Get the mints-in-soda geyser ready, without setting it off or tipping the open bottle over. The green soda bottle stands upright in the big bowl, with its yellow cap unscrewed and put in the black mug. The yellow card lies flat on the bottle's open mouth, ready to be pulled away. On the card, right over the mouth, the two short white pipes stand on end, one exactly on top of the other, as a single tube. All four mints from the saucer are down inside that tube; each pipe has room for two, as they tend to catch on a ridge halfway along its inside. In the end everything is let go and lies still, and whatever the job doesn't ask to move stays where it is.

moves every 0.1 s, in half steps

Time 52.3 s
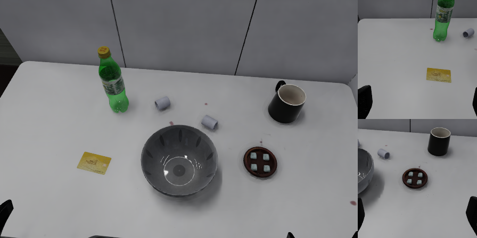C557 R558614271500545589600500500100 L413613285513551585599499486100

L502490516
L506482534502500500500
L513462577508500499500
L517442615514500498500
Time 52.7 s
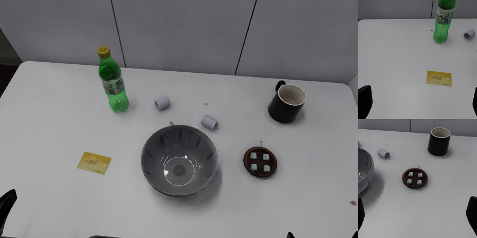C557 R558614271500545589600500500100 L414612290513552585599499486100

L525440644518500498500
L529442660520502496500
L537458665520504498500
L544472666520506498500
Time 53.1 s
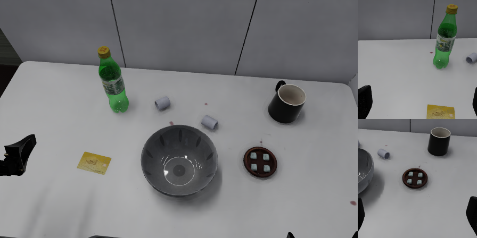C557 R558614271500545589600500500100 L419606317514547587599500485100

L553494663520510496500
L561508660520512496500
L566530651522512495500
L569544643522512495500
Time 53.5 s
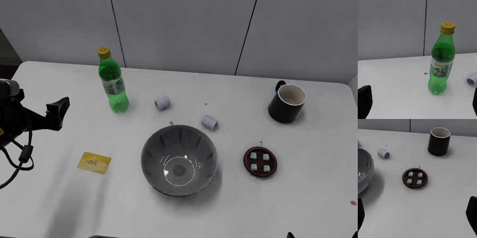C557 R558614271500545589600500500100 L428612342519541589598501478100

L571564629522512495500
L572578618519512494500
L570586601521512493500
L570594584521512493500
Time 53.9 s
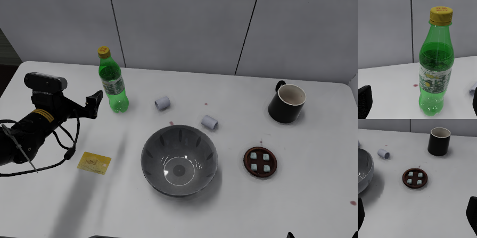C557 R558614271500545589600500500100 L437627359525536590596501473100

L557574558517510494500
L543552537516506496500
L525520521512504497500
L516500512510502497500
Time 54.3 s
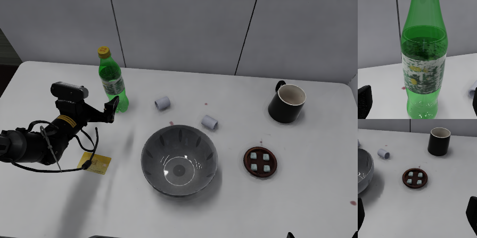C557 R558614271500545589600500500100 L444639366530531590595501469100

L507490507506500497500
L507490505
L507492505
L505492505
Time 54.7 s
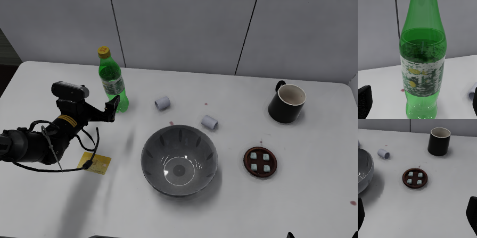C557 R558614271500545589600500500100 L445639367530530591595501468100

L502494504
L502496502
hold
hold
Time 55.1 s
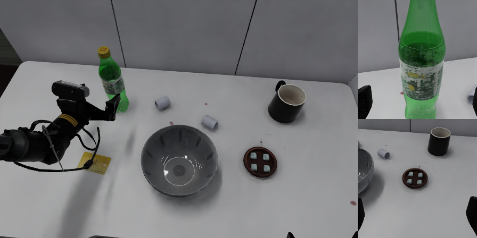C557 R558614271500545589600500500100 L445638367530529591595501469100

hold
hold
L504502514
L507506525
L516512550
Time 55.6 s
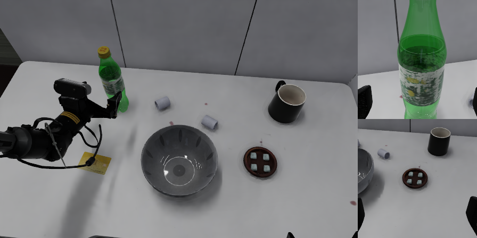C557 R558614271500545589600500500100 L446638370530527591595501469100

L522520568
L522524570
L519528562
L513524541
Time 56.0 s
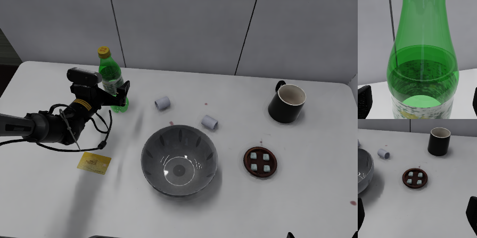C557 R558614271500545589600500500100 L450640380530526592595501469100

L507520525
L501514510496500502460
L498510504496500502460
L498508500496500502460
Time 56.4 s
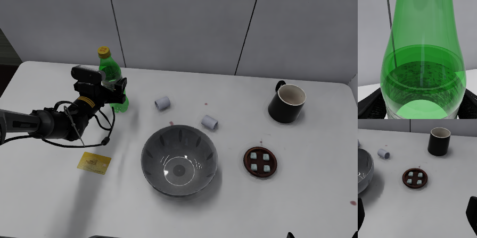C557 R558614271500545589600500500100 L451642384530527592595501468064

L498506500496500500479
L498506498496500500485
L498506498496500500486
L498506498496500500486
L498506498
L498506498
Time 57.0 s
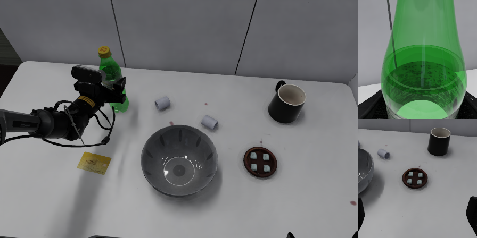C557 R558614271500545589600500500100 L451642384530527591595501468060

L498506498
L498506498
L500506498
L500506498
L500504498
L500504498
L500504498
L500504498
L500504498
L500504498
L500504498
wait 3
L500486498
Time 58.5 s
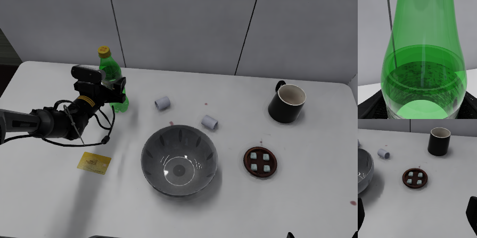C557 R558614271500545589600500500100 L451642384530528591595501469060

L500468498
L500422500
L500378502
L501338506510500497490
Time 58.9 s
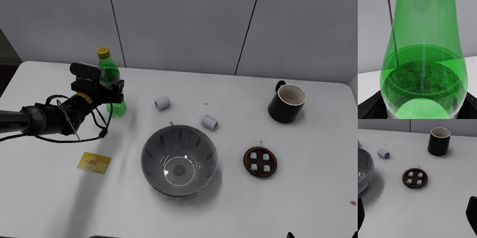C557 R558614271500545589600500500100 L450642380528542586595501468060

L504296516521500493490
L509288527533500490490
L509304529537500490490
L507346525535500490490
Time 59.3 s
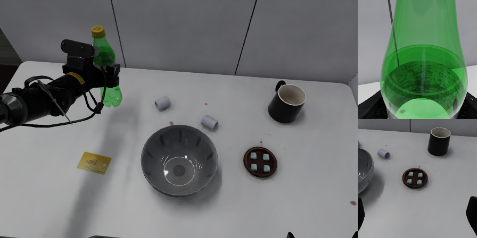C557 R558614271500545589600500500100 L450626381528543586595501468060

L507380521533500490490
L506396519531500490490
L507396521533500490490
L507394521533500490490
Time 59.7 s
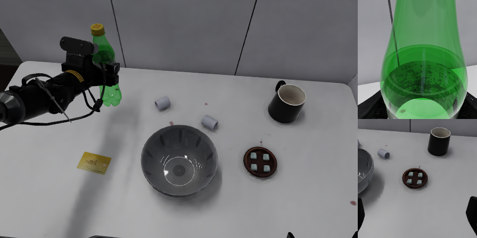C557 R558614271500545589600500500100 L450625381528544585595501468060

L507392521535500490490
L506402519533500492490
L504422516527500493490
L501450512517500494490
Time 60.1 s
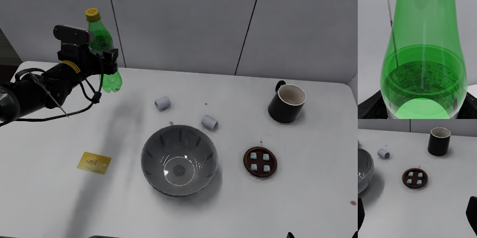C557 R558614271500545589600500500100 L451614383530532590595502468060

L501478506508500497490
L500496502
hold
hold
L513502486500504500490
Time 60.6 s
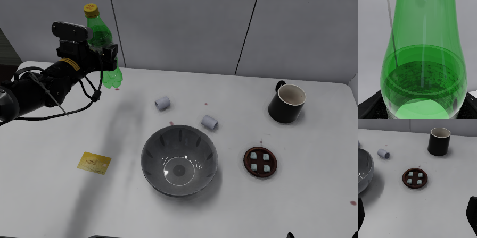C557 R558614271500545589600500500100 L451612384530530591595502468060

L525502473500506500490
L551504440500514500490
L578506410498522500490
L598506390496528502490
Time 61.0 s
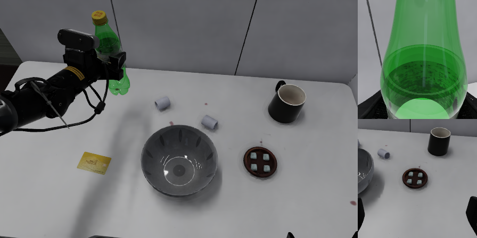C557 R558614271500545589600500500100 L459612375537529588592501460060

L603506383496530502490
L603506381498530502490
L601508382498528502490
R501494508494500501500 L599510382496528502490
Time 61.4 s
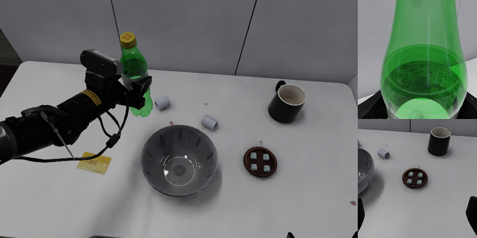C557 R558614271500545589600500500100 L477611355552530580583502445060

R504488514488500503500 L597510382496528502490
R508476537474498505460 L595518382496528502490
R510464555465498508460 L595524382496528504490
R513466581453498512471 L581558400496528504490
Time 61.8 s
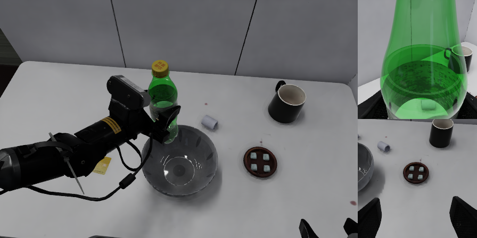C557 R559610277498558582600503500063 L494611336565530570573501432060

R507478562466502506490 L547554438496520504490
R502484572461504507500 L540576449496520504490
R490494588458512501500 L528608463497520506490
R483498611455518497500 L523634469496522504490
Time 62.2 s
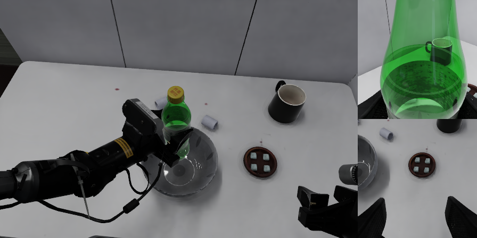C557 R557607289494575566600509499057 L500621329572529563566502425060

R455508612467520490500 L513636476495518505490
R432512611476518485500 L504622485495512505490
R407508601492518483500 L497590494496504502490
R392506593504516481500 L496566498
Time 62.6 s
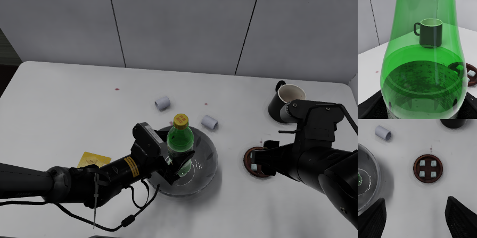C557 R545610307504584554600501491057 L502638327575531558561502420060

R376504577514512484500 L494548497
R367502564523508487500 L494538497
R360500546527504493500 L491532495496500504490
R357500533530502495500 L491528495495500507490
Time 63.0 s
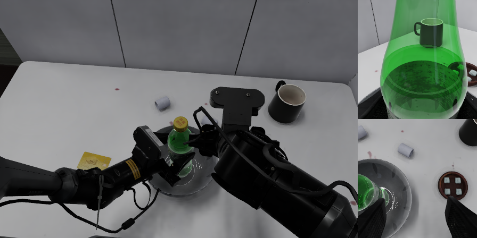C557 R521611316510577563599497489057 L502640327576529559561502421060

R369498519530500499500 L491526495495500507490
R383498512528500501500 L491528493495500507490
R418498506522500499500 L491528493495500507490
R442496505516500500500 L491524495495500507490
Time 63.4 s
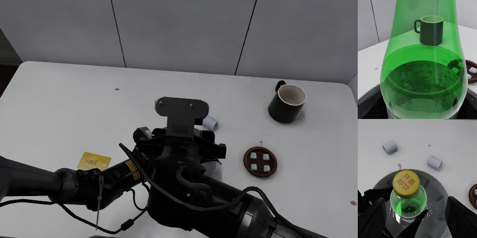C557 R503612317507569572600499491057 L502641327575530558561502421060

R472496505510502499500 L494518497
R491496505506502497500 L496514496
R501496506504504496500 L496514496
R503496506504502496500 L496514496
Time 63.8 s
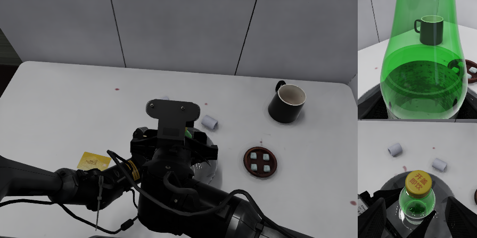C557 R499612317507567574600500491057 L502641327575530558561501421060

R503496506 L496512496
R503498506 L496512496
R502498504 L496512498
L498512498
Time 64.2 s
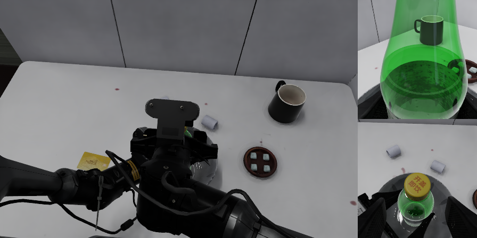C557 R500612318508566574600499490057 L502641327575530558561501421060

L498510498
L498510498
L498510498
L498508498
L498508498
L498508498
L498508498
L498508498
L498508498
L498506498
L498506498
L498506498
L498506498
L498506498
L498506498
L498506498
L500504498
L498504500
L498504498
L500504498
L500504498
L500504498
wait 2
R501504506500502500500
R501506512
R505512524500506500500
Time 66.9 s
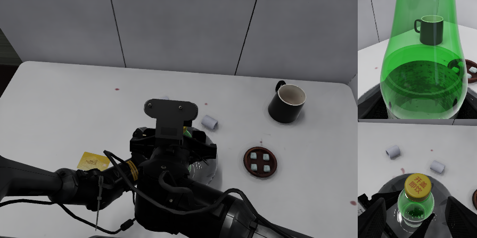C557 R499612318509566574599498490057 L501641327575530558561501421060

R504514534500508500500
R506514538500510500500
R506514536500510502500
R505510528500506502500
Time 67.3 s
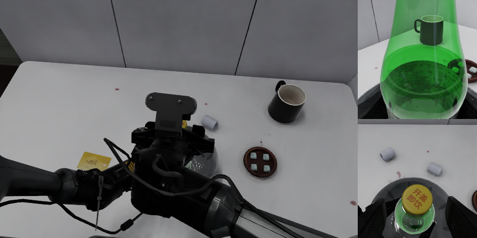C557 R500615323513566574599497484057 L501641327575530558561501421060

R504506520
R502502514500502502460
R499500508500500502460
R499500506500500502473
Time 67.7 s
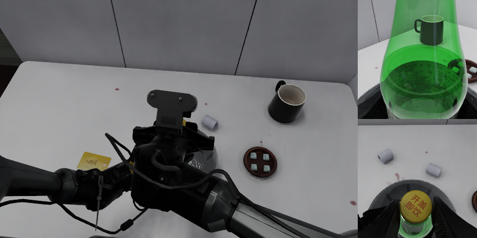C557 R500615324514566573599497483030 L501641327575530558561501421060

R501500506500500502487
R501500506500500502487
R501500506500500502487
R500500504
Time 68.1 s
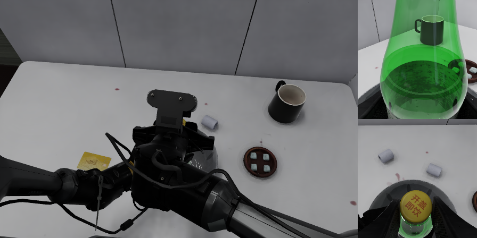C557 R500615324514566573599498483030 L501641327575530558561501421060

R500500504
hold
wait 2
R502500502500494500490
R502500502500486500490
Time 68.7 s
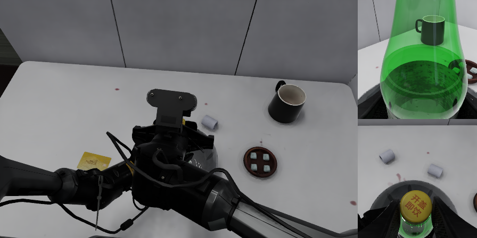C557 R500615325513566574599498485030 L501641327575530559562500421060

R500500500500468500490
R500500498500452500490
R498500498500440500490
R498500496500434500490
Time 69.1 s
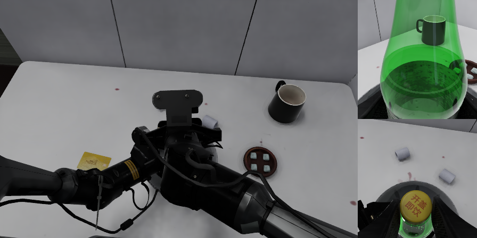C557 R500615326497567574600499505030 L501641327575530559562500422060

R498500496500436500490
R497498494502438500490
R497498494502446500490
R497498494502452500490
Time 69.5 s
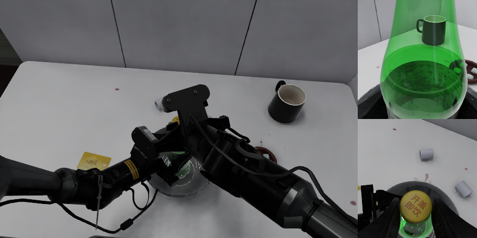C557 R500615326469567568591500541030 L501641328575530559562500422060

R497498494502458500490
R497498494502460500490
R497498492502462500490
R495498493502462500490
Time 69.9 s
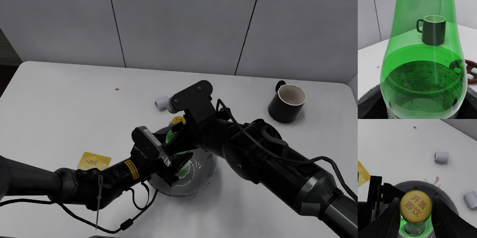C557 R499615326457567560582501558030 L501641328575530559562500422060

R495498493502460502490
R495498493502456502490
R493496493500450502490
R491492495500444502490
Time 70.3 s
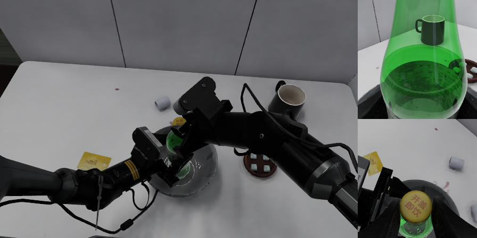C557 R500615325442567546563501577030 L501641327575530559561501421060

R489490495502436502490
R489486493502432502490
R491480493502436504490
R491476493502440504490
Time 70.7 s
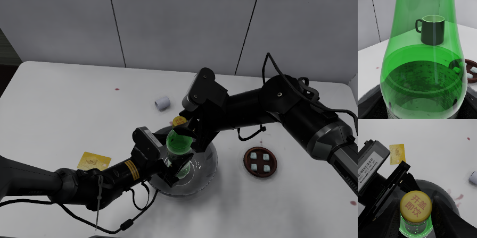C557 R499614325430568523533502594030 L501641327575530559561502421060

R491466493503456506490
R491460493502470504490
R491462495502484504490
R489470489500490504490
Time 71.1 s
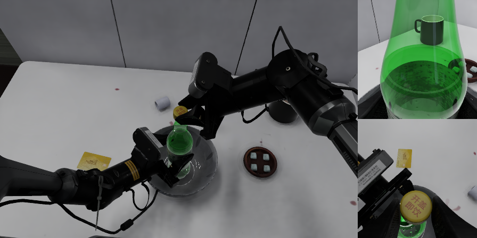C557 R499608328427566516521499598030 L501641327575530559561502421060

R488486481496492502490
R488496479496492502490
R490498481496494500490
R490498481496494500490
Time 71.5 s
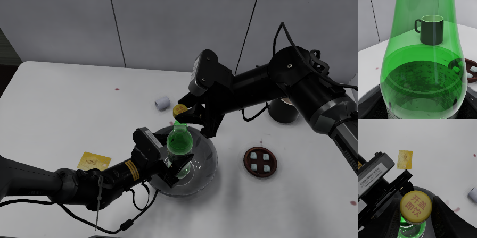C557 R499607328426566516520499598030 L501641327575530559561502421060

R488498481496494500490
R488498481496492502490
R490498485498494502490
R493498489
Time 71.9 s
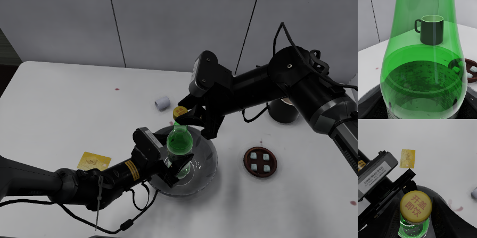C557 R499607327426566514519501598030 L501641327575530559561502421060

R493498493
R493498495
R495498495
R498498496
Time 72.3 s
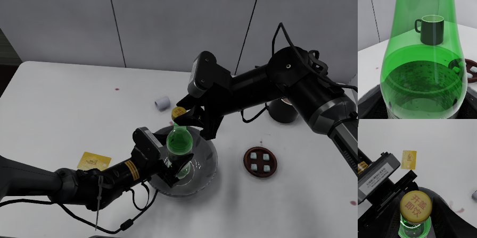C557 R499607326426566513518501598030 L501641327575530559561502421060

hold
hold
hold
R517496510498508496490 L500500500500500500540
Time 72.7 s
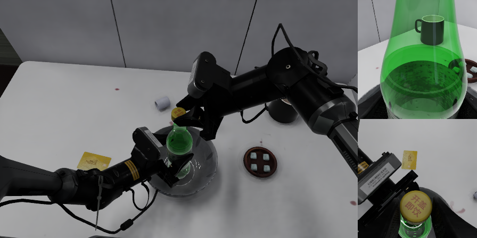C557 R499607326426566513518501598030 L501641327575530559561502421060

R535496520497518494490 L500500500500500500540
R576500546491538489490 L500496502502502498530
R613504571486558482490 L509472511509500493510
R641520586479572476490 L510466513511500491500
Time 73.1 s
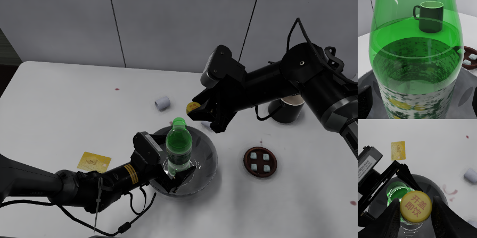C557 R506608330431570519531506595030 L500646325574537556561500420099

R654532591475578475490 L508468513509500491500
R656548593473580477490 L498470504507500493500
R656562595473582477490 L487474495505500495500
R656570595473582479490 L465470478
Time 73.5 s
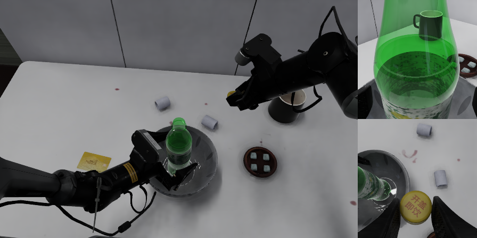C557 R530614342451581531568513572030 L500643325575533557561500420099

R658570594477582478490 L443472460
R660568592482582480490 L415472458495494505500
R660566592486580482490 L395474460487490510500
R660566590490580481490 L368502487468476522500
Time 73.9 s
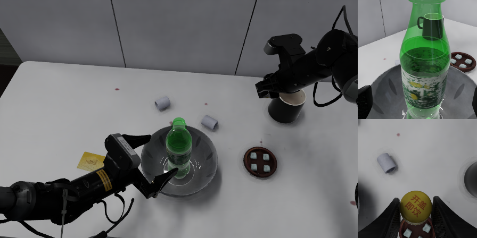C557 R556627357477591535595512530030 L487636319573535559563500423099

R660568590494578481490 L348532512454464534500
R646576582496572480490 L339562533438452541500
R635584573498564482490 L338578543431446546500
R599574551500546486490 L345584548425444549500
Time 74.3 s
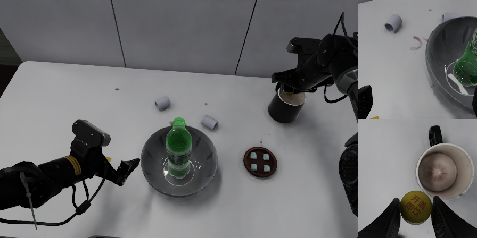C557 R574638367497594535600505497030 L464643324550562560580495440099

R569562536501530490490 L349584548423442549500
R543532523503514494490 L371600537427450545500
R528510517505508493490 L390616525430456540500
R522498514505504495490 L429604510451472528500
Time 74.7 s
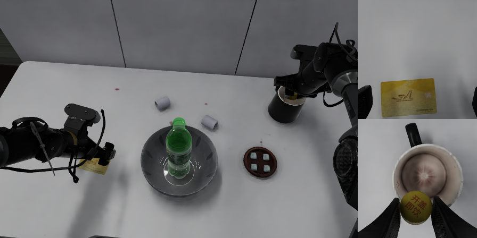C557 R580646369503594533599502485030 L441659333513592537595499469099

R522496514505504495490 L456584501470484516500
R520496512505504495490 L477548495485494508500
R519498510505504495490 L489524495492498503500
R517500508504504496490 L496508500
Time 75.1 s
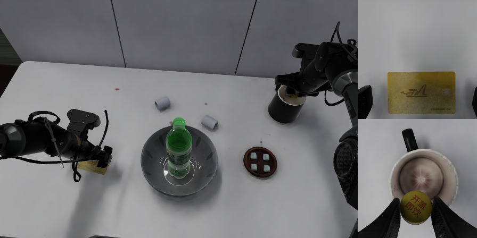C557 R581646370504594534599502485030 L438667332507596529596501474099

R513502505 L496504500
R506502503 L496502500
hold
hold
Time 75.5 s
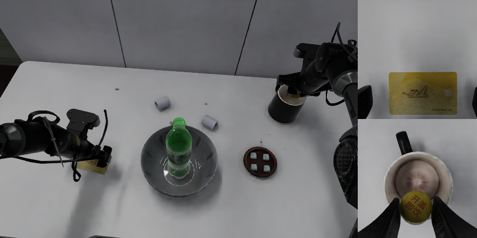C557 R583646371505594535599500483030 L437667333507596529596501473099

hold
hold
hold
R501506506
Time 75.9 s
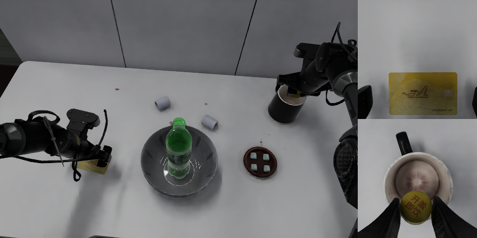C557 R583646371506593535599500483030 L437667333507596529596501474099

R503512512496498500490
R507530521492498501490
R509546523488498501490
R506558515486498502490
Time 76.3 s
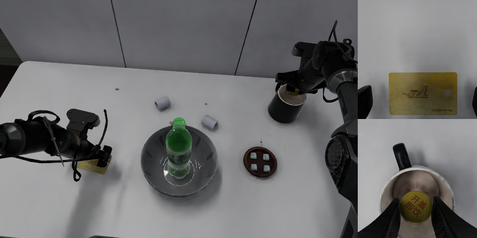C557 R584651376505594534599500483030 L437667333507596529596501474099

R503560512486498502490
R501550506490498501490
R500540504494498501490
R500528502
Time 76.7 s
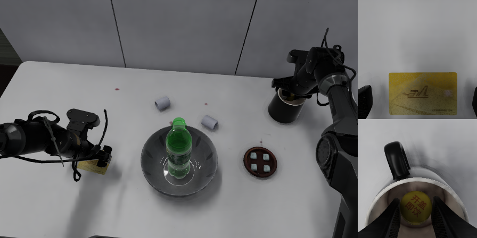C557 R584659377505596529599500483030 L437667333507596529596501474099

R500516502
R500506502500498500514
R500502502500498500505
hold
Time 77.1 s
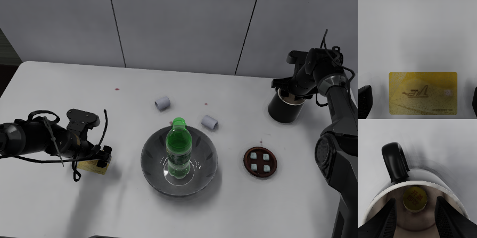C557 R585660378505595529599500483035 L437667333507596528597501474099

R498506498
R498504496
hold
hold
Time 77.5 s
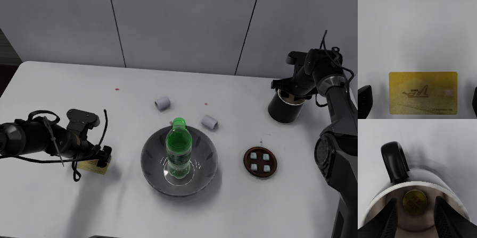C557 R585660378505596529599500484034 L437667333507596528597501474099

hold
hold
hold
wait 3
R500492496 L502518496
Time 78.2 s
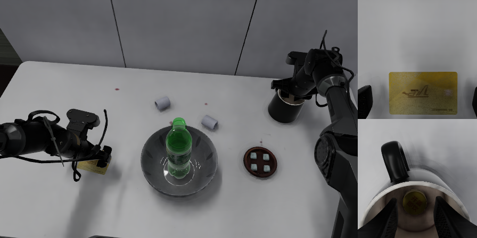C557 R585660378505596529599500484034 L437667333507596528597501474099

R499482494 L501534490
R497458488 L501542492
R496434482502500500500 L501540494502498500500
R488410469510500499500 L502526496
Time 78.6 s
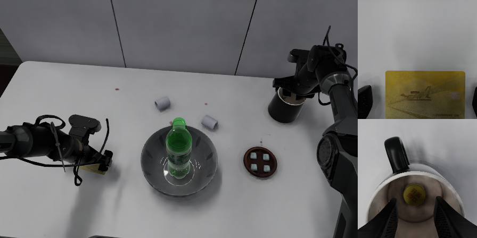C557 R584655375505596528599500484034 L437673332506596528597501475099

R481398458516498498500 L504514498
R463402438526494499540 L505506495
R445408428534490498540 L505504495
R422420415544484497540 L505510493
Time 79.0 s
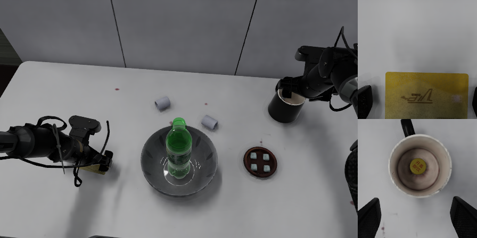C557 R580641363505592539599500487074 L436674332506596528597501476099

R407428410548482496533 L503518492
R400432405554478498520 L503522492
R400432403558478499507 L501524492
R400432401565476503500 L501518492
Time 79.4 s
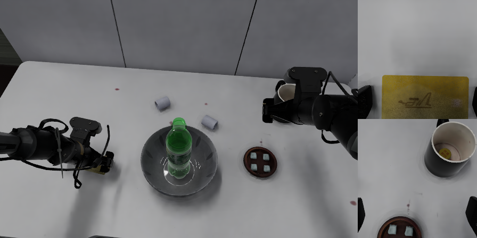C557 R564632345501578562600500499099 L437675333507595531597501476099

R400432401567474504500 L498518486
R400430401571470508500 L496518482494502503495
R400428399572468510500 L496518482494502503495
R399428397572464516500 L496506482494502503493
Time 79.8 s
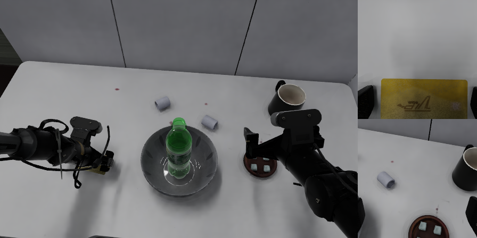C557 R548623327486551585599500516099 L437675333508595532597500476094

R399428395571462520500 L496492482494502503493
R395426391569456522500 L496464482495502505493
R396424389569452524500 L498438486494500503493
R404420398562454527500 L501432494496500500493
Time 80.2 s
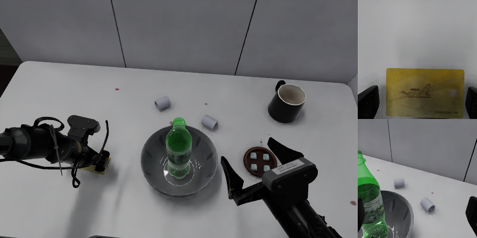C557 R531614309460516590591501541099 L436670331506596528597502476084

R409418408554456528500 L504440502500502500493
R432426437539468522500 L504462502502502500495
R455438463526480517500 L502478502
R478458484515490510500 L504486502
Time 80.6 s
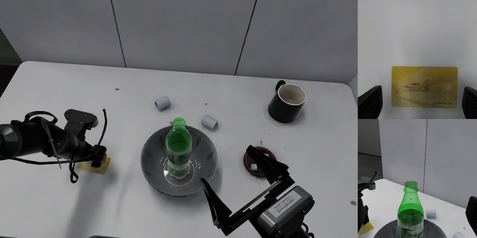C557 R520605299444494582583500556099 L436665331505596528597502475079

R489474495509496507500 L504488502
R496480498505498505500 L504488502
R496484498505498505500 L504490502
R496486500 L504492502
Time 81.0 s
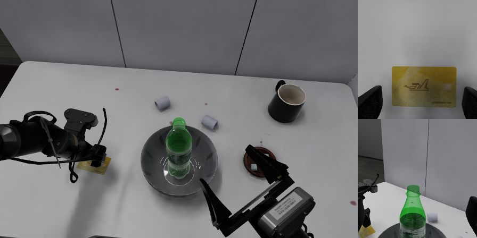C557 R519604299443492582582500557099 L437665331505596528597502475079

R496484500 L504494502
R496488500
R496492498
R498496500
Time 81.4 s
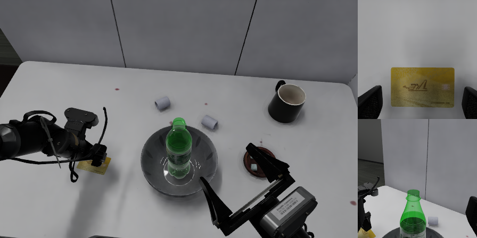C557 R519602299443490582582500557099 L437664331506596529597502474079

hold
hold
hold
hold
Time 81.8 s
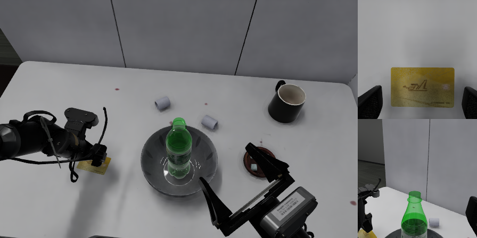C557 R519602299443489581582500558099 L437664331506596529597502474079

hold
L500502500500500500521
L500500500500500500521
L500500500500500500512
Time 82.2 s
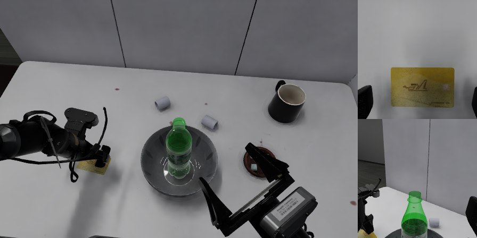C557 R519602299443489581582500558099 L437664331506596529597502474098

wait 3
L500514500
L500526500
L500544500
L500562498
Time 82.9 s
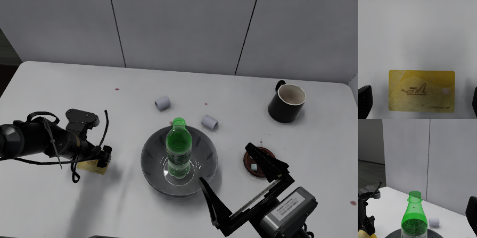C557 R519602299443489581582500558099 L437667332506595529597501476099

L499558494
L499546494
L499528494
L499518494
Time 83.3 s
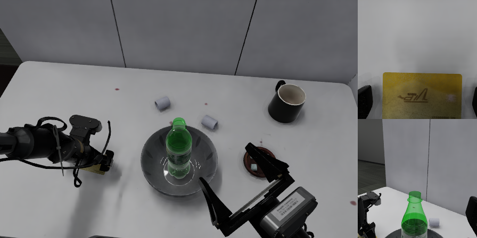C557 R519602299443489581582500558099 L437672332506595530597502476099

L497514494
L497512494
L497520492
L497524490
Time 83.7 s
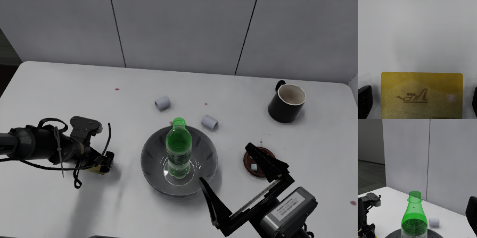C557 R519602299443489581582500558099 L437674332506595529597502475099

L497526492
L497524494
L497518494
L495516491
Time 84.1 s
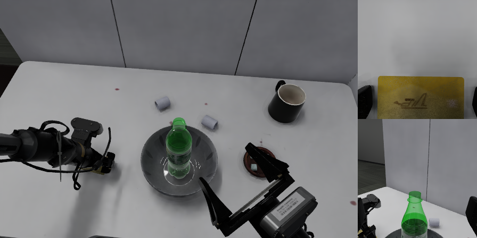C557 R519602299443489581582500558099 L438675333507595532597501475099

L492518487494502501495
L492518485492502503495
L492516485492502503493
L490516485492500503493
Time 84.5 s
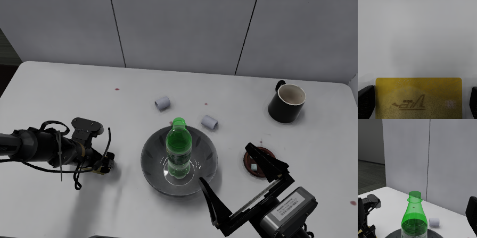C557 R519602299443489581582500558099 L438675333508594532596500473092

L490516485492498503493
L490514487492498503493
L490514485492498503493
L490516485492498503493
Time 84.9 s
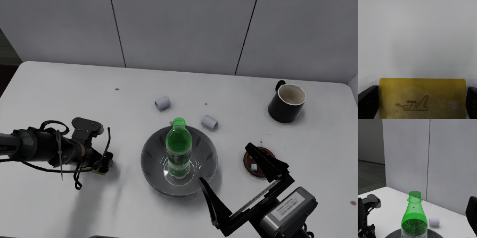C557 R519602299443489581582500558099 L438675333509594532596500473086

L492514485492498503495
L492514485492498503495
L490502487492498503506
L490488487494496503500
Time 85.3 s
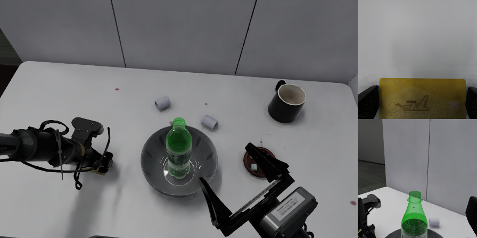C557 R519602299443489581582500558099 L438675333509594532596500472085

L493462489494496503500
L493434493494496503500
L500426500
L507428511
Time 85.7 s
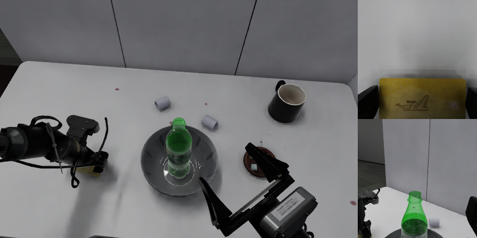C557 R519602299443489581582500558099 L436669329505596526597502474085

L510450515506500497500
L508466513506500497500
L508474513506500497500
L508476513505502495500
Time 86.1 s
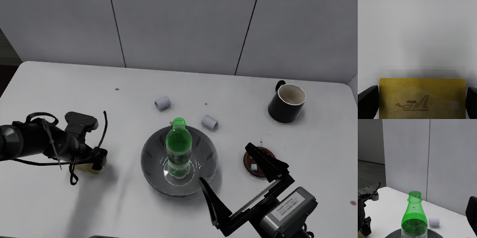C557 R519602299443489581582500558099 L436667330505597526597502475085

L510476513505502495500
L510476513506502497500
L505482511506500497500
L503490508
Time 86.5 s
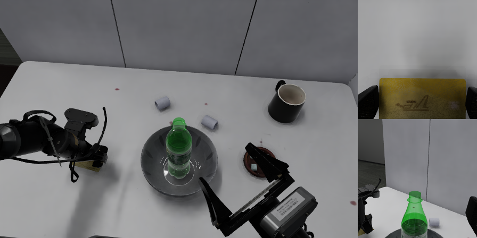C557 R519602299443489581582500558099 L437664331506596528597501474085

L502496504
hold
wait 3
L502482500504500500500
L502466500506502497500
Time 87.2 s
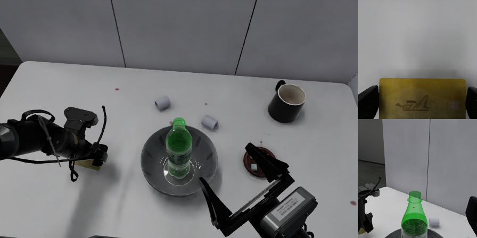C557 R519602299443489581582500558099 L437663331507596529597501474085

L514430496512508497500
L525402489516514496500
L552384482515524494500
L571382474515532494500
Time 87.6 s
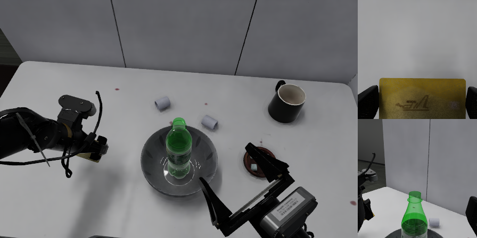C557 R519602299443489581582500558099 L443646331513592538594501466085

L591388465511540495500
L600396462510542497500
L606400459506542497500
L608402459506542497500
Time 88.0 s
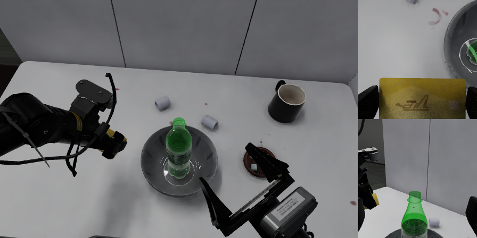C557 R519602299443489581582500558099 L458630327524589540585501447085

L610402459504542498500
L610404461504540498500
L616420474502538500500
L621436486500534502500
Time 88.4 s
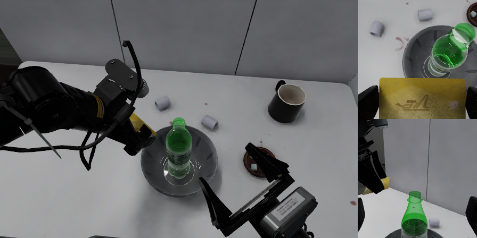C557 R519602299443489581582500558099 L477611322536586537571501429085

L620466512498524504500
L618490530496518504500
L589510536496510504500
L564520533496504504500
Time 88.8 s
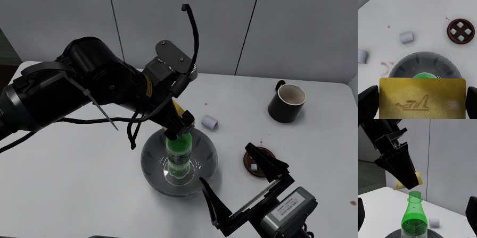C557 R519602299443489581582500558099 L498606327540586533562501422085

L532520516
L515516506
L506512499
L504510500
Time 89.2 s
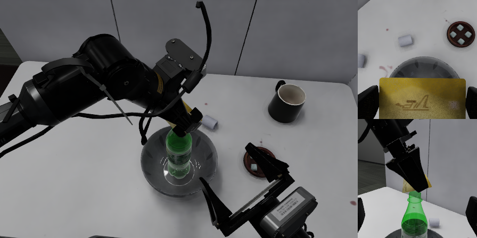C557 R519602298443489581582500558099 L500607328539586533562501422085

L504510500
L502510500
L502508500
hold
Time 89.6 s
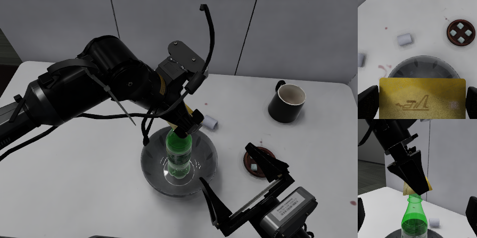C557 R519602298443489581582500558099 L501608328538587532562502421085

hold
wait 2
L498504500498500502504
L498508498496500504500
L498516496493502507500
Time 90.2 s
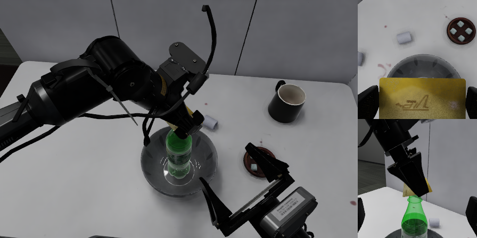C557 R519602298443489581582500558099 L501609328538587531562502421085

L497522494491502509500
L497522494491500509500
L497518494493500509500
L498508496496500504500
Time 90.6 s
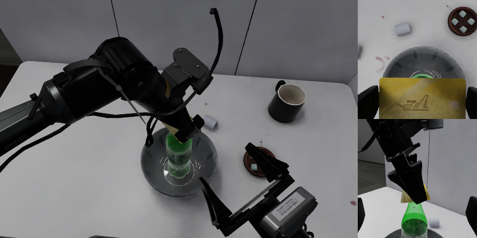C557 R519602298443489581582500558099 L500612328533590527561501421085

hold
hold
hold
L500500498500500500514
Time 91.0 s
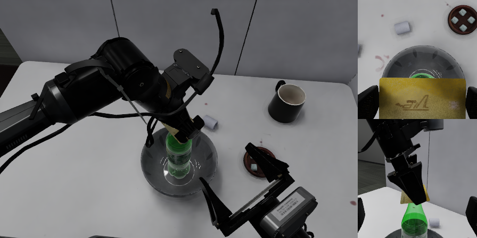C557 R519602298443489581582500558099 L500612327532591527561501421087

L500500500500500500514
L500500500500500500509
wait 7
L493490495497494494500
L485480490493488491500
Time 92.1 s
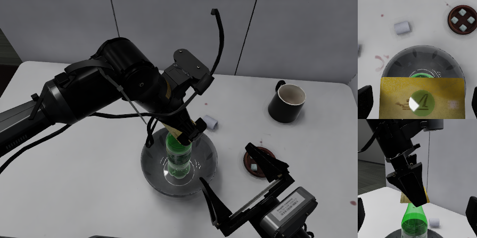C557 R519602298443489581582500558099 L500612327532591527561501421098

L464466488483466476500
L445456490474446465500
L431472516465426458494
L432488540460414454494
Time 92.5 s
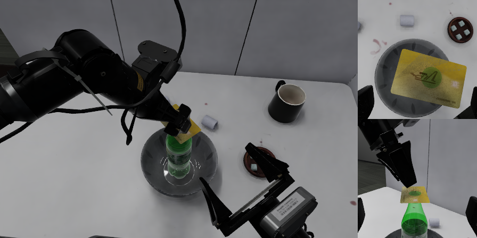C557 R519602298443489581582500558099 L491607326540589524580479444095

L443516563454406455488
L454534574451404457488
L467546580449406458488
L476556585447406460488
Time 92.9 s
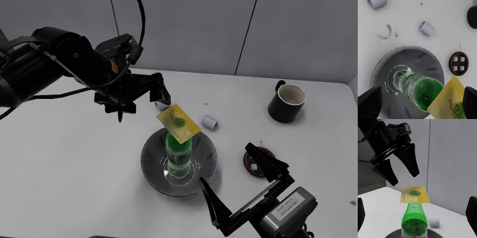C557 R519602298443489581582500558099 L483612337546586524588453499077

L484568586445408460488
L488574588443408460488
L492576588443408458488
L494576589443408458488
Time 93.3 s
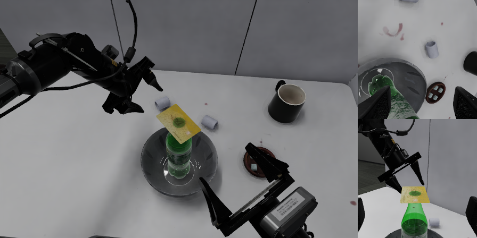C557 R519602298443489581582500558099 L482623348550584522568446550061

L495574591445408456491
L495570593447408456495
L495568595449406456500
L495568595447406456500
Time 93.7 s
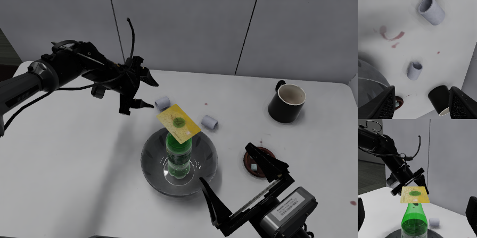C557 R519602298443489581582500558099 L482638362557579524515462591053

L497574591447408456500
L498580587447410456500
L501592574453424463500
L503600564460436470500
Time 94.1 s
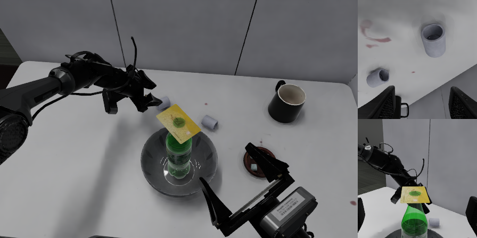C557 R519602298443489581582500558099 L483653374561574528466492594052

L503586546476458481500
L502568534489474489500
L497534523497486494500
L496512517502492498500
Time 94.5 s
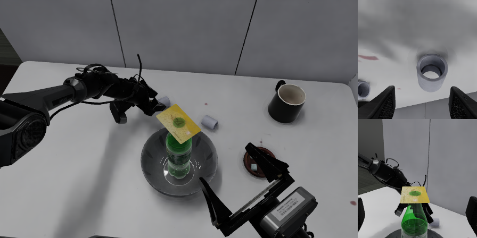C557 R519602298443489581582500558099 L484664377561574530453502588052

L493500513
L493496513
L493498511
L493498511
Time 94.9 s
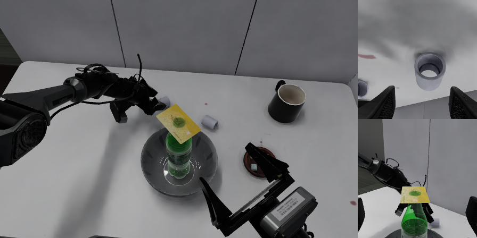C557 R519602298443489581582500558099 L484664378561573531453502588052

L495500509
L495500507
L496500502
hold
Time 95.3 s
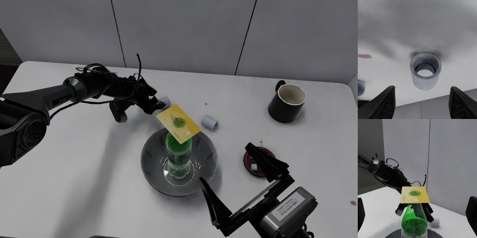C557 R519602298443489581582500558099 L483664379560573532452501588052

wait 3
L502508502
L505514505
L509526509
L514534513
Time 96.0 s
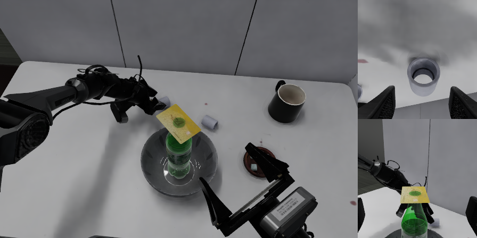C557 R519602298443489581582500558099 L484666379560573532452501588052

L515536510
L515534508
L515522504
L514514502
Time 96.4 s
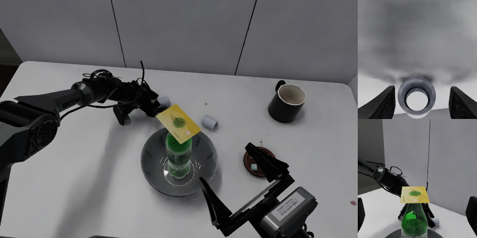C557 R519602298443489581582500558099 L484672381560573532451501587052

L514504498
L512500499
L512498497
L510498497
L509500495500502498494
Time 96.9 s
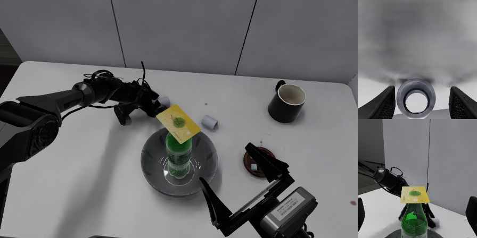C557 R519602298443489581582500558099 L484673382560573533451501587052

L509500495500502498494
L508500497500502500488
L506500497498502500488
L502500498498500500488
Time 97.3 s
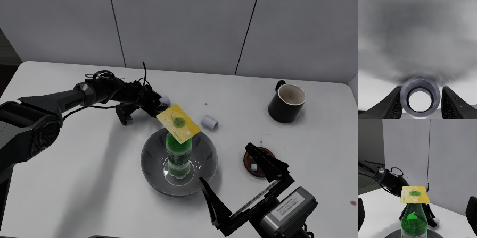C557 R519602298443489581582500558099 L486672382560573533451501587037

L500500498500500500488
L498502498500500500488
L500502498500500500488
L500502496498500500494
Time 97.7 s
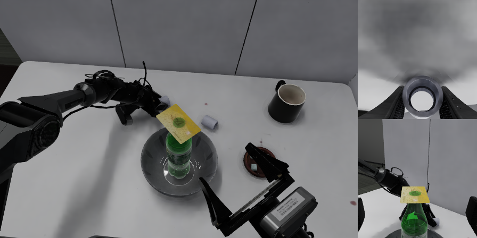C557 R519602298443489581582500558099 L486672382560573533451501587033

L500502498498500500494
L500500498498500500494
L500500498500500500504
hold
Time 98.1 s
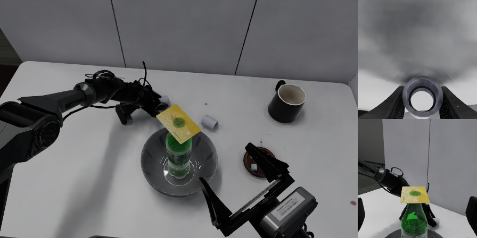C557 R519602298443489581582500558099 L486672382560573533451501587033

hold
L497486494502504502500
L497470492506508503500
L496434482522524514500
L495400476539542522500
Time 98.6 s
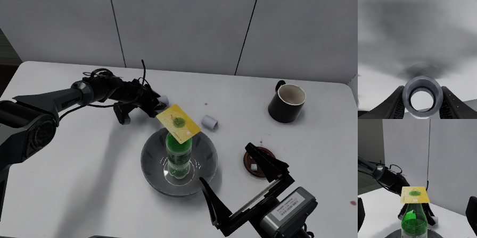C557 R519602298443489581582500558099 L485668380559574533457495590033

L502380466554562532500
L507378457561574539500
L510386448565580543500
L509392443566580545500
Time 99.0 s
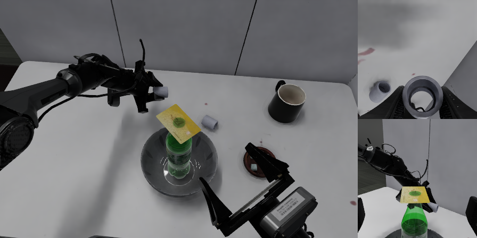C557 R519602298443489581582500558099 L486649374558574534498460591033

L509394443568580544500
L509394443568580544500
L509392443570580546500
L509392443570578546500
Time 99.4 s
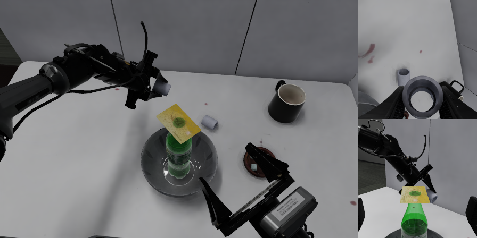C557 R519602298443489581582500558099 L487634366556575535541438567033

L509394443572576546500
L509396441572576546500
L512404434570576548500
L514408430570576548500
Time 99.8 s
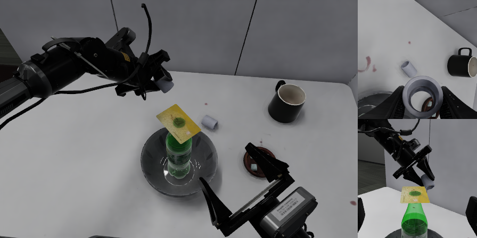C557 R519602298443489581582500558099 L490616355554574541578438508033

L519422419568578548500
L522430415566578549500
L526442408564580551500
L527448406564580549500
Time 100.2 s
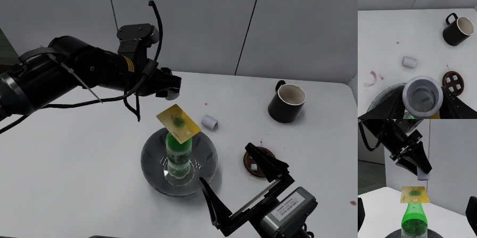C557 R519602298443489581582500558099 L495605341554573542582467453033

L526464408557572544500
L524480413553564538500
L517498436535544526500
L509508459524526515500
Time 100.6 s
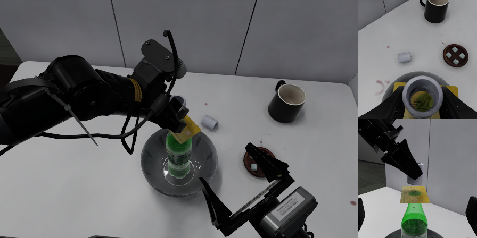C557 R519602298443489581582500558099 L499604327553574541564497423033

L504502483513512505500
L505492495508504499500
L504484504507502495500
L504482504507502495500
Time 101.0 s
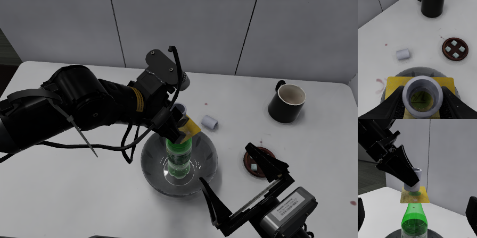C557 R519602298443489581582500558099 L499606326552575541562500421033

L502482504505502495500
L502482504505500495500
L502486504505500495500
L502488504
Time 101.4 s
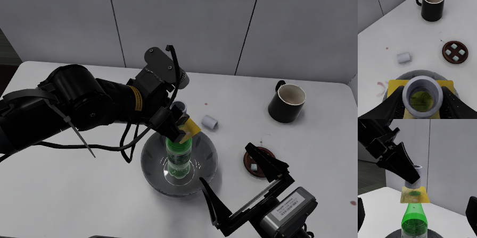C557 R519602298443489581582500558099 L499604326554573542561501421033

L502494502
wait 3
L500504500
L500508502
L502514502
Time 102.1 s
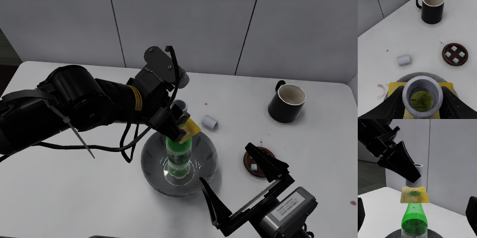C557 R519602298443489581582500558099 L499604326554572543561501421033

L502518504
L502520504
L500522504
L500520502
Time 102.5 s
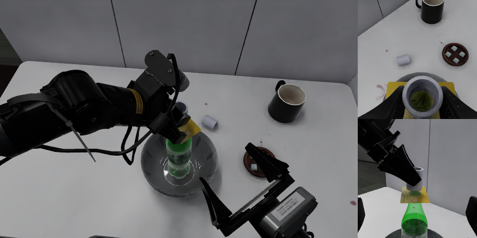C557 R519602298443489581582500558099 L500605326555572543561501421033

L500518502
L500512504
L500510504
L500510504
L500510502
L500510502
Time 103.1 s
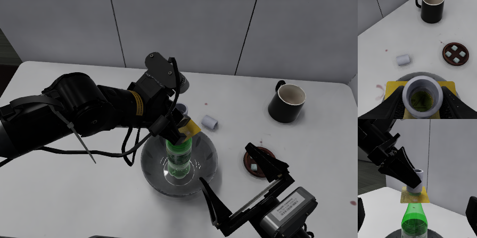C557 R519602298443489581582500558099 L500606326555572543561501421033

L500508502
L498506502
L498504502
hold
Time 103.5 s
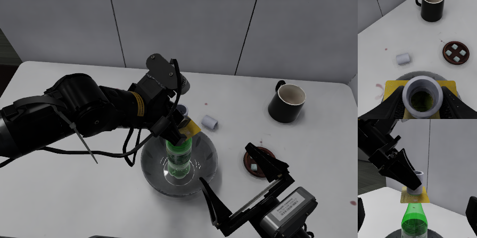C557 R519602298443489581582500558099 L500607326555572543561501421033

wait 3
R507494505498504498500 L500502500
R516490512494508497500 L500504500
R542516535477520489495
R567542553462532482495
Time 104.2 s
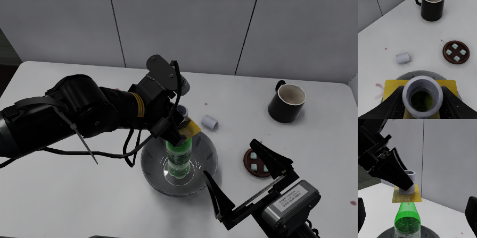C557 R522602302448496585585501552097 L500608326554572543561501421033

R586584566439540475493 L500500500500500500516
R593612570424542471493 L500500500500500500516
R599628571410544472493 L500500500500500500510
R599636569402542473493
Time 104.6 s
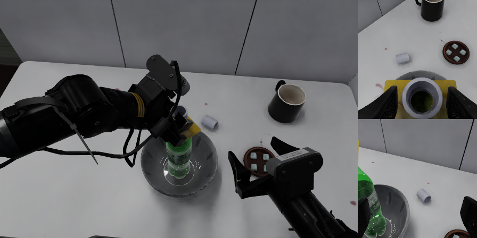C557 R537617313471537588595504530087 L500608326555572543561501421048

R600640565395540478493 L493492495
R600640561393540482493 L489486491
R591642552392536488493 L476468481505500493500
R586644546390534491493 L460448470510502485500
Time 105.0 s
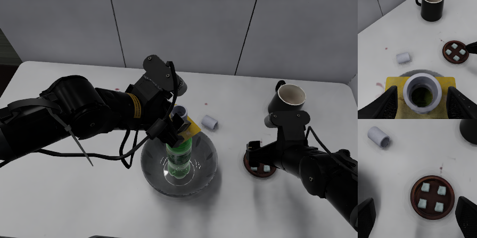C557 R551637324491579560600505508078 L499607325555572543561501421048

R570646530394528492493 L449444460524502467500
R556648514397522494493 L447446458536502449500
R534622496421514497493 L442468454543502441540
R521590488443508499493 L440482453545502438540
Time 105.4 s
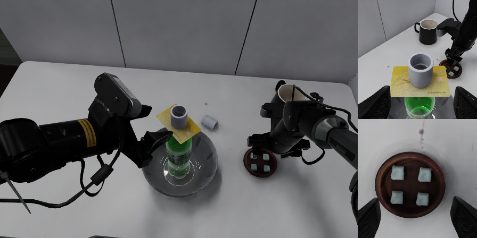C557 R560662329499600507600501493067 L488602317571547553560501420072

R510548485470504500493 L438494453543500441538
R507520487484502500493 L438500451542500443518
R505506489492502499493 L440498453540498447507
R505504491494502499493 L440494455537498453500
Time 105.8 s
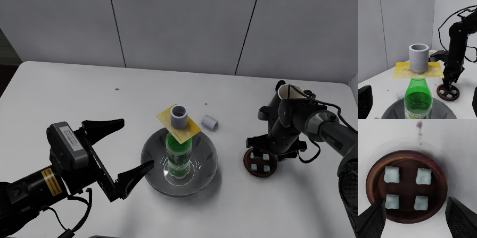C557 R561666329500600501600500493057 L478605309579513560560501420099

R505504489494502499493 L454482469528496465500
R505504489494502499493 L469474477519498476500
R503504492494502501493 L484476488512500484500
R504502496496502500493 L493484493507500491500
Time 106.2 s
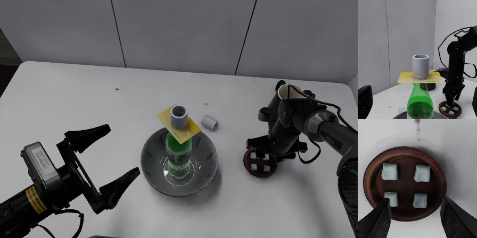C557 R561666328500600498600500492046 L473603306579497561561501421099

R502502498498500500493 L498490496
R500500500500500500493 L498494498
R498500500500500500493 L500496498
R498500500500500500493 L500496498
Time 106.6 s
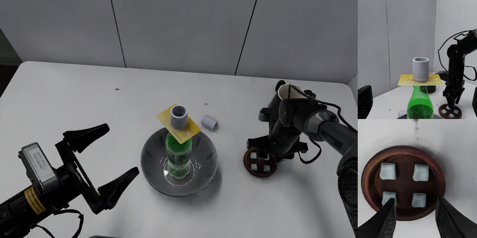C557 R561666328500600498600500492036 L473602306579495561561501421099

R500500500500500500493 L500496498
R500500500500500500494
hold
hold
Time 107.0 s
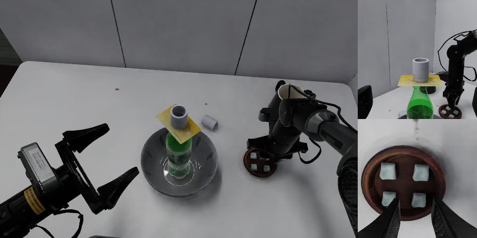C557 R561666328500600498600500492030 L473602306579495561561501421099

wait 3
R500506500500502500500
R502514498500504500500
R502526496500508500500
R503536494500510500500
R503540492500508500500
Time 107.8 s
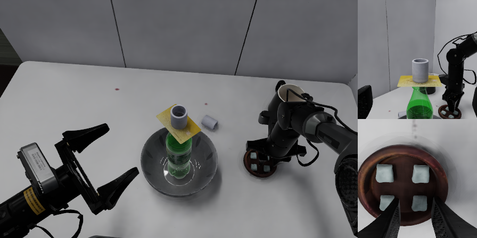C557 R561669327500600497599500489030 L473602306579495561561501421099

R503536492502506500500
R501526492
R501520494
R502512496
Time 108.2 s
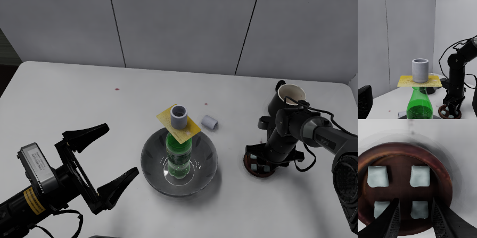C557 R561674326500600497599500486030 L473602306579495561561501421099

R502508498
R502506498
R502504498
R502504498500500500495
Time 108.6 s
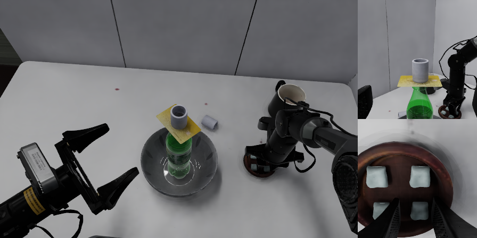C557 R561674325500600497599500486029 L473602306579495561561501421099

R502504498500500500495
R502502500500500500490
R502502500500500500490
R502500500500500500490
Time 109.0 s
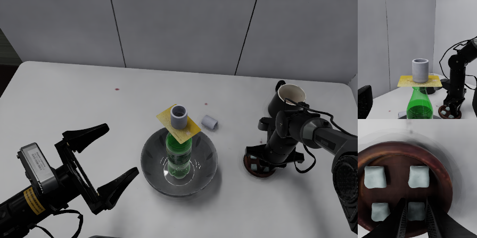C557 R561674325500600497599500486017 L473602306579495561561501421099

R500500500500500500493
R500500500500500500494
R500500500500500500495
R500500500500500500495
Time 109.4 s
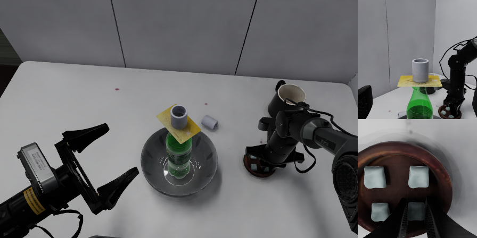C557 R561674325500600497599500486016 L473602306579495561561501421099

R500500500500500500505
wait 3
R498482500502500500500
R496464500506498501500
R483422496522492501500
R469384494538486502500
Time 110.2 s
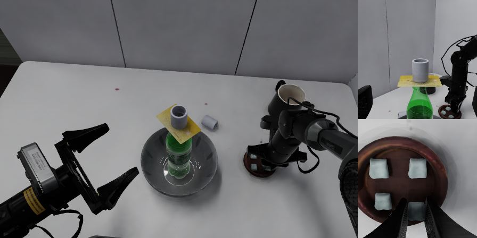C557 R561668324500600503599501487016 L473602306579495561561501421099

R444360486557478503500
R422354485571470506500
R407356481578462509500
R401360479580460511500
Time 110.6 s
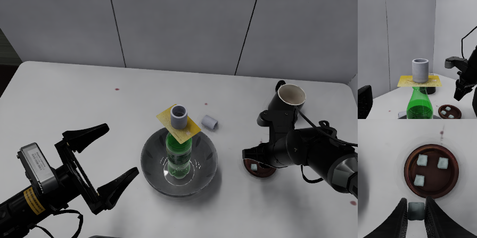C557 R550646321494592538600504505016 L473602306579495561561501421099

R397360478580460515500
R395358476579460517500
R394356472577460521500
R394354470575460523500
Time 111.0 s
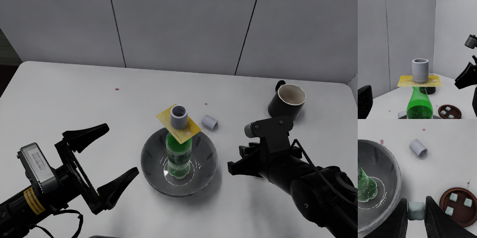C557 R534626317475568569595505529016 L473602306579495561561501421099

R394352470573460526500
R394352468569462526500
R397364480561466525500
R398376490553470524500
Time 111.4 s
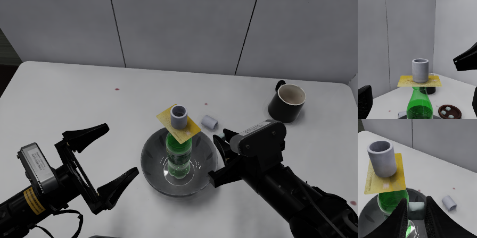C557 R517606314452537580586502550016 L473602306579495561561501421099

R420408501536480518500
R439432513526488513500
R465460512513494509500
R481476506507498505500
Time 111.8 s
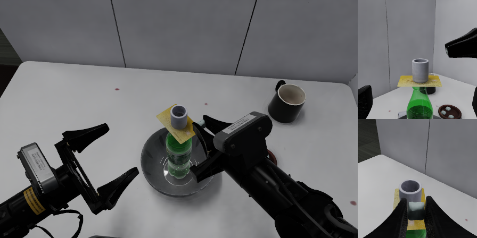C557 R508598315445524580583500557016 L473602306579495561561501421099

R490482503504498504500
R492482501
R492482501
R492482501
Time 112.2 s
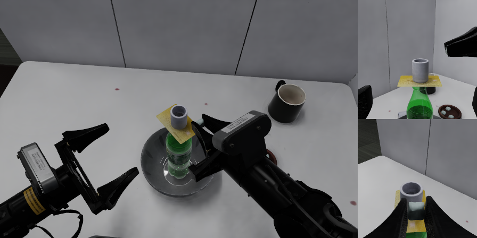C557 R508597316445523580582499557016 L473602306579495561561501421099

R494486501
R496492500
R498496500
hold
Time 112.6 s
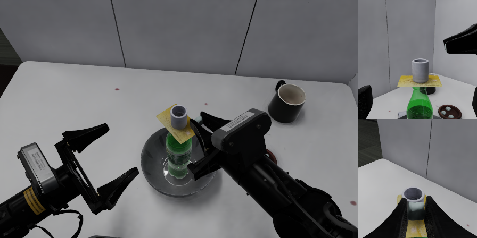C557 R507595316444522580582499557016 L473602306579495561561501421099

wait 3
R495498507
R489496513
R477494529
R468490540
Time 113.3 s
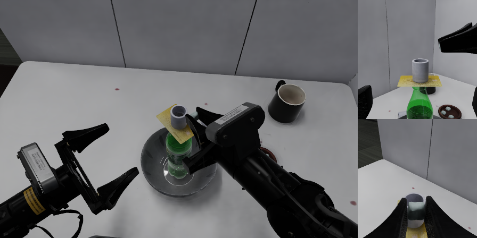C557 R505595318444522580582500557016 L473602306579495561561501421099

R465492544
R465494542
R473504531500500502500
R482512522
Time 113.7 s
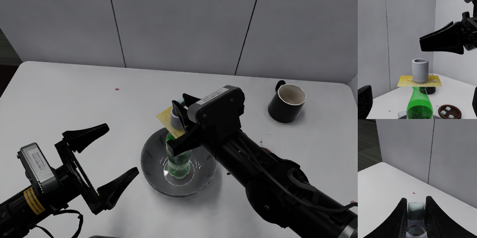C557 R499595325444522580582501557016 L473602306579495561561501421099

R491518511
R496518504
R500514500
R500514498
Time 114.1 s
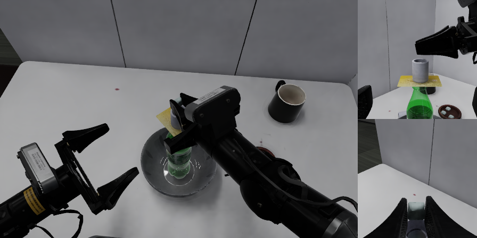C557 R498596327444521580582502557016 L473602306579495561561501421099

R502514498
R502512498
R502510498
R502510498
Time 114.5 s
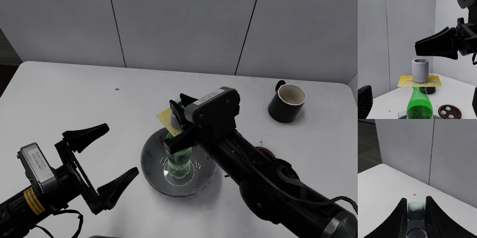C557 R498597327444521580582502557016 L473602306579495561561501421099

R502510498500500496514
R502508498500500496513
R502504498500500498508
hold
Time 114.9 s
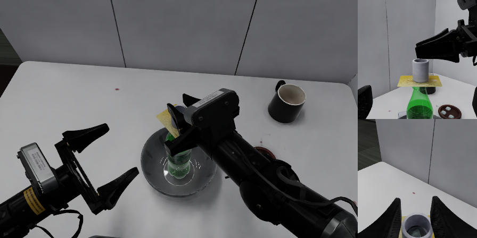C557 R498597326444522580582500557028 L473602306579495561561501421099

hold
hold
hold
hold
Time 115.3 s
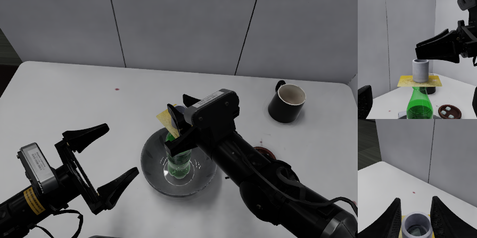C557 R498598326444522580582500557028 L473602306579495561561501421099

hold
hold
R504490496
R507482489
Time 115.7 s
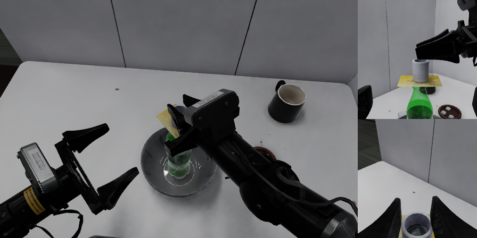C557 R499598326444522580582500557028 L473602306579495561561501421099

R535480470494502499500
R559478453488504499500
R590518459473514493500
R610562475458524489500
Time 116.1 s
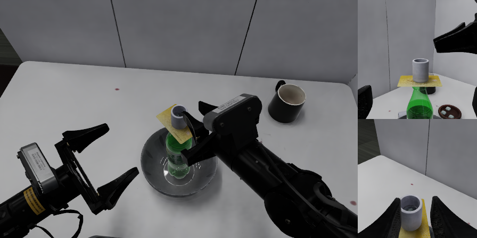C557 R508597320447530580584503554028 L473602306579495561561501421099

R617606500444532482500
R617628517435536479500
R616636527429538478500
R613642533425538477500
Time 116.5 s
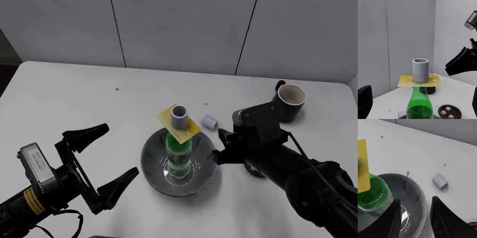C557 R524614321465558574592509537028 L473602306579495561561501421099

R611640533421540481500
R612638531421542483500
R610640527420542483500
R606642526420540483500
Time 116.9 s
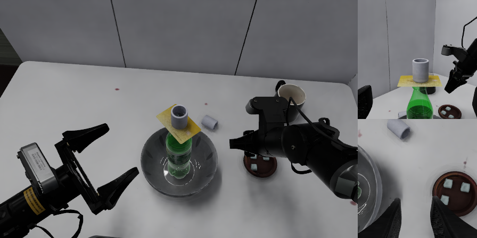C557 R543640327487590541599510508028 L473602306579495561561501421099

R585644518420532483500
R568646510422526485500
R544618501440518487500
R530588495459512491500
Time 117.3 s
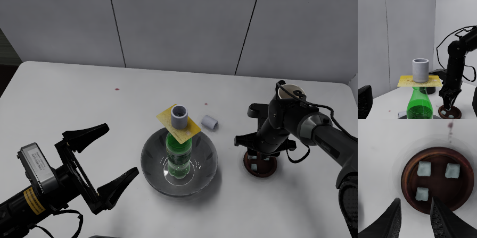C557 R552663328497600504600503492028 L473602306579495561561501421099

R519544494477506493500
R516518498489504495500
R514502498496502496500
R514500498
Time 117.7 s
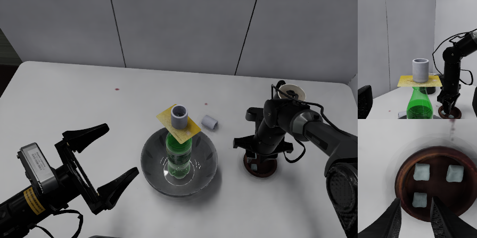C557 R552667328498600499600502491028 L473602306579495561561501421099

R514500498
R514500498
R510500499
R506500499
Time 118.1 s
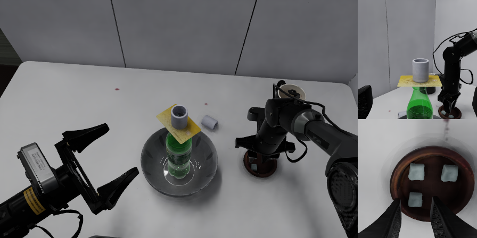C557 R554667328499600498600501491028 L473602306579495561561501421099

hold
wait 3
R500506500500502500500
R500514500500504500500
R500526498500506500500
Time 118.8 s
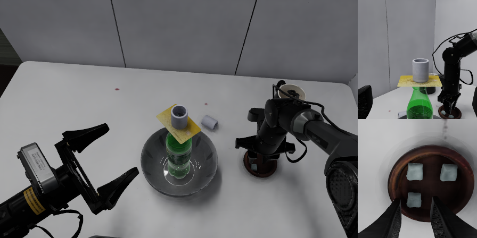C557 R554668328499600497599500489028 L473602306579495561561501421099

R498536496500508500500
R497538494
R497536492
R497526492
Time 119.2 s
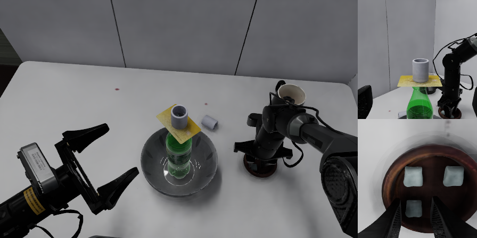C557 R554673327499600496599500486028 L473602306579495561561501421099

R497518494
R498510496
R498506496
R498506498
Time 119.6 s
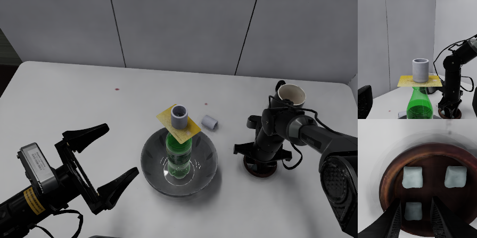C557 R554674327499600496599500485028 L473602306579495561561501421099

R498504498
R498504498502500500495
R498504498502500500495
R498502498500500500490
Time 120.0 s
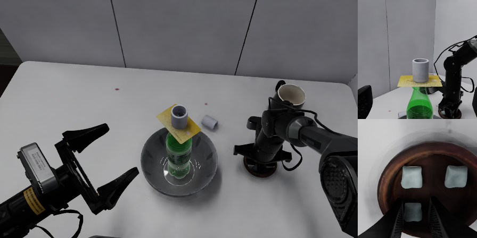C557 R554675326500600497599500485024 L473602306579495561561501421099

R498500500500498500490
R500500500500500500490
R500500500500500500494
R500500500500500500495
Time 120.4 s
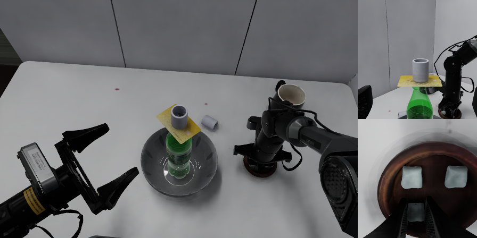C557 R554675326500600497599500485016 L473602306579495561561501421099

R500500500500500500495
R500500500500500500505
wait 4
R498482500502498500500
R496466500506498499500
R487424495522492501500
R475388493537486504500
R454364485555476508500
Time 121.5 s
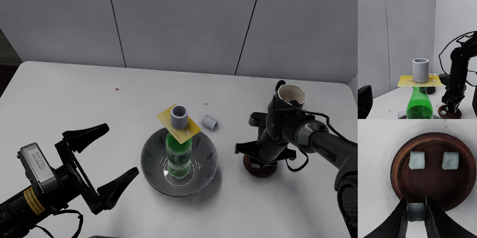C557 R553666325499600505599501487016 L473602306579495561561501421099

R438356483570470510500
R423358479576464511500
R415358476578462515500
R412358474580460517500
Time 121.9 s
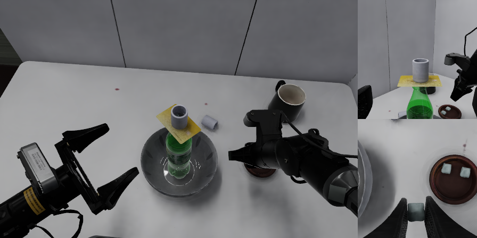C557 R541641321488588546599508511016 L473602306579495561561501421099

R410356472581460519500
R410356470579462521500
R410354468577462523500
R410352468575464523500
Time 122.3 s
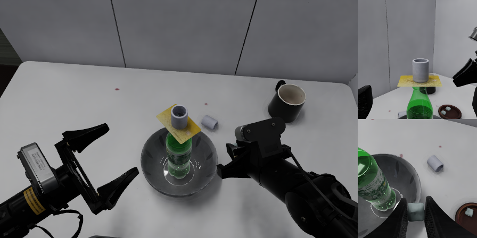C557 R526620316466560573593508537016 L473602306579495561561501421099

R410352468573464524500
R411364478563468525500
R412376488555472522500
R432410502540482515500
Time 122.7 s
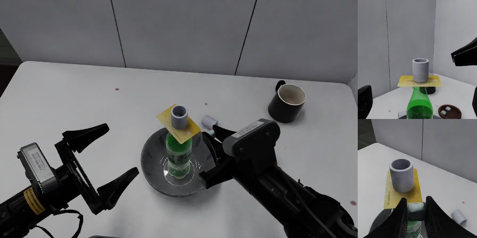C557 R512601313447529580584502555016 L473602306579495561561501421099

R447434512527490511500
R469462514515496506500
R485478510506500503500
R493482505
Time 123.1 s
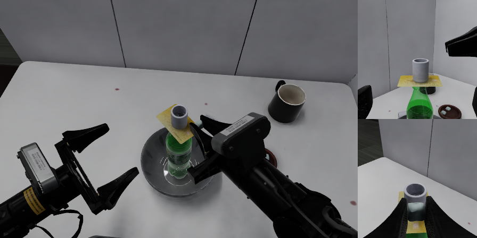C557 R507597315444522580582499558016 L473602306579495561561501421099

R496484504
R496486504
R496488502
R496490502
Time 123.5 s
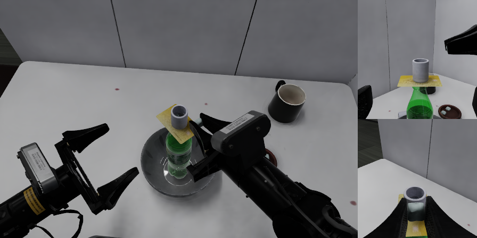C557 R507596315444522580582500557016 L473602306579495561561501421099

R498492502
R498496500
hold
hold
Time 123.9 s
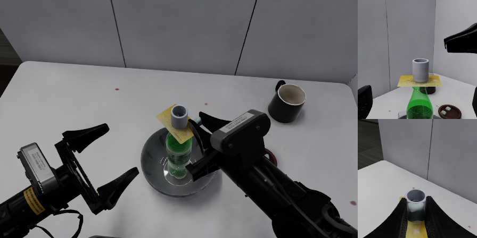C557 R507595315444521580582500557016 L473602306579495561561501421099

hold
hold
hold
R495500509
R490498515
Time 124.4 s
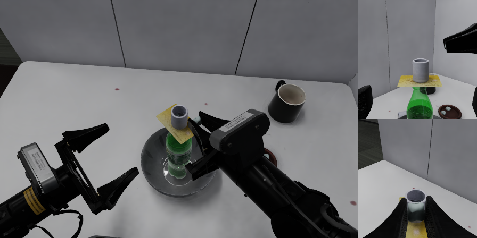C557 R506595316444521580582500557016 L473602306579495561561501421099

R479494531
R471490544
R467490548
R467494546502498502500
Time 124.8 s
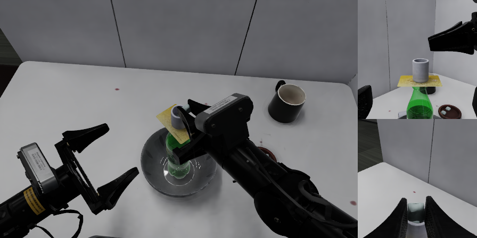C557 R501594322444521580582501557016 L473602306579495561561501421099

R476504535
R483512524
R496516515
R501516510
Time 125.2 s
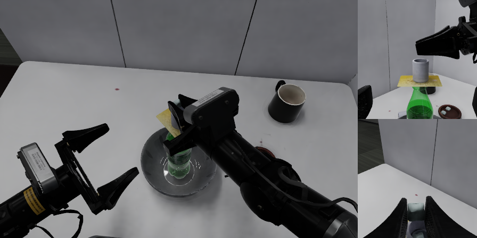C557 R497596326443520579581501558016 L473602306579495561561501421099

R505512505
R506514501
R506512501
R506510501
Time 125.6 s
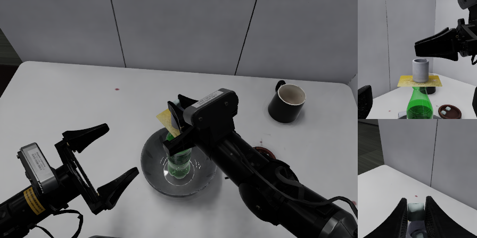C557 R497597326443519580581501558016 L473602306579495561561501421099

R506508501
R506508501
R506508501500502498514
R504506502500500498513
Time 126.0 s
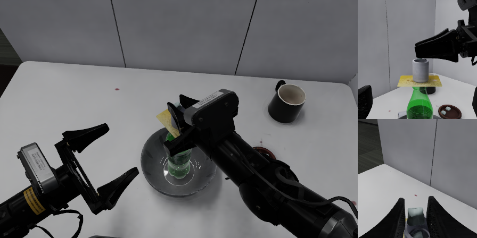C557 R498597326443519580581501558020 L473602306579495561561501421099

R504504502500500498508
R502502500
hold
hold
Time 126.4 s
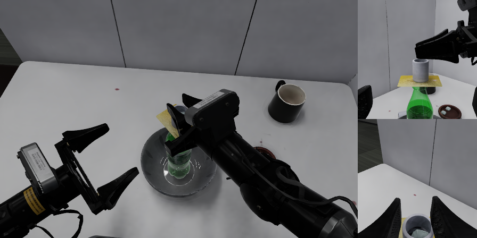C557 R498597327443520580581500558028 L473602306579495561561501421099

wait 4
R502494496498500502500
R505486491496502504500
R523476475484506520500
R542464461474512533500
R566476460456522551525
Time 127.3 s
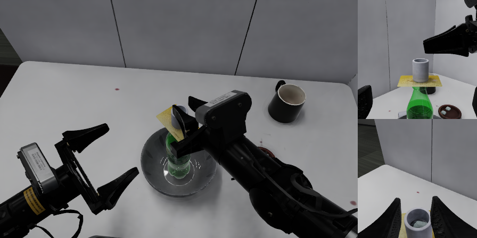C557 R501596324444521580583509556028 L473602306579495561561501421099

R582498464441532563525
R586530492429540567512
R582552515425546565500
R566566535423548561500
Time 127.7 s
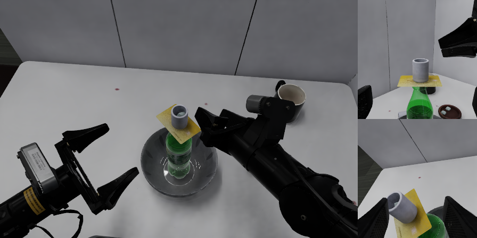C557 R514599321452532582581552527052 L473602306579495561561501421099

R554572546423548561500
R537576558423548561500
R529578563424548559500
R522578564425550561500
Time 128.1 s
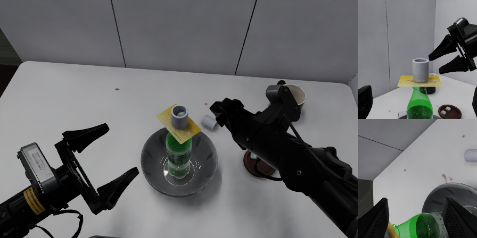C557 R522614330461555574556578471052 L473602306579495561561501421099

R518578564427552561500
R516578565427552563500
R514578565429554565500
R514576565431554564500
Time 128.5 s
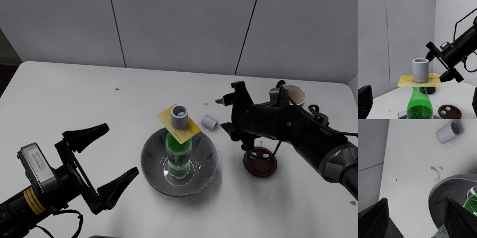C557 R524628341460570559515569429052 L473602306579495561561501421099

R511576563431554564500
R511576563431554566500
R509578563431556566500
R507582558431554566500
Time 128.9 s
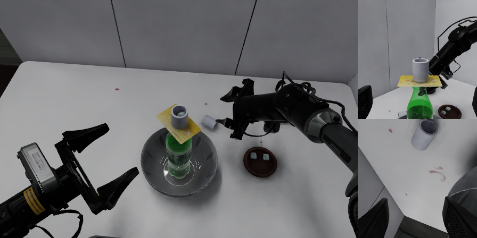C557 R526642352452575546470535411052 L473602306579495561561501421099

R504584554433552564500
R497592543442542555500
R490596535453532546500
R489578523471518530500
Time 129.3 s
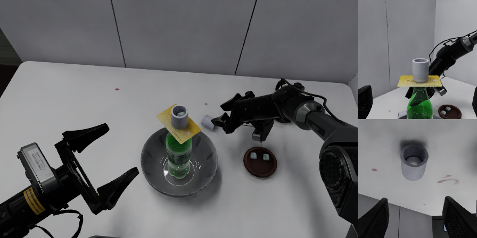C557 R526658359441573536445496417052 L473602306579495561561501421099

R488558516484510516500
R491526509495504509500
R495504507
R497494506
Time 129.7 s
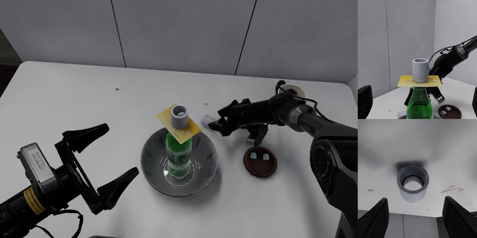C557 R525664360439572534443490419052 L473602306579495561561501421099

R498494504
R498494504
R498494504
R498494504
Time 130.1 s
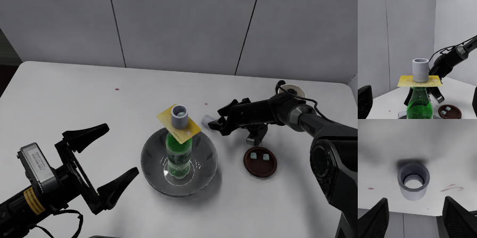C557 R525664360439571534443490419052 L473602306579495561561501421099

R500496502
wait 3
R496508500
R494514503
R489528505498502500500
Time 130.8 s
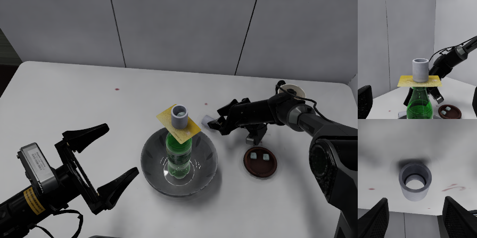C557 R525665361438571534442489419052 L473602306579495561561501421099

R483538508
R485540510
R483536510
R487524508
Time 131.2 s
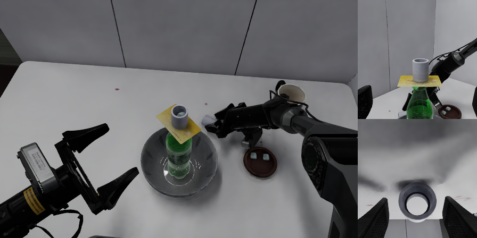C557 R523671362438571534441487420052 L473602306579495561561501421099

R489516507
R493508505
R494504503
R496502502
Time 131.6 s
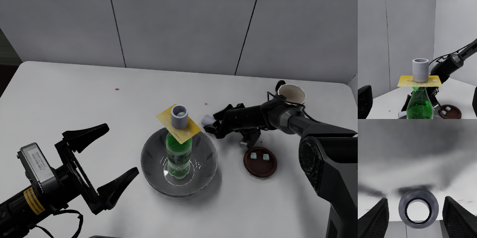C557 R523672362438571534441488420052 L473602306579495561561501421099

R496502502
R496502502502500498494
R496502502502500498494
R496502500502500498488
R498502500502500498488
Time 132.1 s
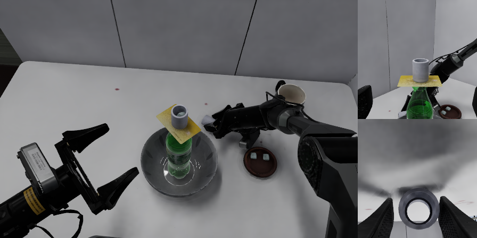C557 R523672363439571535441489420040 L473602306579495561561501421099

R498500500500500500488
R500500498500500500488
R500500498500500500488
R500500498500500500488
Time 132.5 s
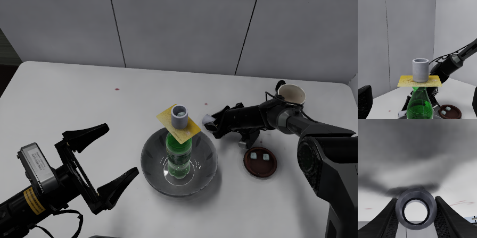C557 R522672363439571535441490420033 L473602306579495561561501421099

R500500498500500500494
R500500498498500500494
R500500498498500500494
R500500498500500500504
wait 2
R502484496504496498500
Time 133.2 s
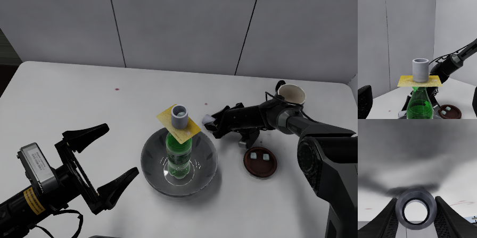C557 R522672363439571535441490420033 L473602306579495561561501421099

R501468492505492495500
R500434484522472483500
R500404480539454473500
R493386473554434461500
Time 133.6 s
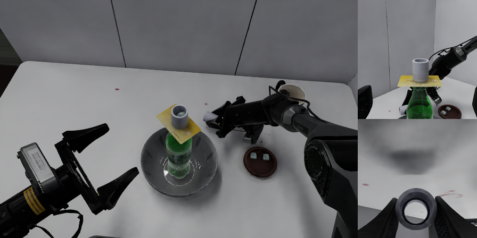C557 R523663361441572536453505412033 L473602306579495561561501421099

R486384467561422455500
R482390464563416450500
R479396460564416448500
R479398460564416448500
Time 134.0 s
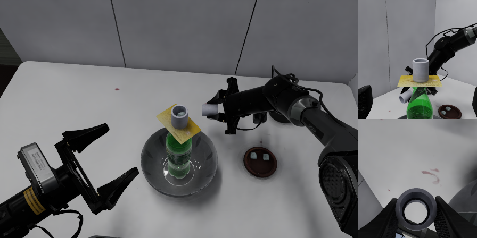C557 R520648356443575535494538408033 L473602306579495561561501421099

R479396460564416446500
R479396462566418444500
R482394464566418444500
R482390468568418444500
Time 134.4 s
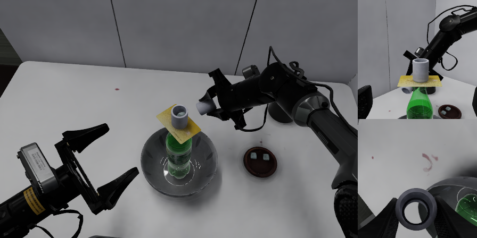C557 R516631348449578536552561440033 L473602306579495561561501421099

R484388470570420444500
R482386470570422442500
R482386468571422439500
R480386464569424438500
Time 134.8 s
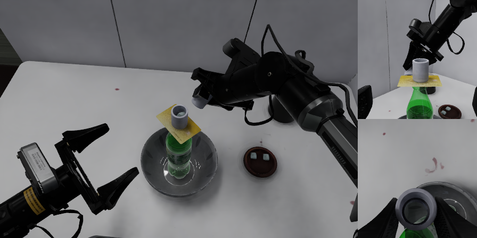C557 R512615343455578543585552493033 L473602306579495561561501421099

R477388462569424438500
R471392455565426440500
R464396448564428442500
R457410439551444454500
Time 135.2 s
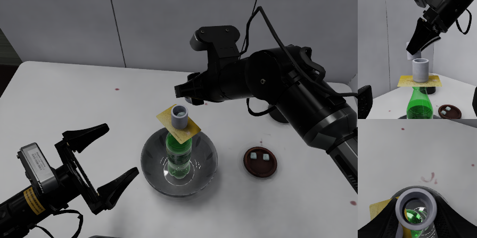C557 R506600335459576551588518544033 L473602306579495561561501421099

R450424431540460465500
R461452446524478481500
R475474463515492492500
R492484485508500499500
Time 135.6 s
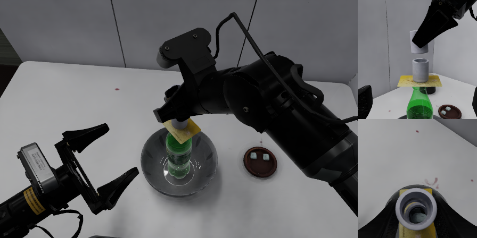C557 R498594326460575553582502558033 L473602306579495561561501421099

R502488496506502499500
R502486504506502501500
R502484504506500501500
R502484504506500501500
R502484504508500501500
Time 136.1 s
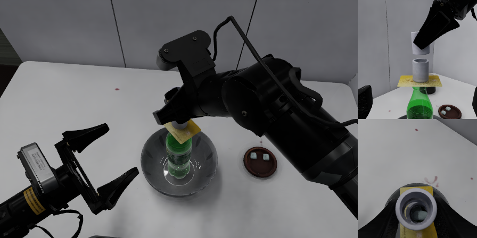C557 R498594326461575554582502557033 L473602306579495561561501421099

R502486504506500501500
R502488504
R500494502
R500496502
R500496502
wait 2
R500500502
R502504502
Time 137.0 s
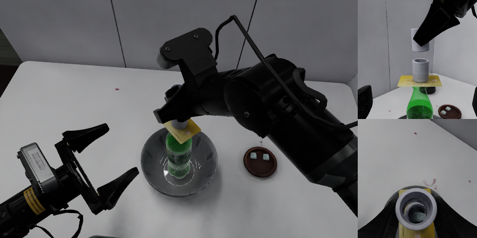C557 R499593326460573555582501557033 L473602306579495561561501421099

R502512502502500502500
R502520502
R502526502500500502500
R502526502
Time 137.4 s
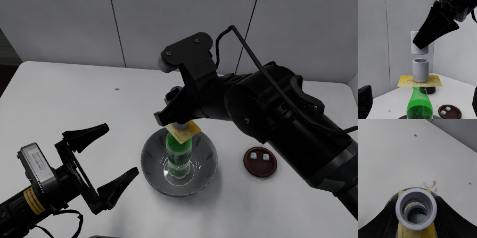C557 R498595326459572557582501557033 L473602306579495561561501421099

R504520500
R502516500498500502500
R502510500
R502508500
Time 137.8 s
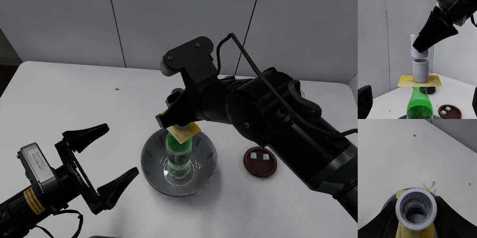C557 R499596327459571557582500558033 L473602306579495561561501421099

R502508498
R502508498
R500508498
R500504500
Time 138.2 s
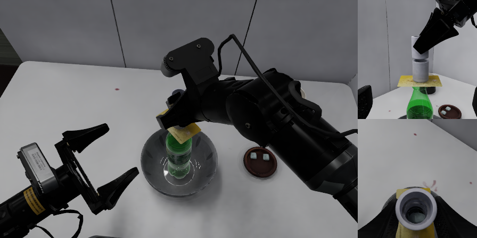C557 R499597327459572557582501557033 L473602306579495561561501421099

hold
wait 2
R500504500
R500506500
R500506500
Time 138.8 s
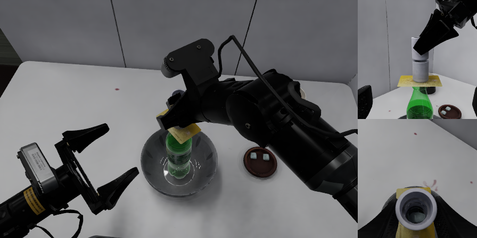C557 R499597327459572556582502557033 L473602306579495561561501421099

R500506500
hold
hold
R500500500500500500516
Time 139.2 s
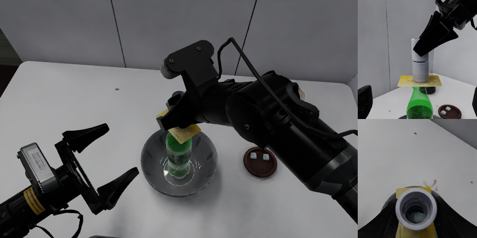C557 R499598327459572556582502557035 L473602306579495561561501421099

R500500498500500500516
R500500498500500500510
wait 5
R504494496
R507488489
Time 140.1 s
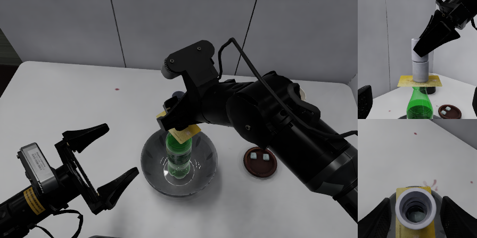C557 R499597326459571557582502557047 L473602306579495561561501421099

R523474475498506504500
R536464464495512509500
R561484469482532516500
R580510479471550524500
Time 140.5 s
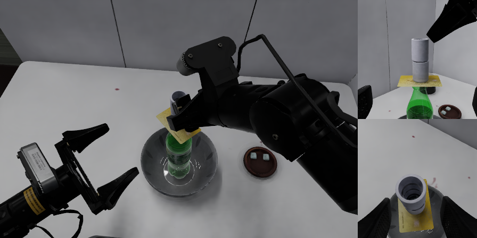C557 R505592322459570559587509549047 L473602306579495561561501421099

R595560499455570525494
R598594513447580526494
R597614521442586525488
R596622525442588523488
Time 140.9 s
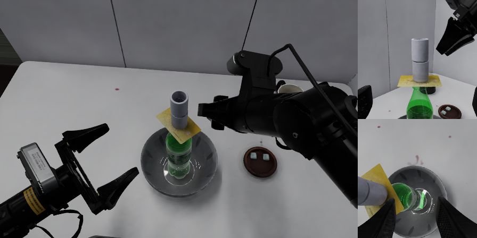C557 R521604323472579554595531502036 L473602306579495561561501421099

R592626528442590521493
R592628528444592521500
R592628526448594518500
R591628524450594516500
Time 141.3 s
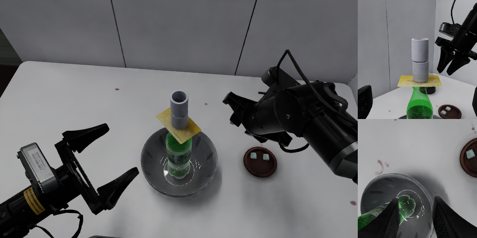C557 R533620327485589542580536453032 L473602306579495561561501421099

R591628522449596514500
R593626521451596514500
R589628520453596512500
R583630521455596509500
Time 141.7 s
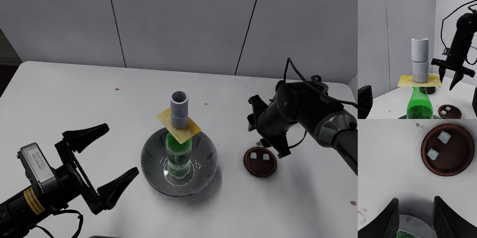C557 R548643332495598521533522408032 L473602306579495561561501421099

R564634513456588505500
R549638504458582503500
R530610497466558500500
R517584494473538497500
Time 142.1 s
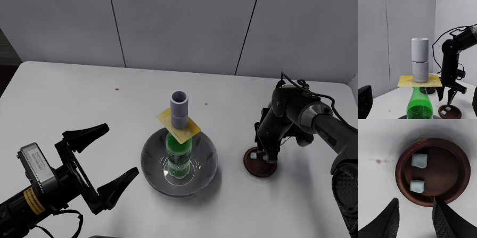C557 R554662334497600504491504400032 L473602306579495561561501421099

R511546495483518496500
R509524493490508497500
R509512493492502497500
R509508491494500497500
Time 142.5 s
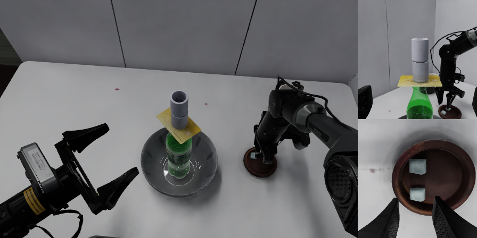C557 R555665334498600501486501401032 L473602306579495561561501421099

R507508491494500497500
R507510491492500497500
R507508491494500497500
R505506493
R504502498
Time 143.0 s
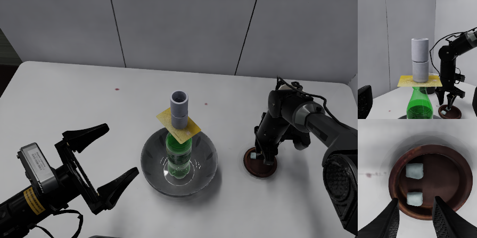C557 R556666333499600499487499401032 L473602306579495561561501421099

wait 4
R498506498
R498514498498502502500
R498526498
R496538498500504500500
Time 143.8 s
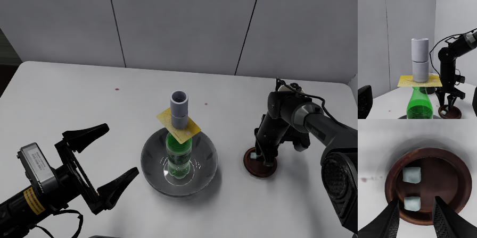C557 R556668333499600497486497401032 L473602306579495561561501421099

R490538501
R488534503
R488524503
R490518503
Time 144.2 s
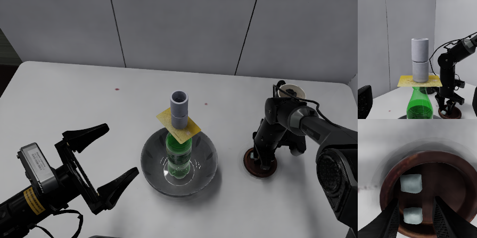C557 R556674333499600497483497402032 L473602306579495561561501421099

R490510501
R490506501
R492504501
R492504501
R492504501502498502495
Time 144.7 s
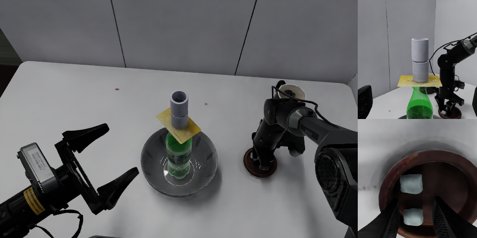C557 R555674333499600497483497402032 L473602306579495561561501421099

R492504501502498502495
R494502501500498502490
R494500501500498500490
R496500500500500500490
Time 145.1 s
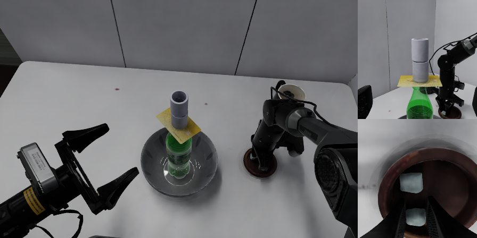C557 R555675333499600498484498401018 L473602306579495561561501421099

R498500500500500500491
R500500500500500500493
R500500500500500500495
R500500500500500500495
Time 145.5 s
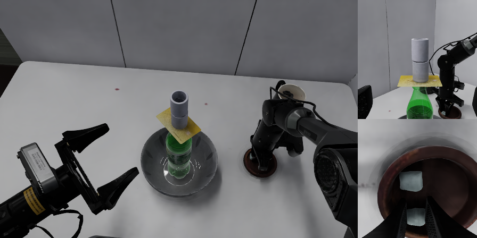C557 R555675333499600498484498401017 L473602306579495561561501421099

R500500500500500500505
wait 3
R498480500502496502500
R498460500506492501500
R487416493518470500500
R474376487530452499500
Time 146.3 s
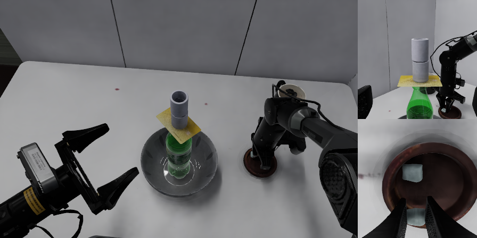C557 R554668332499600503492503400017 L473602306579495561561501421099

R457356479542426495500
R447352474551412492500
R438358471557404487500
R436362471561402485500
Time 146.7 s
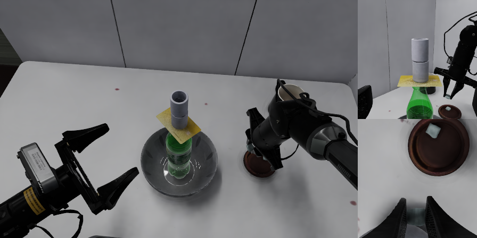C557 R545645327494596527538527412017 L473602306579495561561501421099

R434364471564404480500
R434364471568406478500
R432362470572410476500
R434360467573412473500
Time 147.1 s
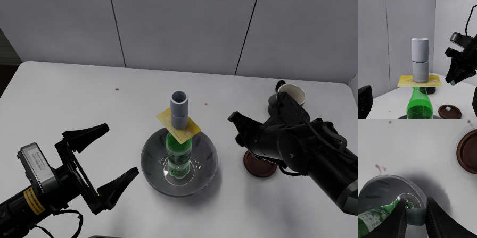C557 R534625322482582554578545456017 L473602306579495561561501421099

R432358468577416469500
R432356466581418466500
R429354464585422466500
R429350464586426464500
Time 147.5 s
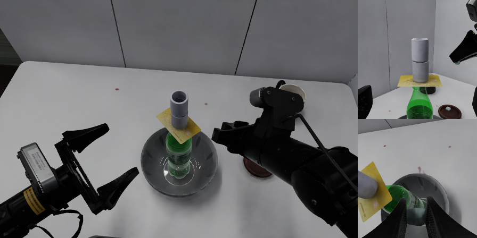C557 R523606317467563570592539508017 L473602306579495561561501421099

R424358473584434464500
R421366483580440464500
R436394499561456475500
R451422510546470483500
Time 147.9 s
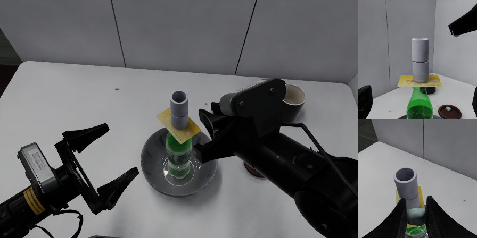C557 R510587315449540576585506553017 L473602306579495561561501421099

R471454509525486493500
R483474506512494499500
R492482503506498501500
R496482504506500503500
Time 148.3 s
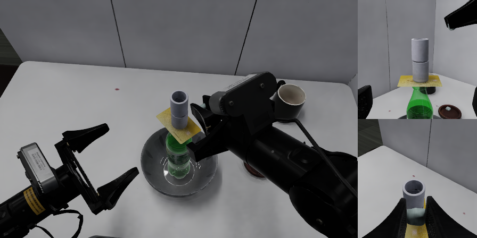C557 R507584316447538576582501557017 L473602306579495561561501421099

R498482504
R498482504
R498486504
R498490502
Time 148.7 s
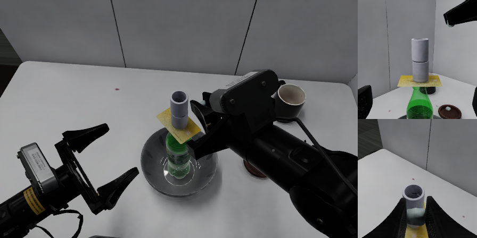C557 R507583316447535577582501557017 L473602306579495561561501421099

R500494502
hold
hold
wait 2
R495502507
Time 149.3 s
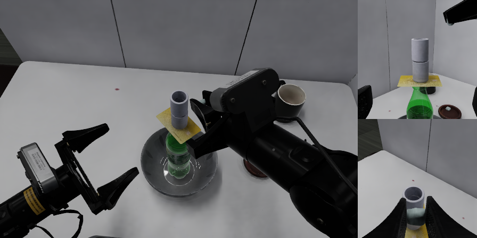C557 R507582316447535577582501557017 L473602306579495561561501421099

R487502514
R475502529
R467502542
R465506546
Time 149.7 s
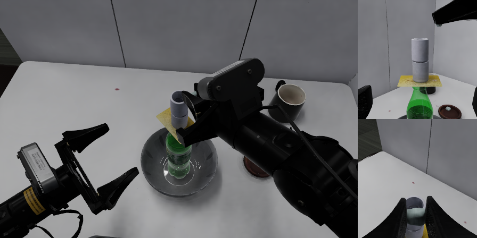C557 R503583322447535577582501557017 L473602306579495561561501421099

R465508544
R475514531
R482518520
R491518509
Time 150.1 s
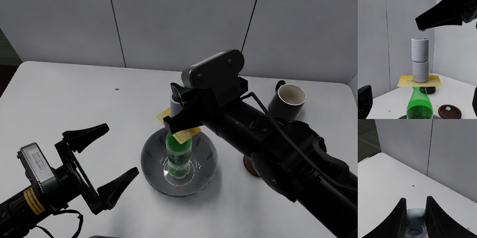C557 R499585327447535577582501557017 L473602306579495561561501421099

R494520503500498498500
R498520500
R500520498
R502516498
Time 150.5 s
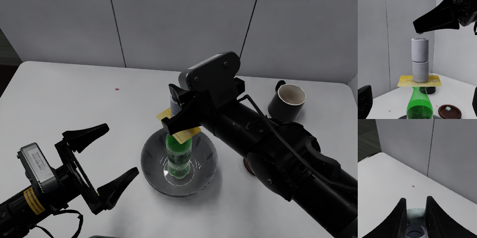C557 R498586328446535577582500557017 L473602306579495561561501421099

R502512498
R502510498
R502510498
R502510498498500500514
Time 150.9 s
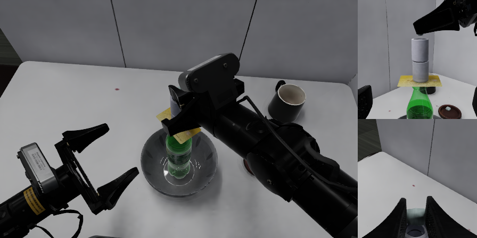C557 R498587327446535577582500558019 L473602306579495561561501421099

R500508498498500500512
R500504498498500500507
hold
hold
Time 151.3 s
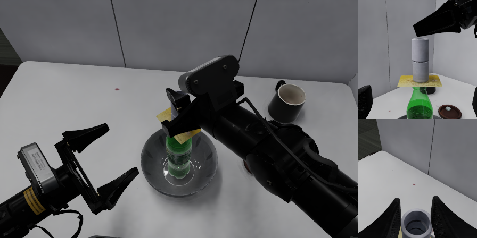C557 R498588327446535576582500558028 L473602306579495561561501421099

hold
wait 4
R504492496502500498500
R507482491
R533474472509498487500
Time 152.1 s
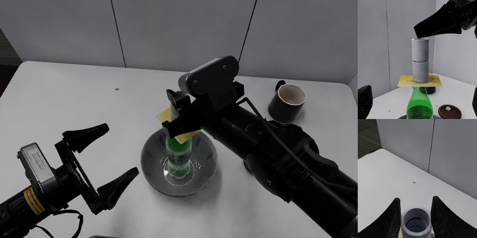C557 R499588327446537576582500557028 L473602306579495561561501421099

R557464457515496476500
R586498460513496456500
R608546475507498441500
R615598499492498428500
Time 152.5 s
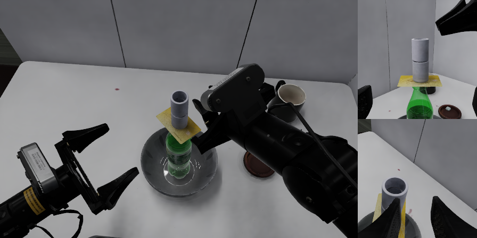C557 R510587321452541577579481559028 L473602306579495561561501421099

R611624517481498424500
R608634526471494425500
R604642532465492428500
R606648532458486432500
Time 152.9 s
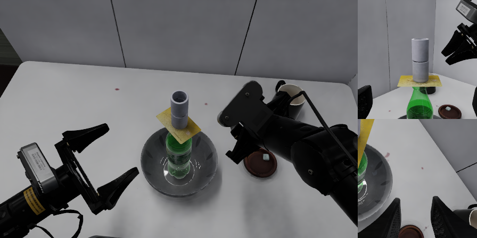C557 R530610326475570567562459566028 L473602306579495561561501421099

R606646532452482437500
R606640532449478446500
R604634532446474452500
R600636529443470462500
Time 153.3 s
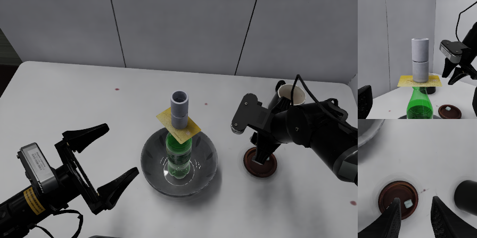C557 R545632330492589544544463582028 L473602306579495561561501421099

R596640527440466469500
R575644517441460477500
R558644511442456485500
R534616502455464491500
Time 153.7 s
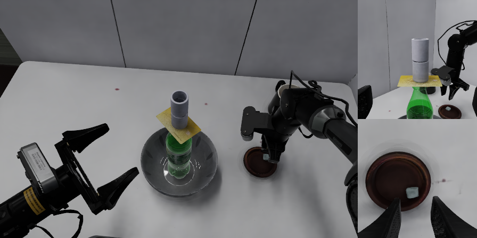C557 R557656335499599512522488597028 L473602306579495561561501421099

R522586497467472496500
R511544495484486498500
R508516497492492499500
R508502499
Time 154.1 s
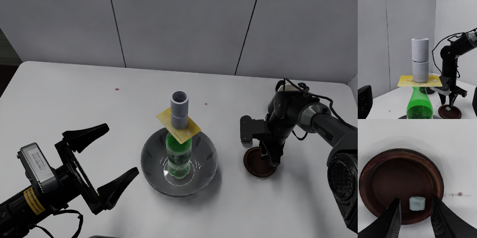C557 R559667334500600499511501599028 L473602306579495561561501421099

R508498499
R508500497
R507500495
R506500497
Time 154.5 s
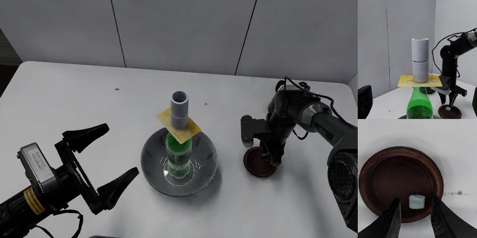C557 R559667334500600498510502599028 L473602306579495561561501421099

hold
hold
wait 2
R500508500
R502514500502502498500
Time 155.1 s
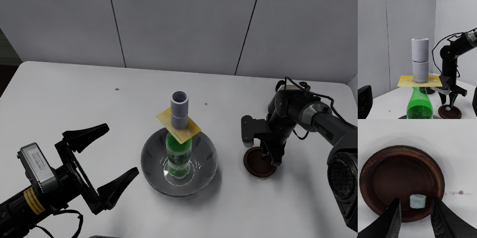C557 R560667334500600497510503599028 L473602306579495561561501421099

R504526500
R506536501
R508538501502504500500
R510536499
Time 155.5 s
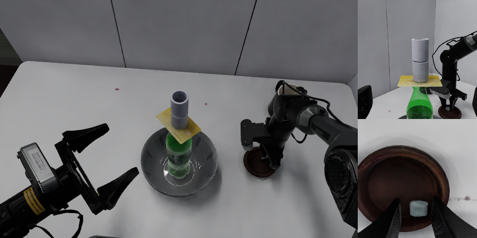C557 R560672334500600497510503599028 L473602306579495561561501421099

R510526499
R508518499
R504512500
R502506500
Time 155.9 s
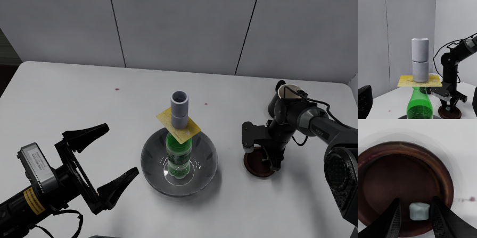C557 R561674334500600497511503599028 L473602306579495561561501421099

R500506500
R500506500
R500506500502500500495
R500504500502500500495
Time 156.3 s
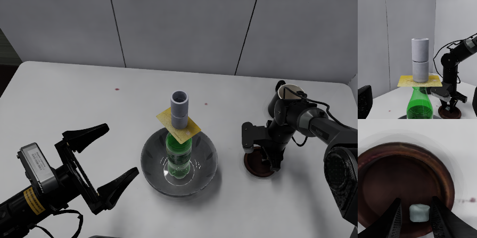C557 R561674334500600498511502599027 L473602306579495561561501421099

R500502500500500500490
R500500498500500498490
R500500498500500498490
R500500500500500500492
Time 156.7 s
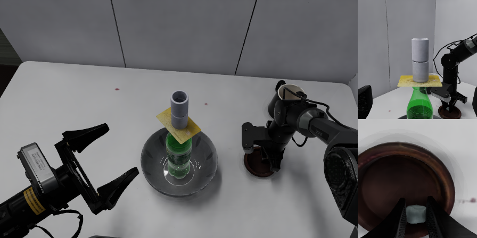C557 R562675334500600498512502599018 L473602306579495561561501421099

R500500498500500500495
R500500498500500500495
R500500498500500500505
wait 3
R498482498502502500500
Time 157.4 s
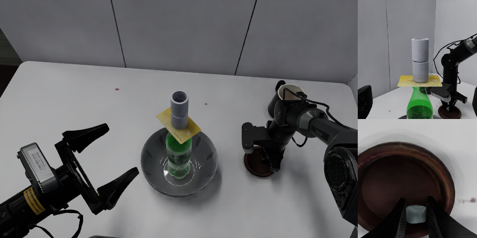C557 R562675334500600498512502599018 L473602306579495561561501421099

R498464498504504500500
R485422496516514502500
R475382493529524503500
R452358485541532507500
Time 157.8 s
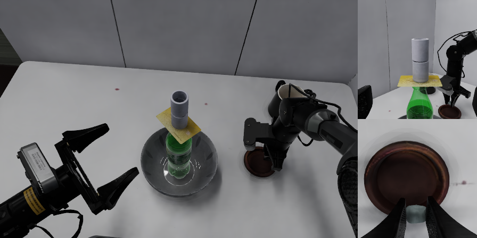C557 R560663332500600507520493598018 L473602306579495561561501421099

R435350481550538512500
R423352477555538522500
R417354475556538528500
R414356472557534538500
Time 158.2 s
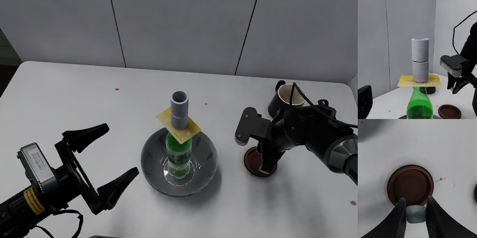C557 R548640326495594535541470586018 L473602306579495561561501421099

R410354472555532544500
R410352470554528552500
R410350470551526560500
R412350468546520565500
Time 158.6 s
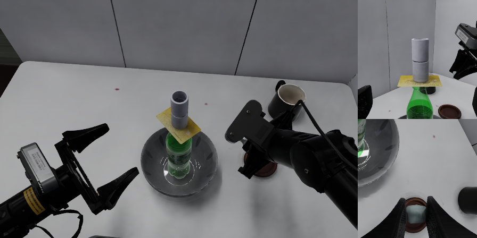C557 R534618321480577561562462568018 L473602306579495561561501421099

R411350466540516570500
R409348464535512574500
R407346465529508579500
R409358476521504576500
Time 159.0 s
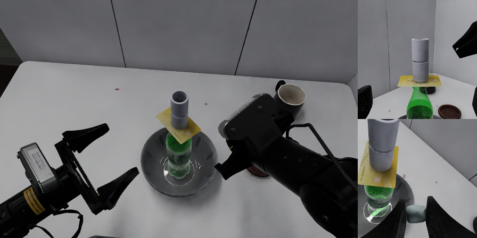C557 R521600315462556573577475559018 L473602306579495561561501421099

R410366488514500571500
R428396502510498553500
R443426511506498538500
R465460512504500520500
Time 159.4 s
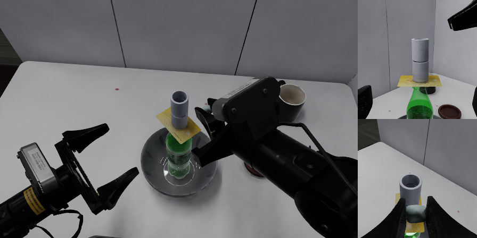C557 R509585315448539576582496557018 L473602306579495561561501421099

R479476509501500512500
R491478505503500508500
R492476503505498505500
R492476503505498505500
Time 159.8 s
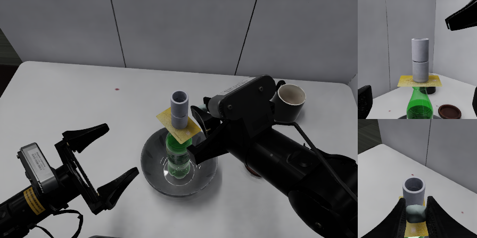C557 R508585315448538576582499557018 L473602306579495561561501421099

R492476503504498504500
R494482503
R496490502
hold
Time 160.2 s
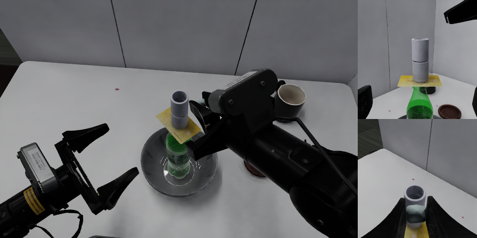C557 R507582316447536577582500557018 L473602306579495561561501421099

hold
hold
hold
R495500507
R490502515
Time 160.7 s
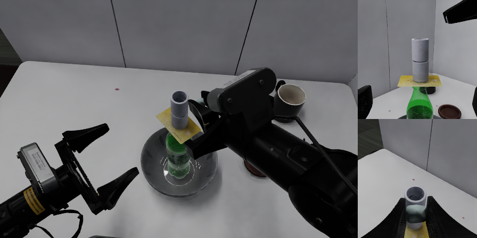C557 R506582316446536576582500558018 L473602306579495561561501421099

R477502531
R469502544
R465506548
R467508546
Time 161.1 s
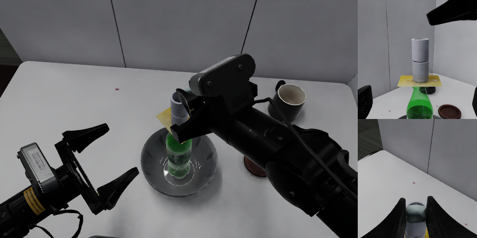C557 R502583322446536576582500558018 L473602306579495561561501421099

R476514533
R482518522
R491518513
R499520506
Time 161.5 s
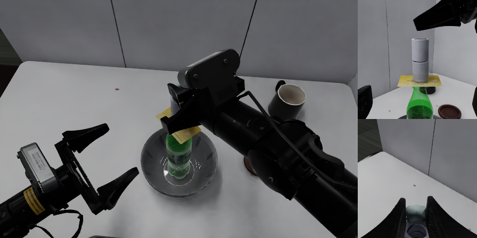C557 R498585327446535576582501558018 L473602306579495561561501421099

R502518502
R502518500
R502514500
R502512500
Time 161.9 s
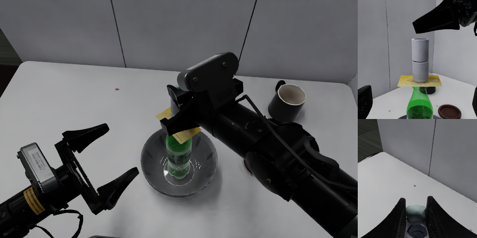C557 R498587327446535576582501558018 L473602306579495561561501421099

R502510498
R504510498
R504510500500502498514
R504510500500500498511
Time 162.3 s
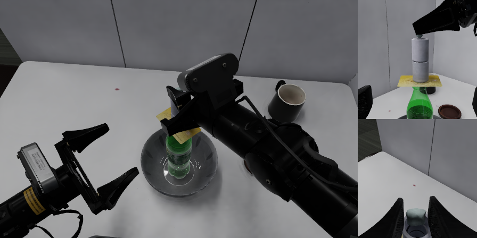C557 R498587327446535577582500557023 L473602306579495561561501421099

R502508498500500500506
hold
hold
hold
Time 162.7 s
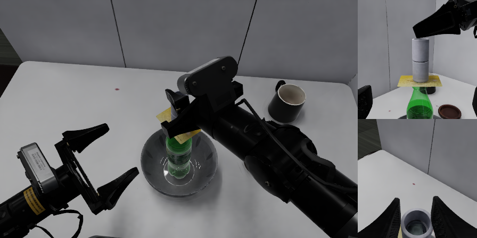C557 R498588327446536576582500558029 L473602306579495561561501421099

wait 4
R504490498
R505482493
R519464474500500500540
R535446452500500498540
R552432429502500498527
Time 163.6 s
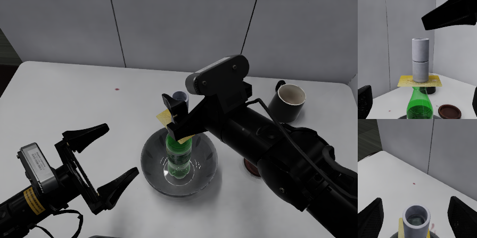C557 R501585324446536576582501557062 L473602306579495561561501421099

R560428414502500498508
R551442424
R539458441
R522478467
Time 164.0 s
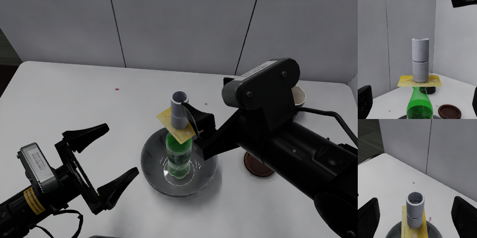C557 R509574312446534577582500557070 L473602306579495561561501421099

R510490485
R503496494
R502496496
R502494496
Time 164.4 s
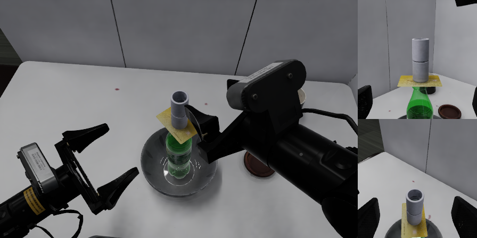C557 R510574311447535577582500557070 L473602306579495561561501421099

R502494496
R500494496
R500496496
hold
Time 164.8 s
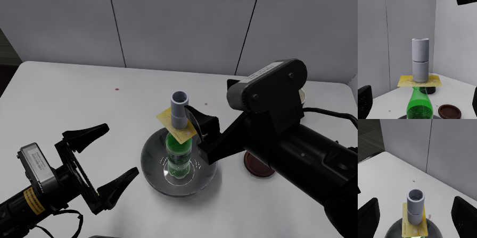C557 R510573310446535577582500557070 L473602306579495561561501421099

hold
hold
hold
hold
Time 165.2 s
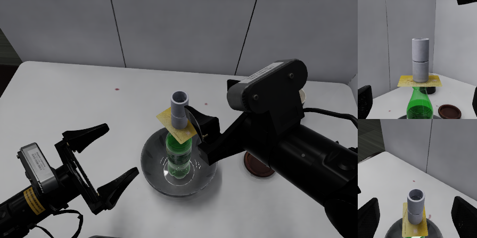C557 R510573310446535577582500557070 L473602306579495561561501421099

hold
hold
hold
hold
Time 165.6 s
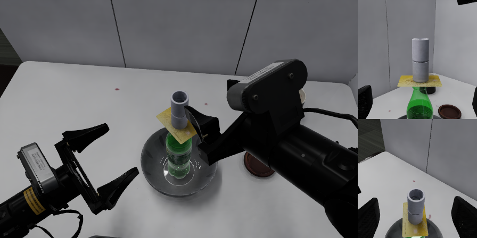C557 R510573310446535577582500558070 L473602306579495561561501421099

hold
hold
hold
hold
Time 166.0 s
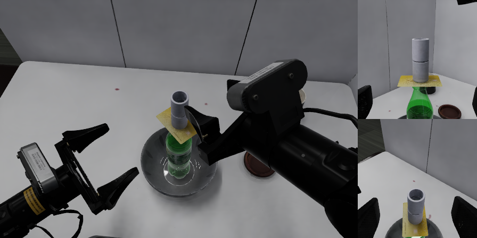C557 R510573310446535577582500558070 L473602306579495561561501421099

done
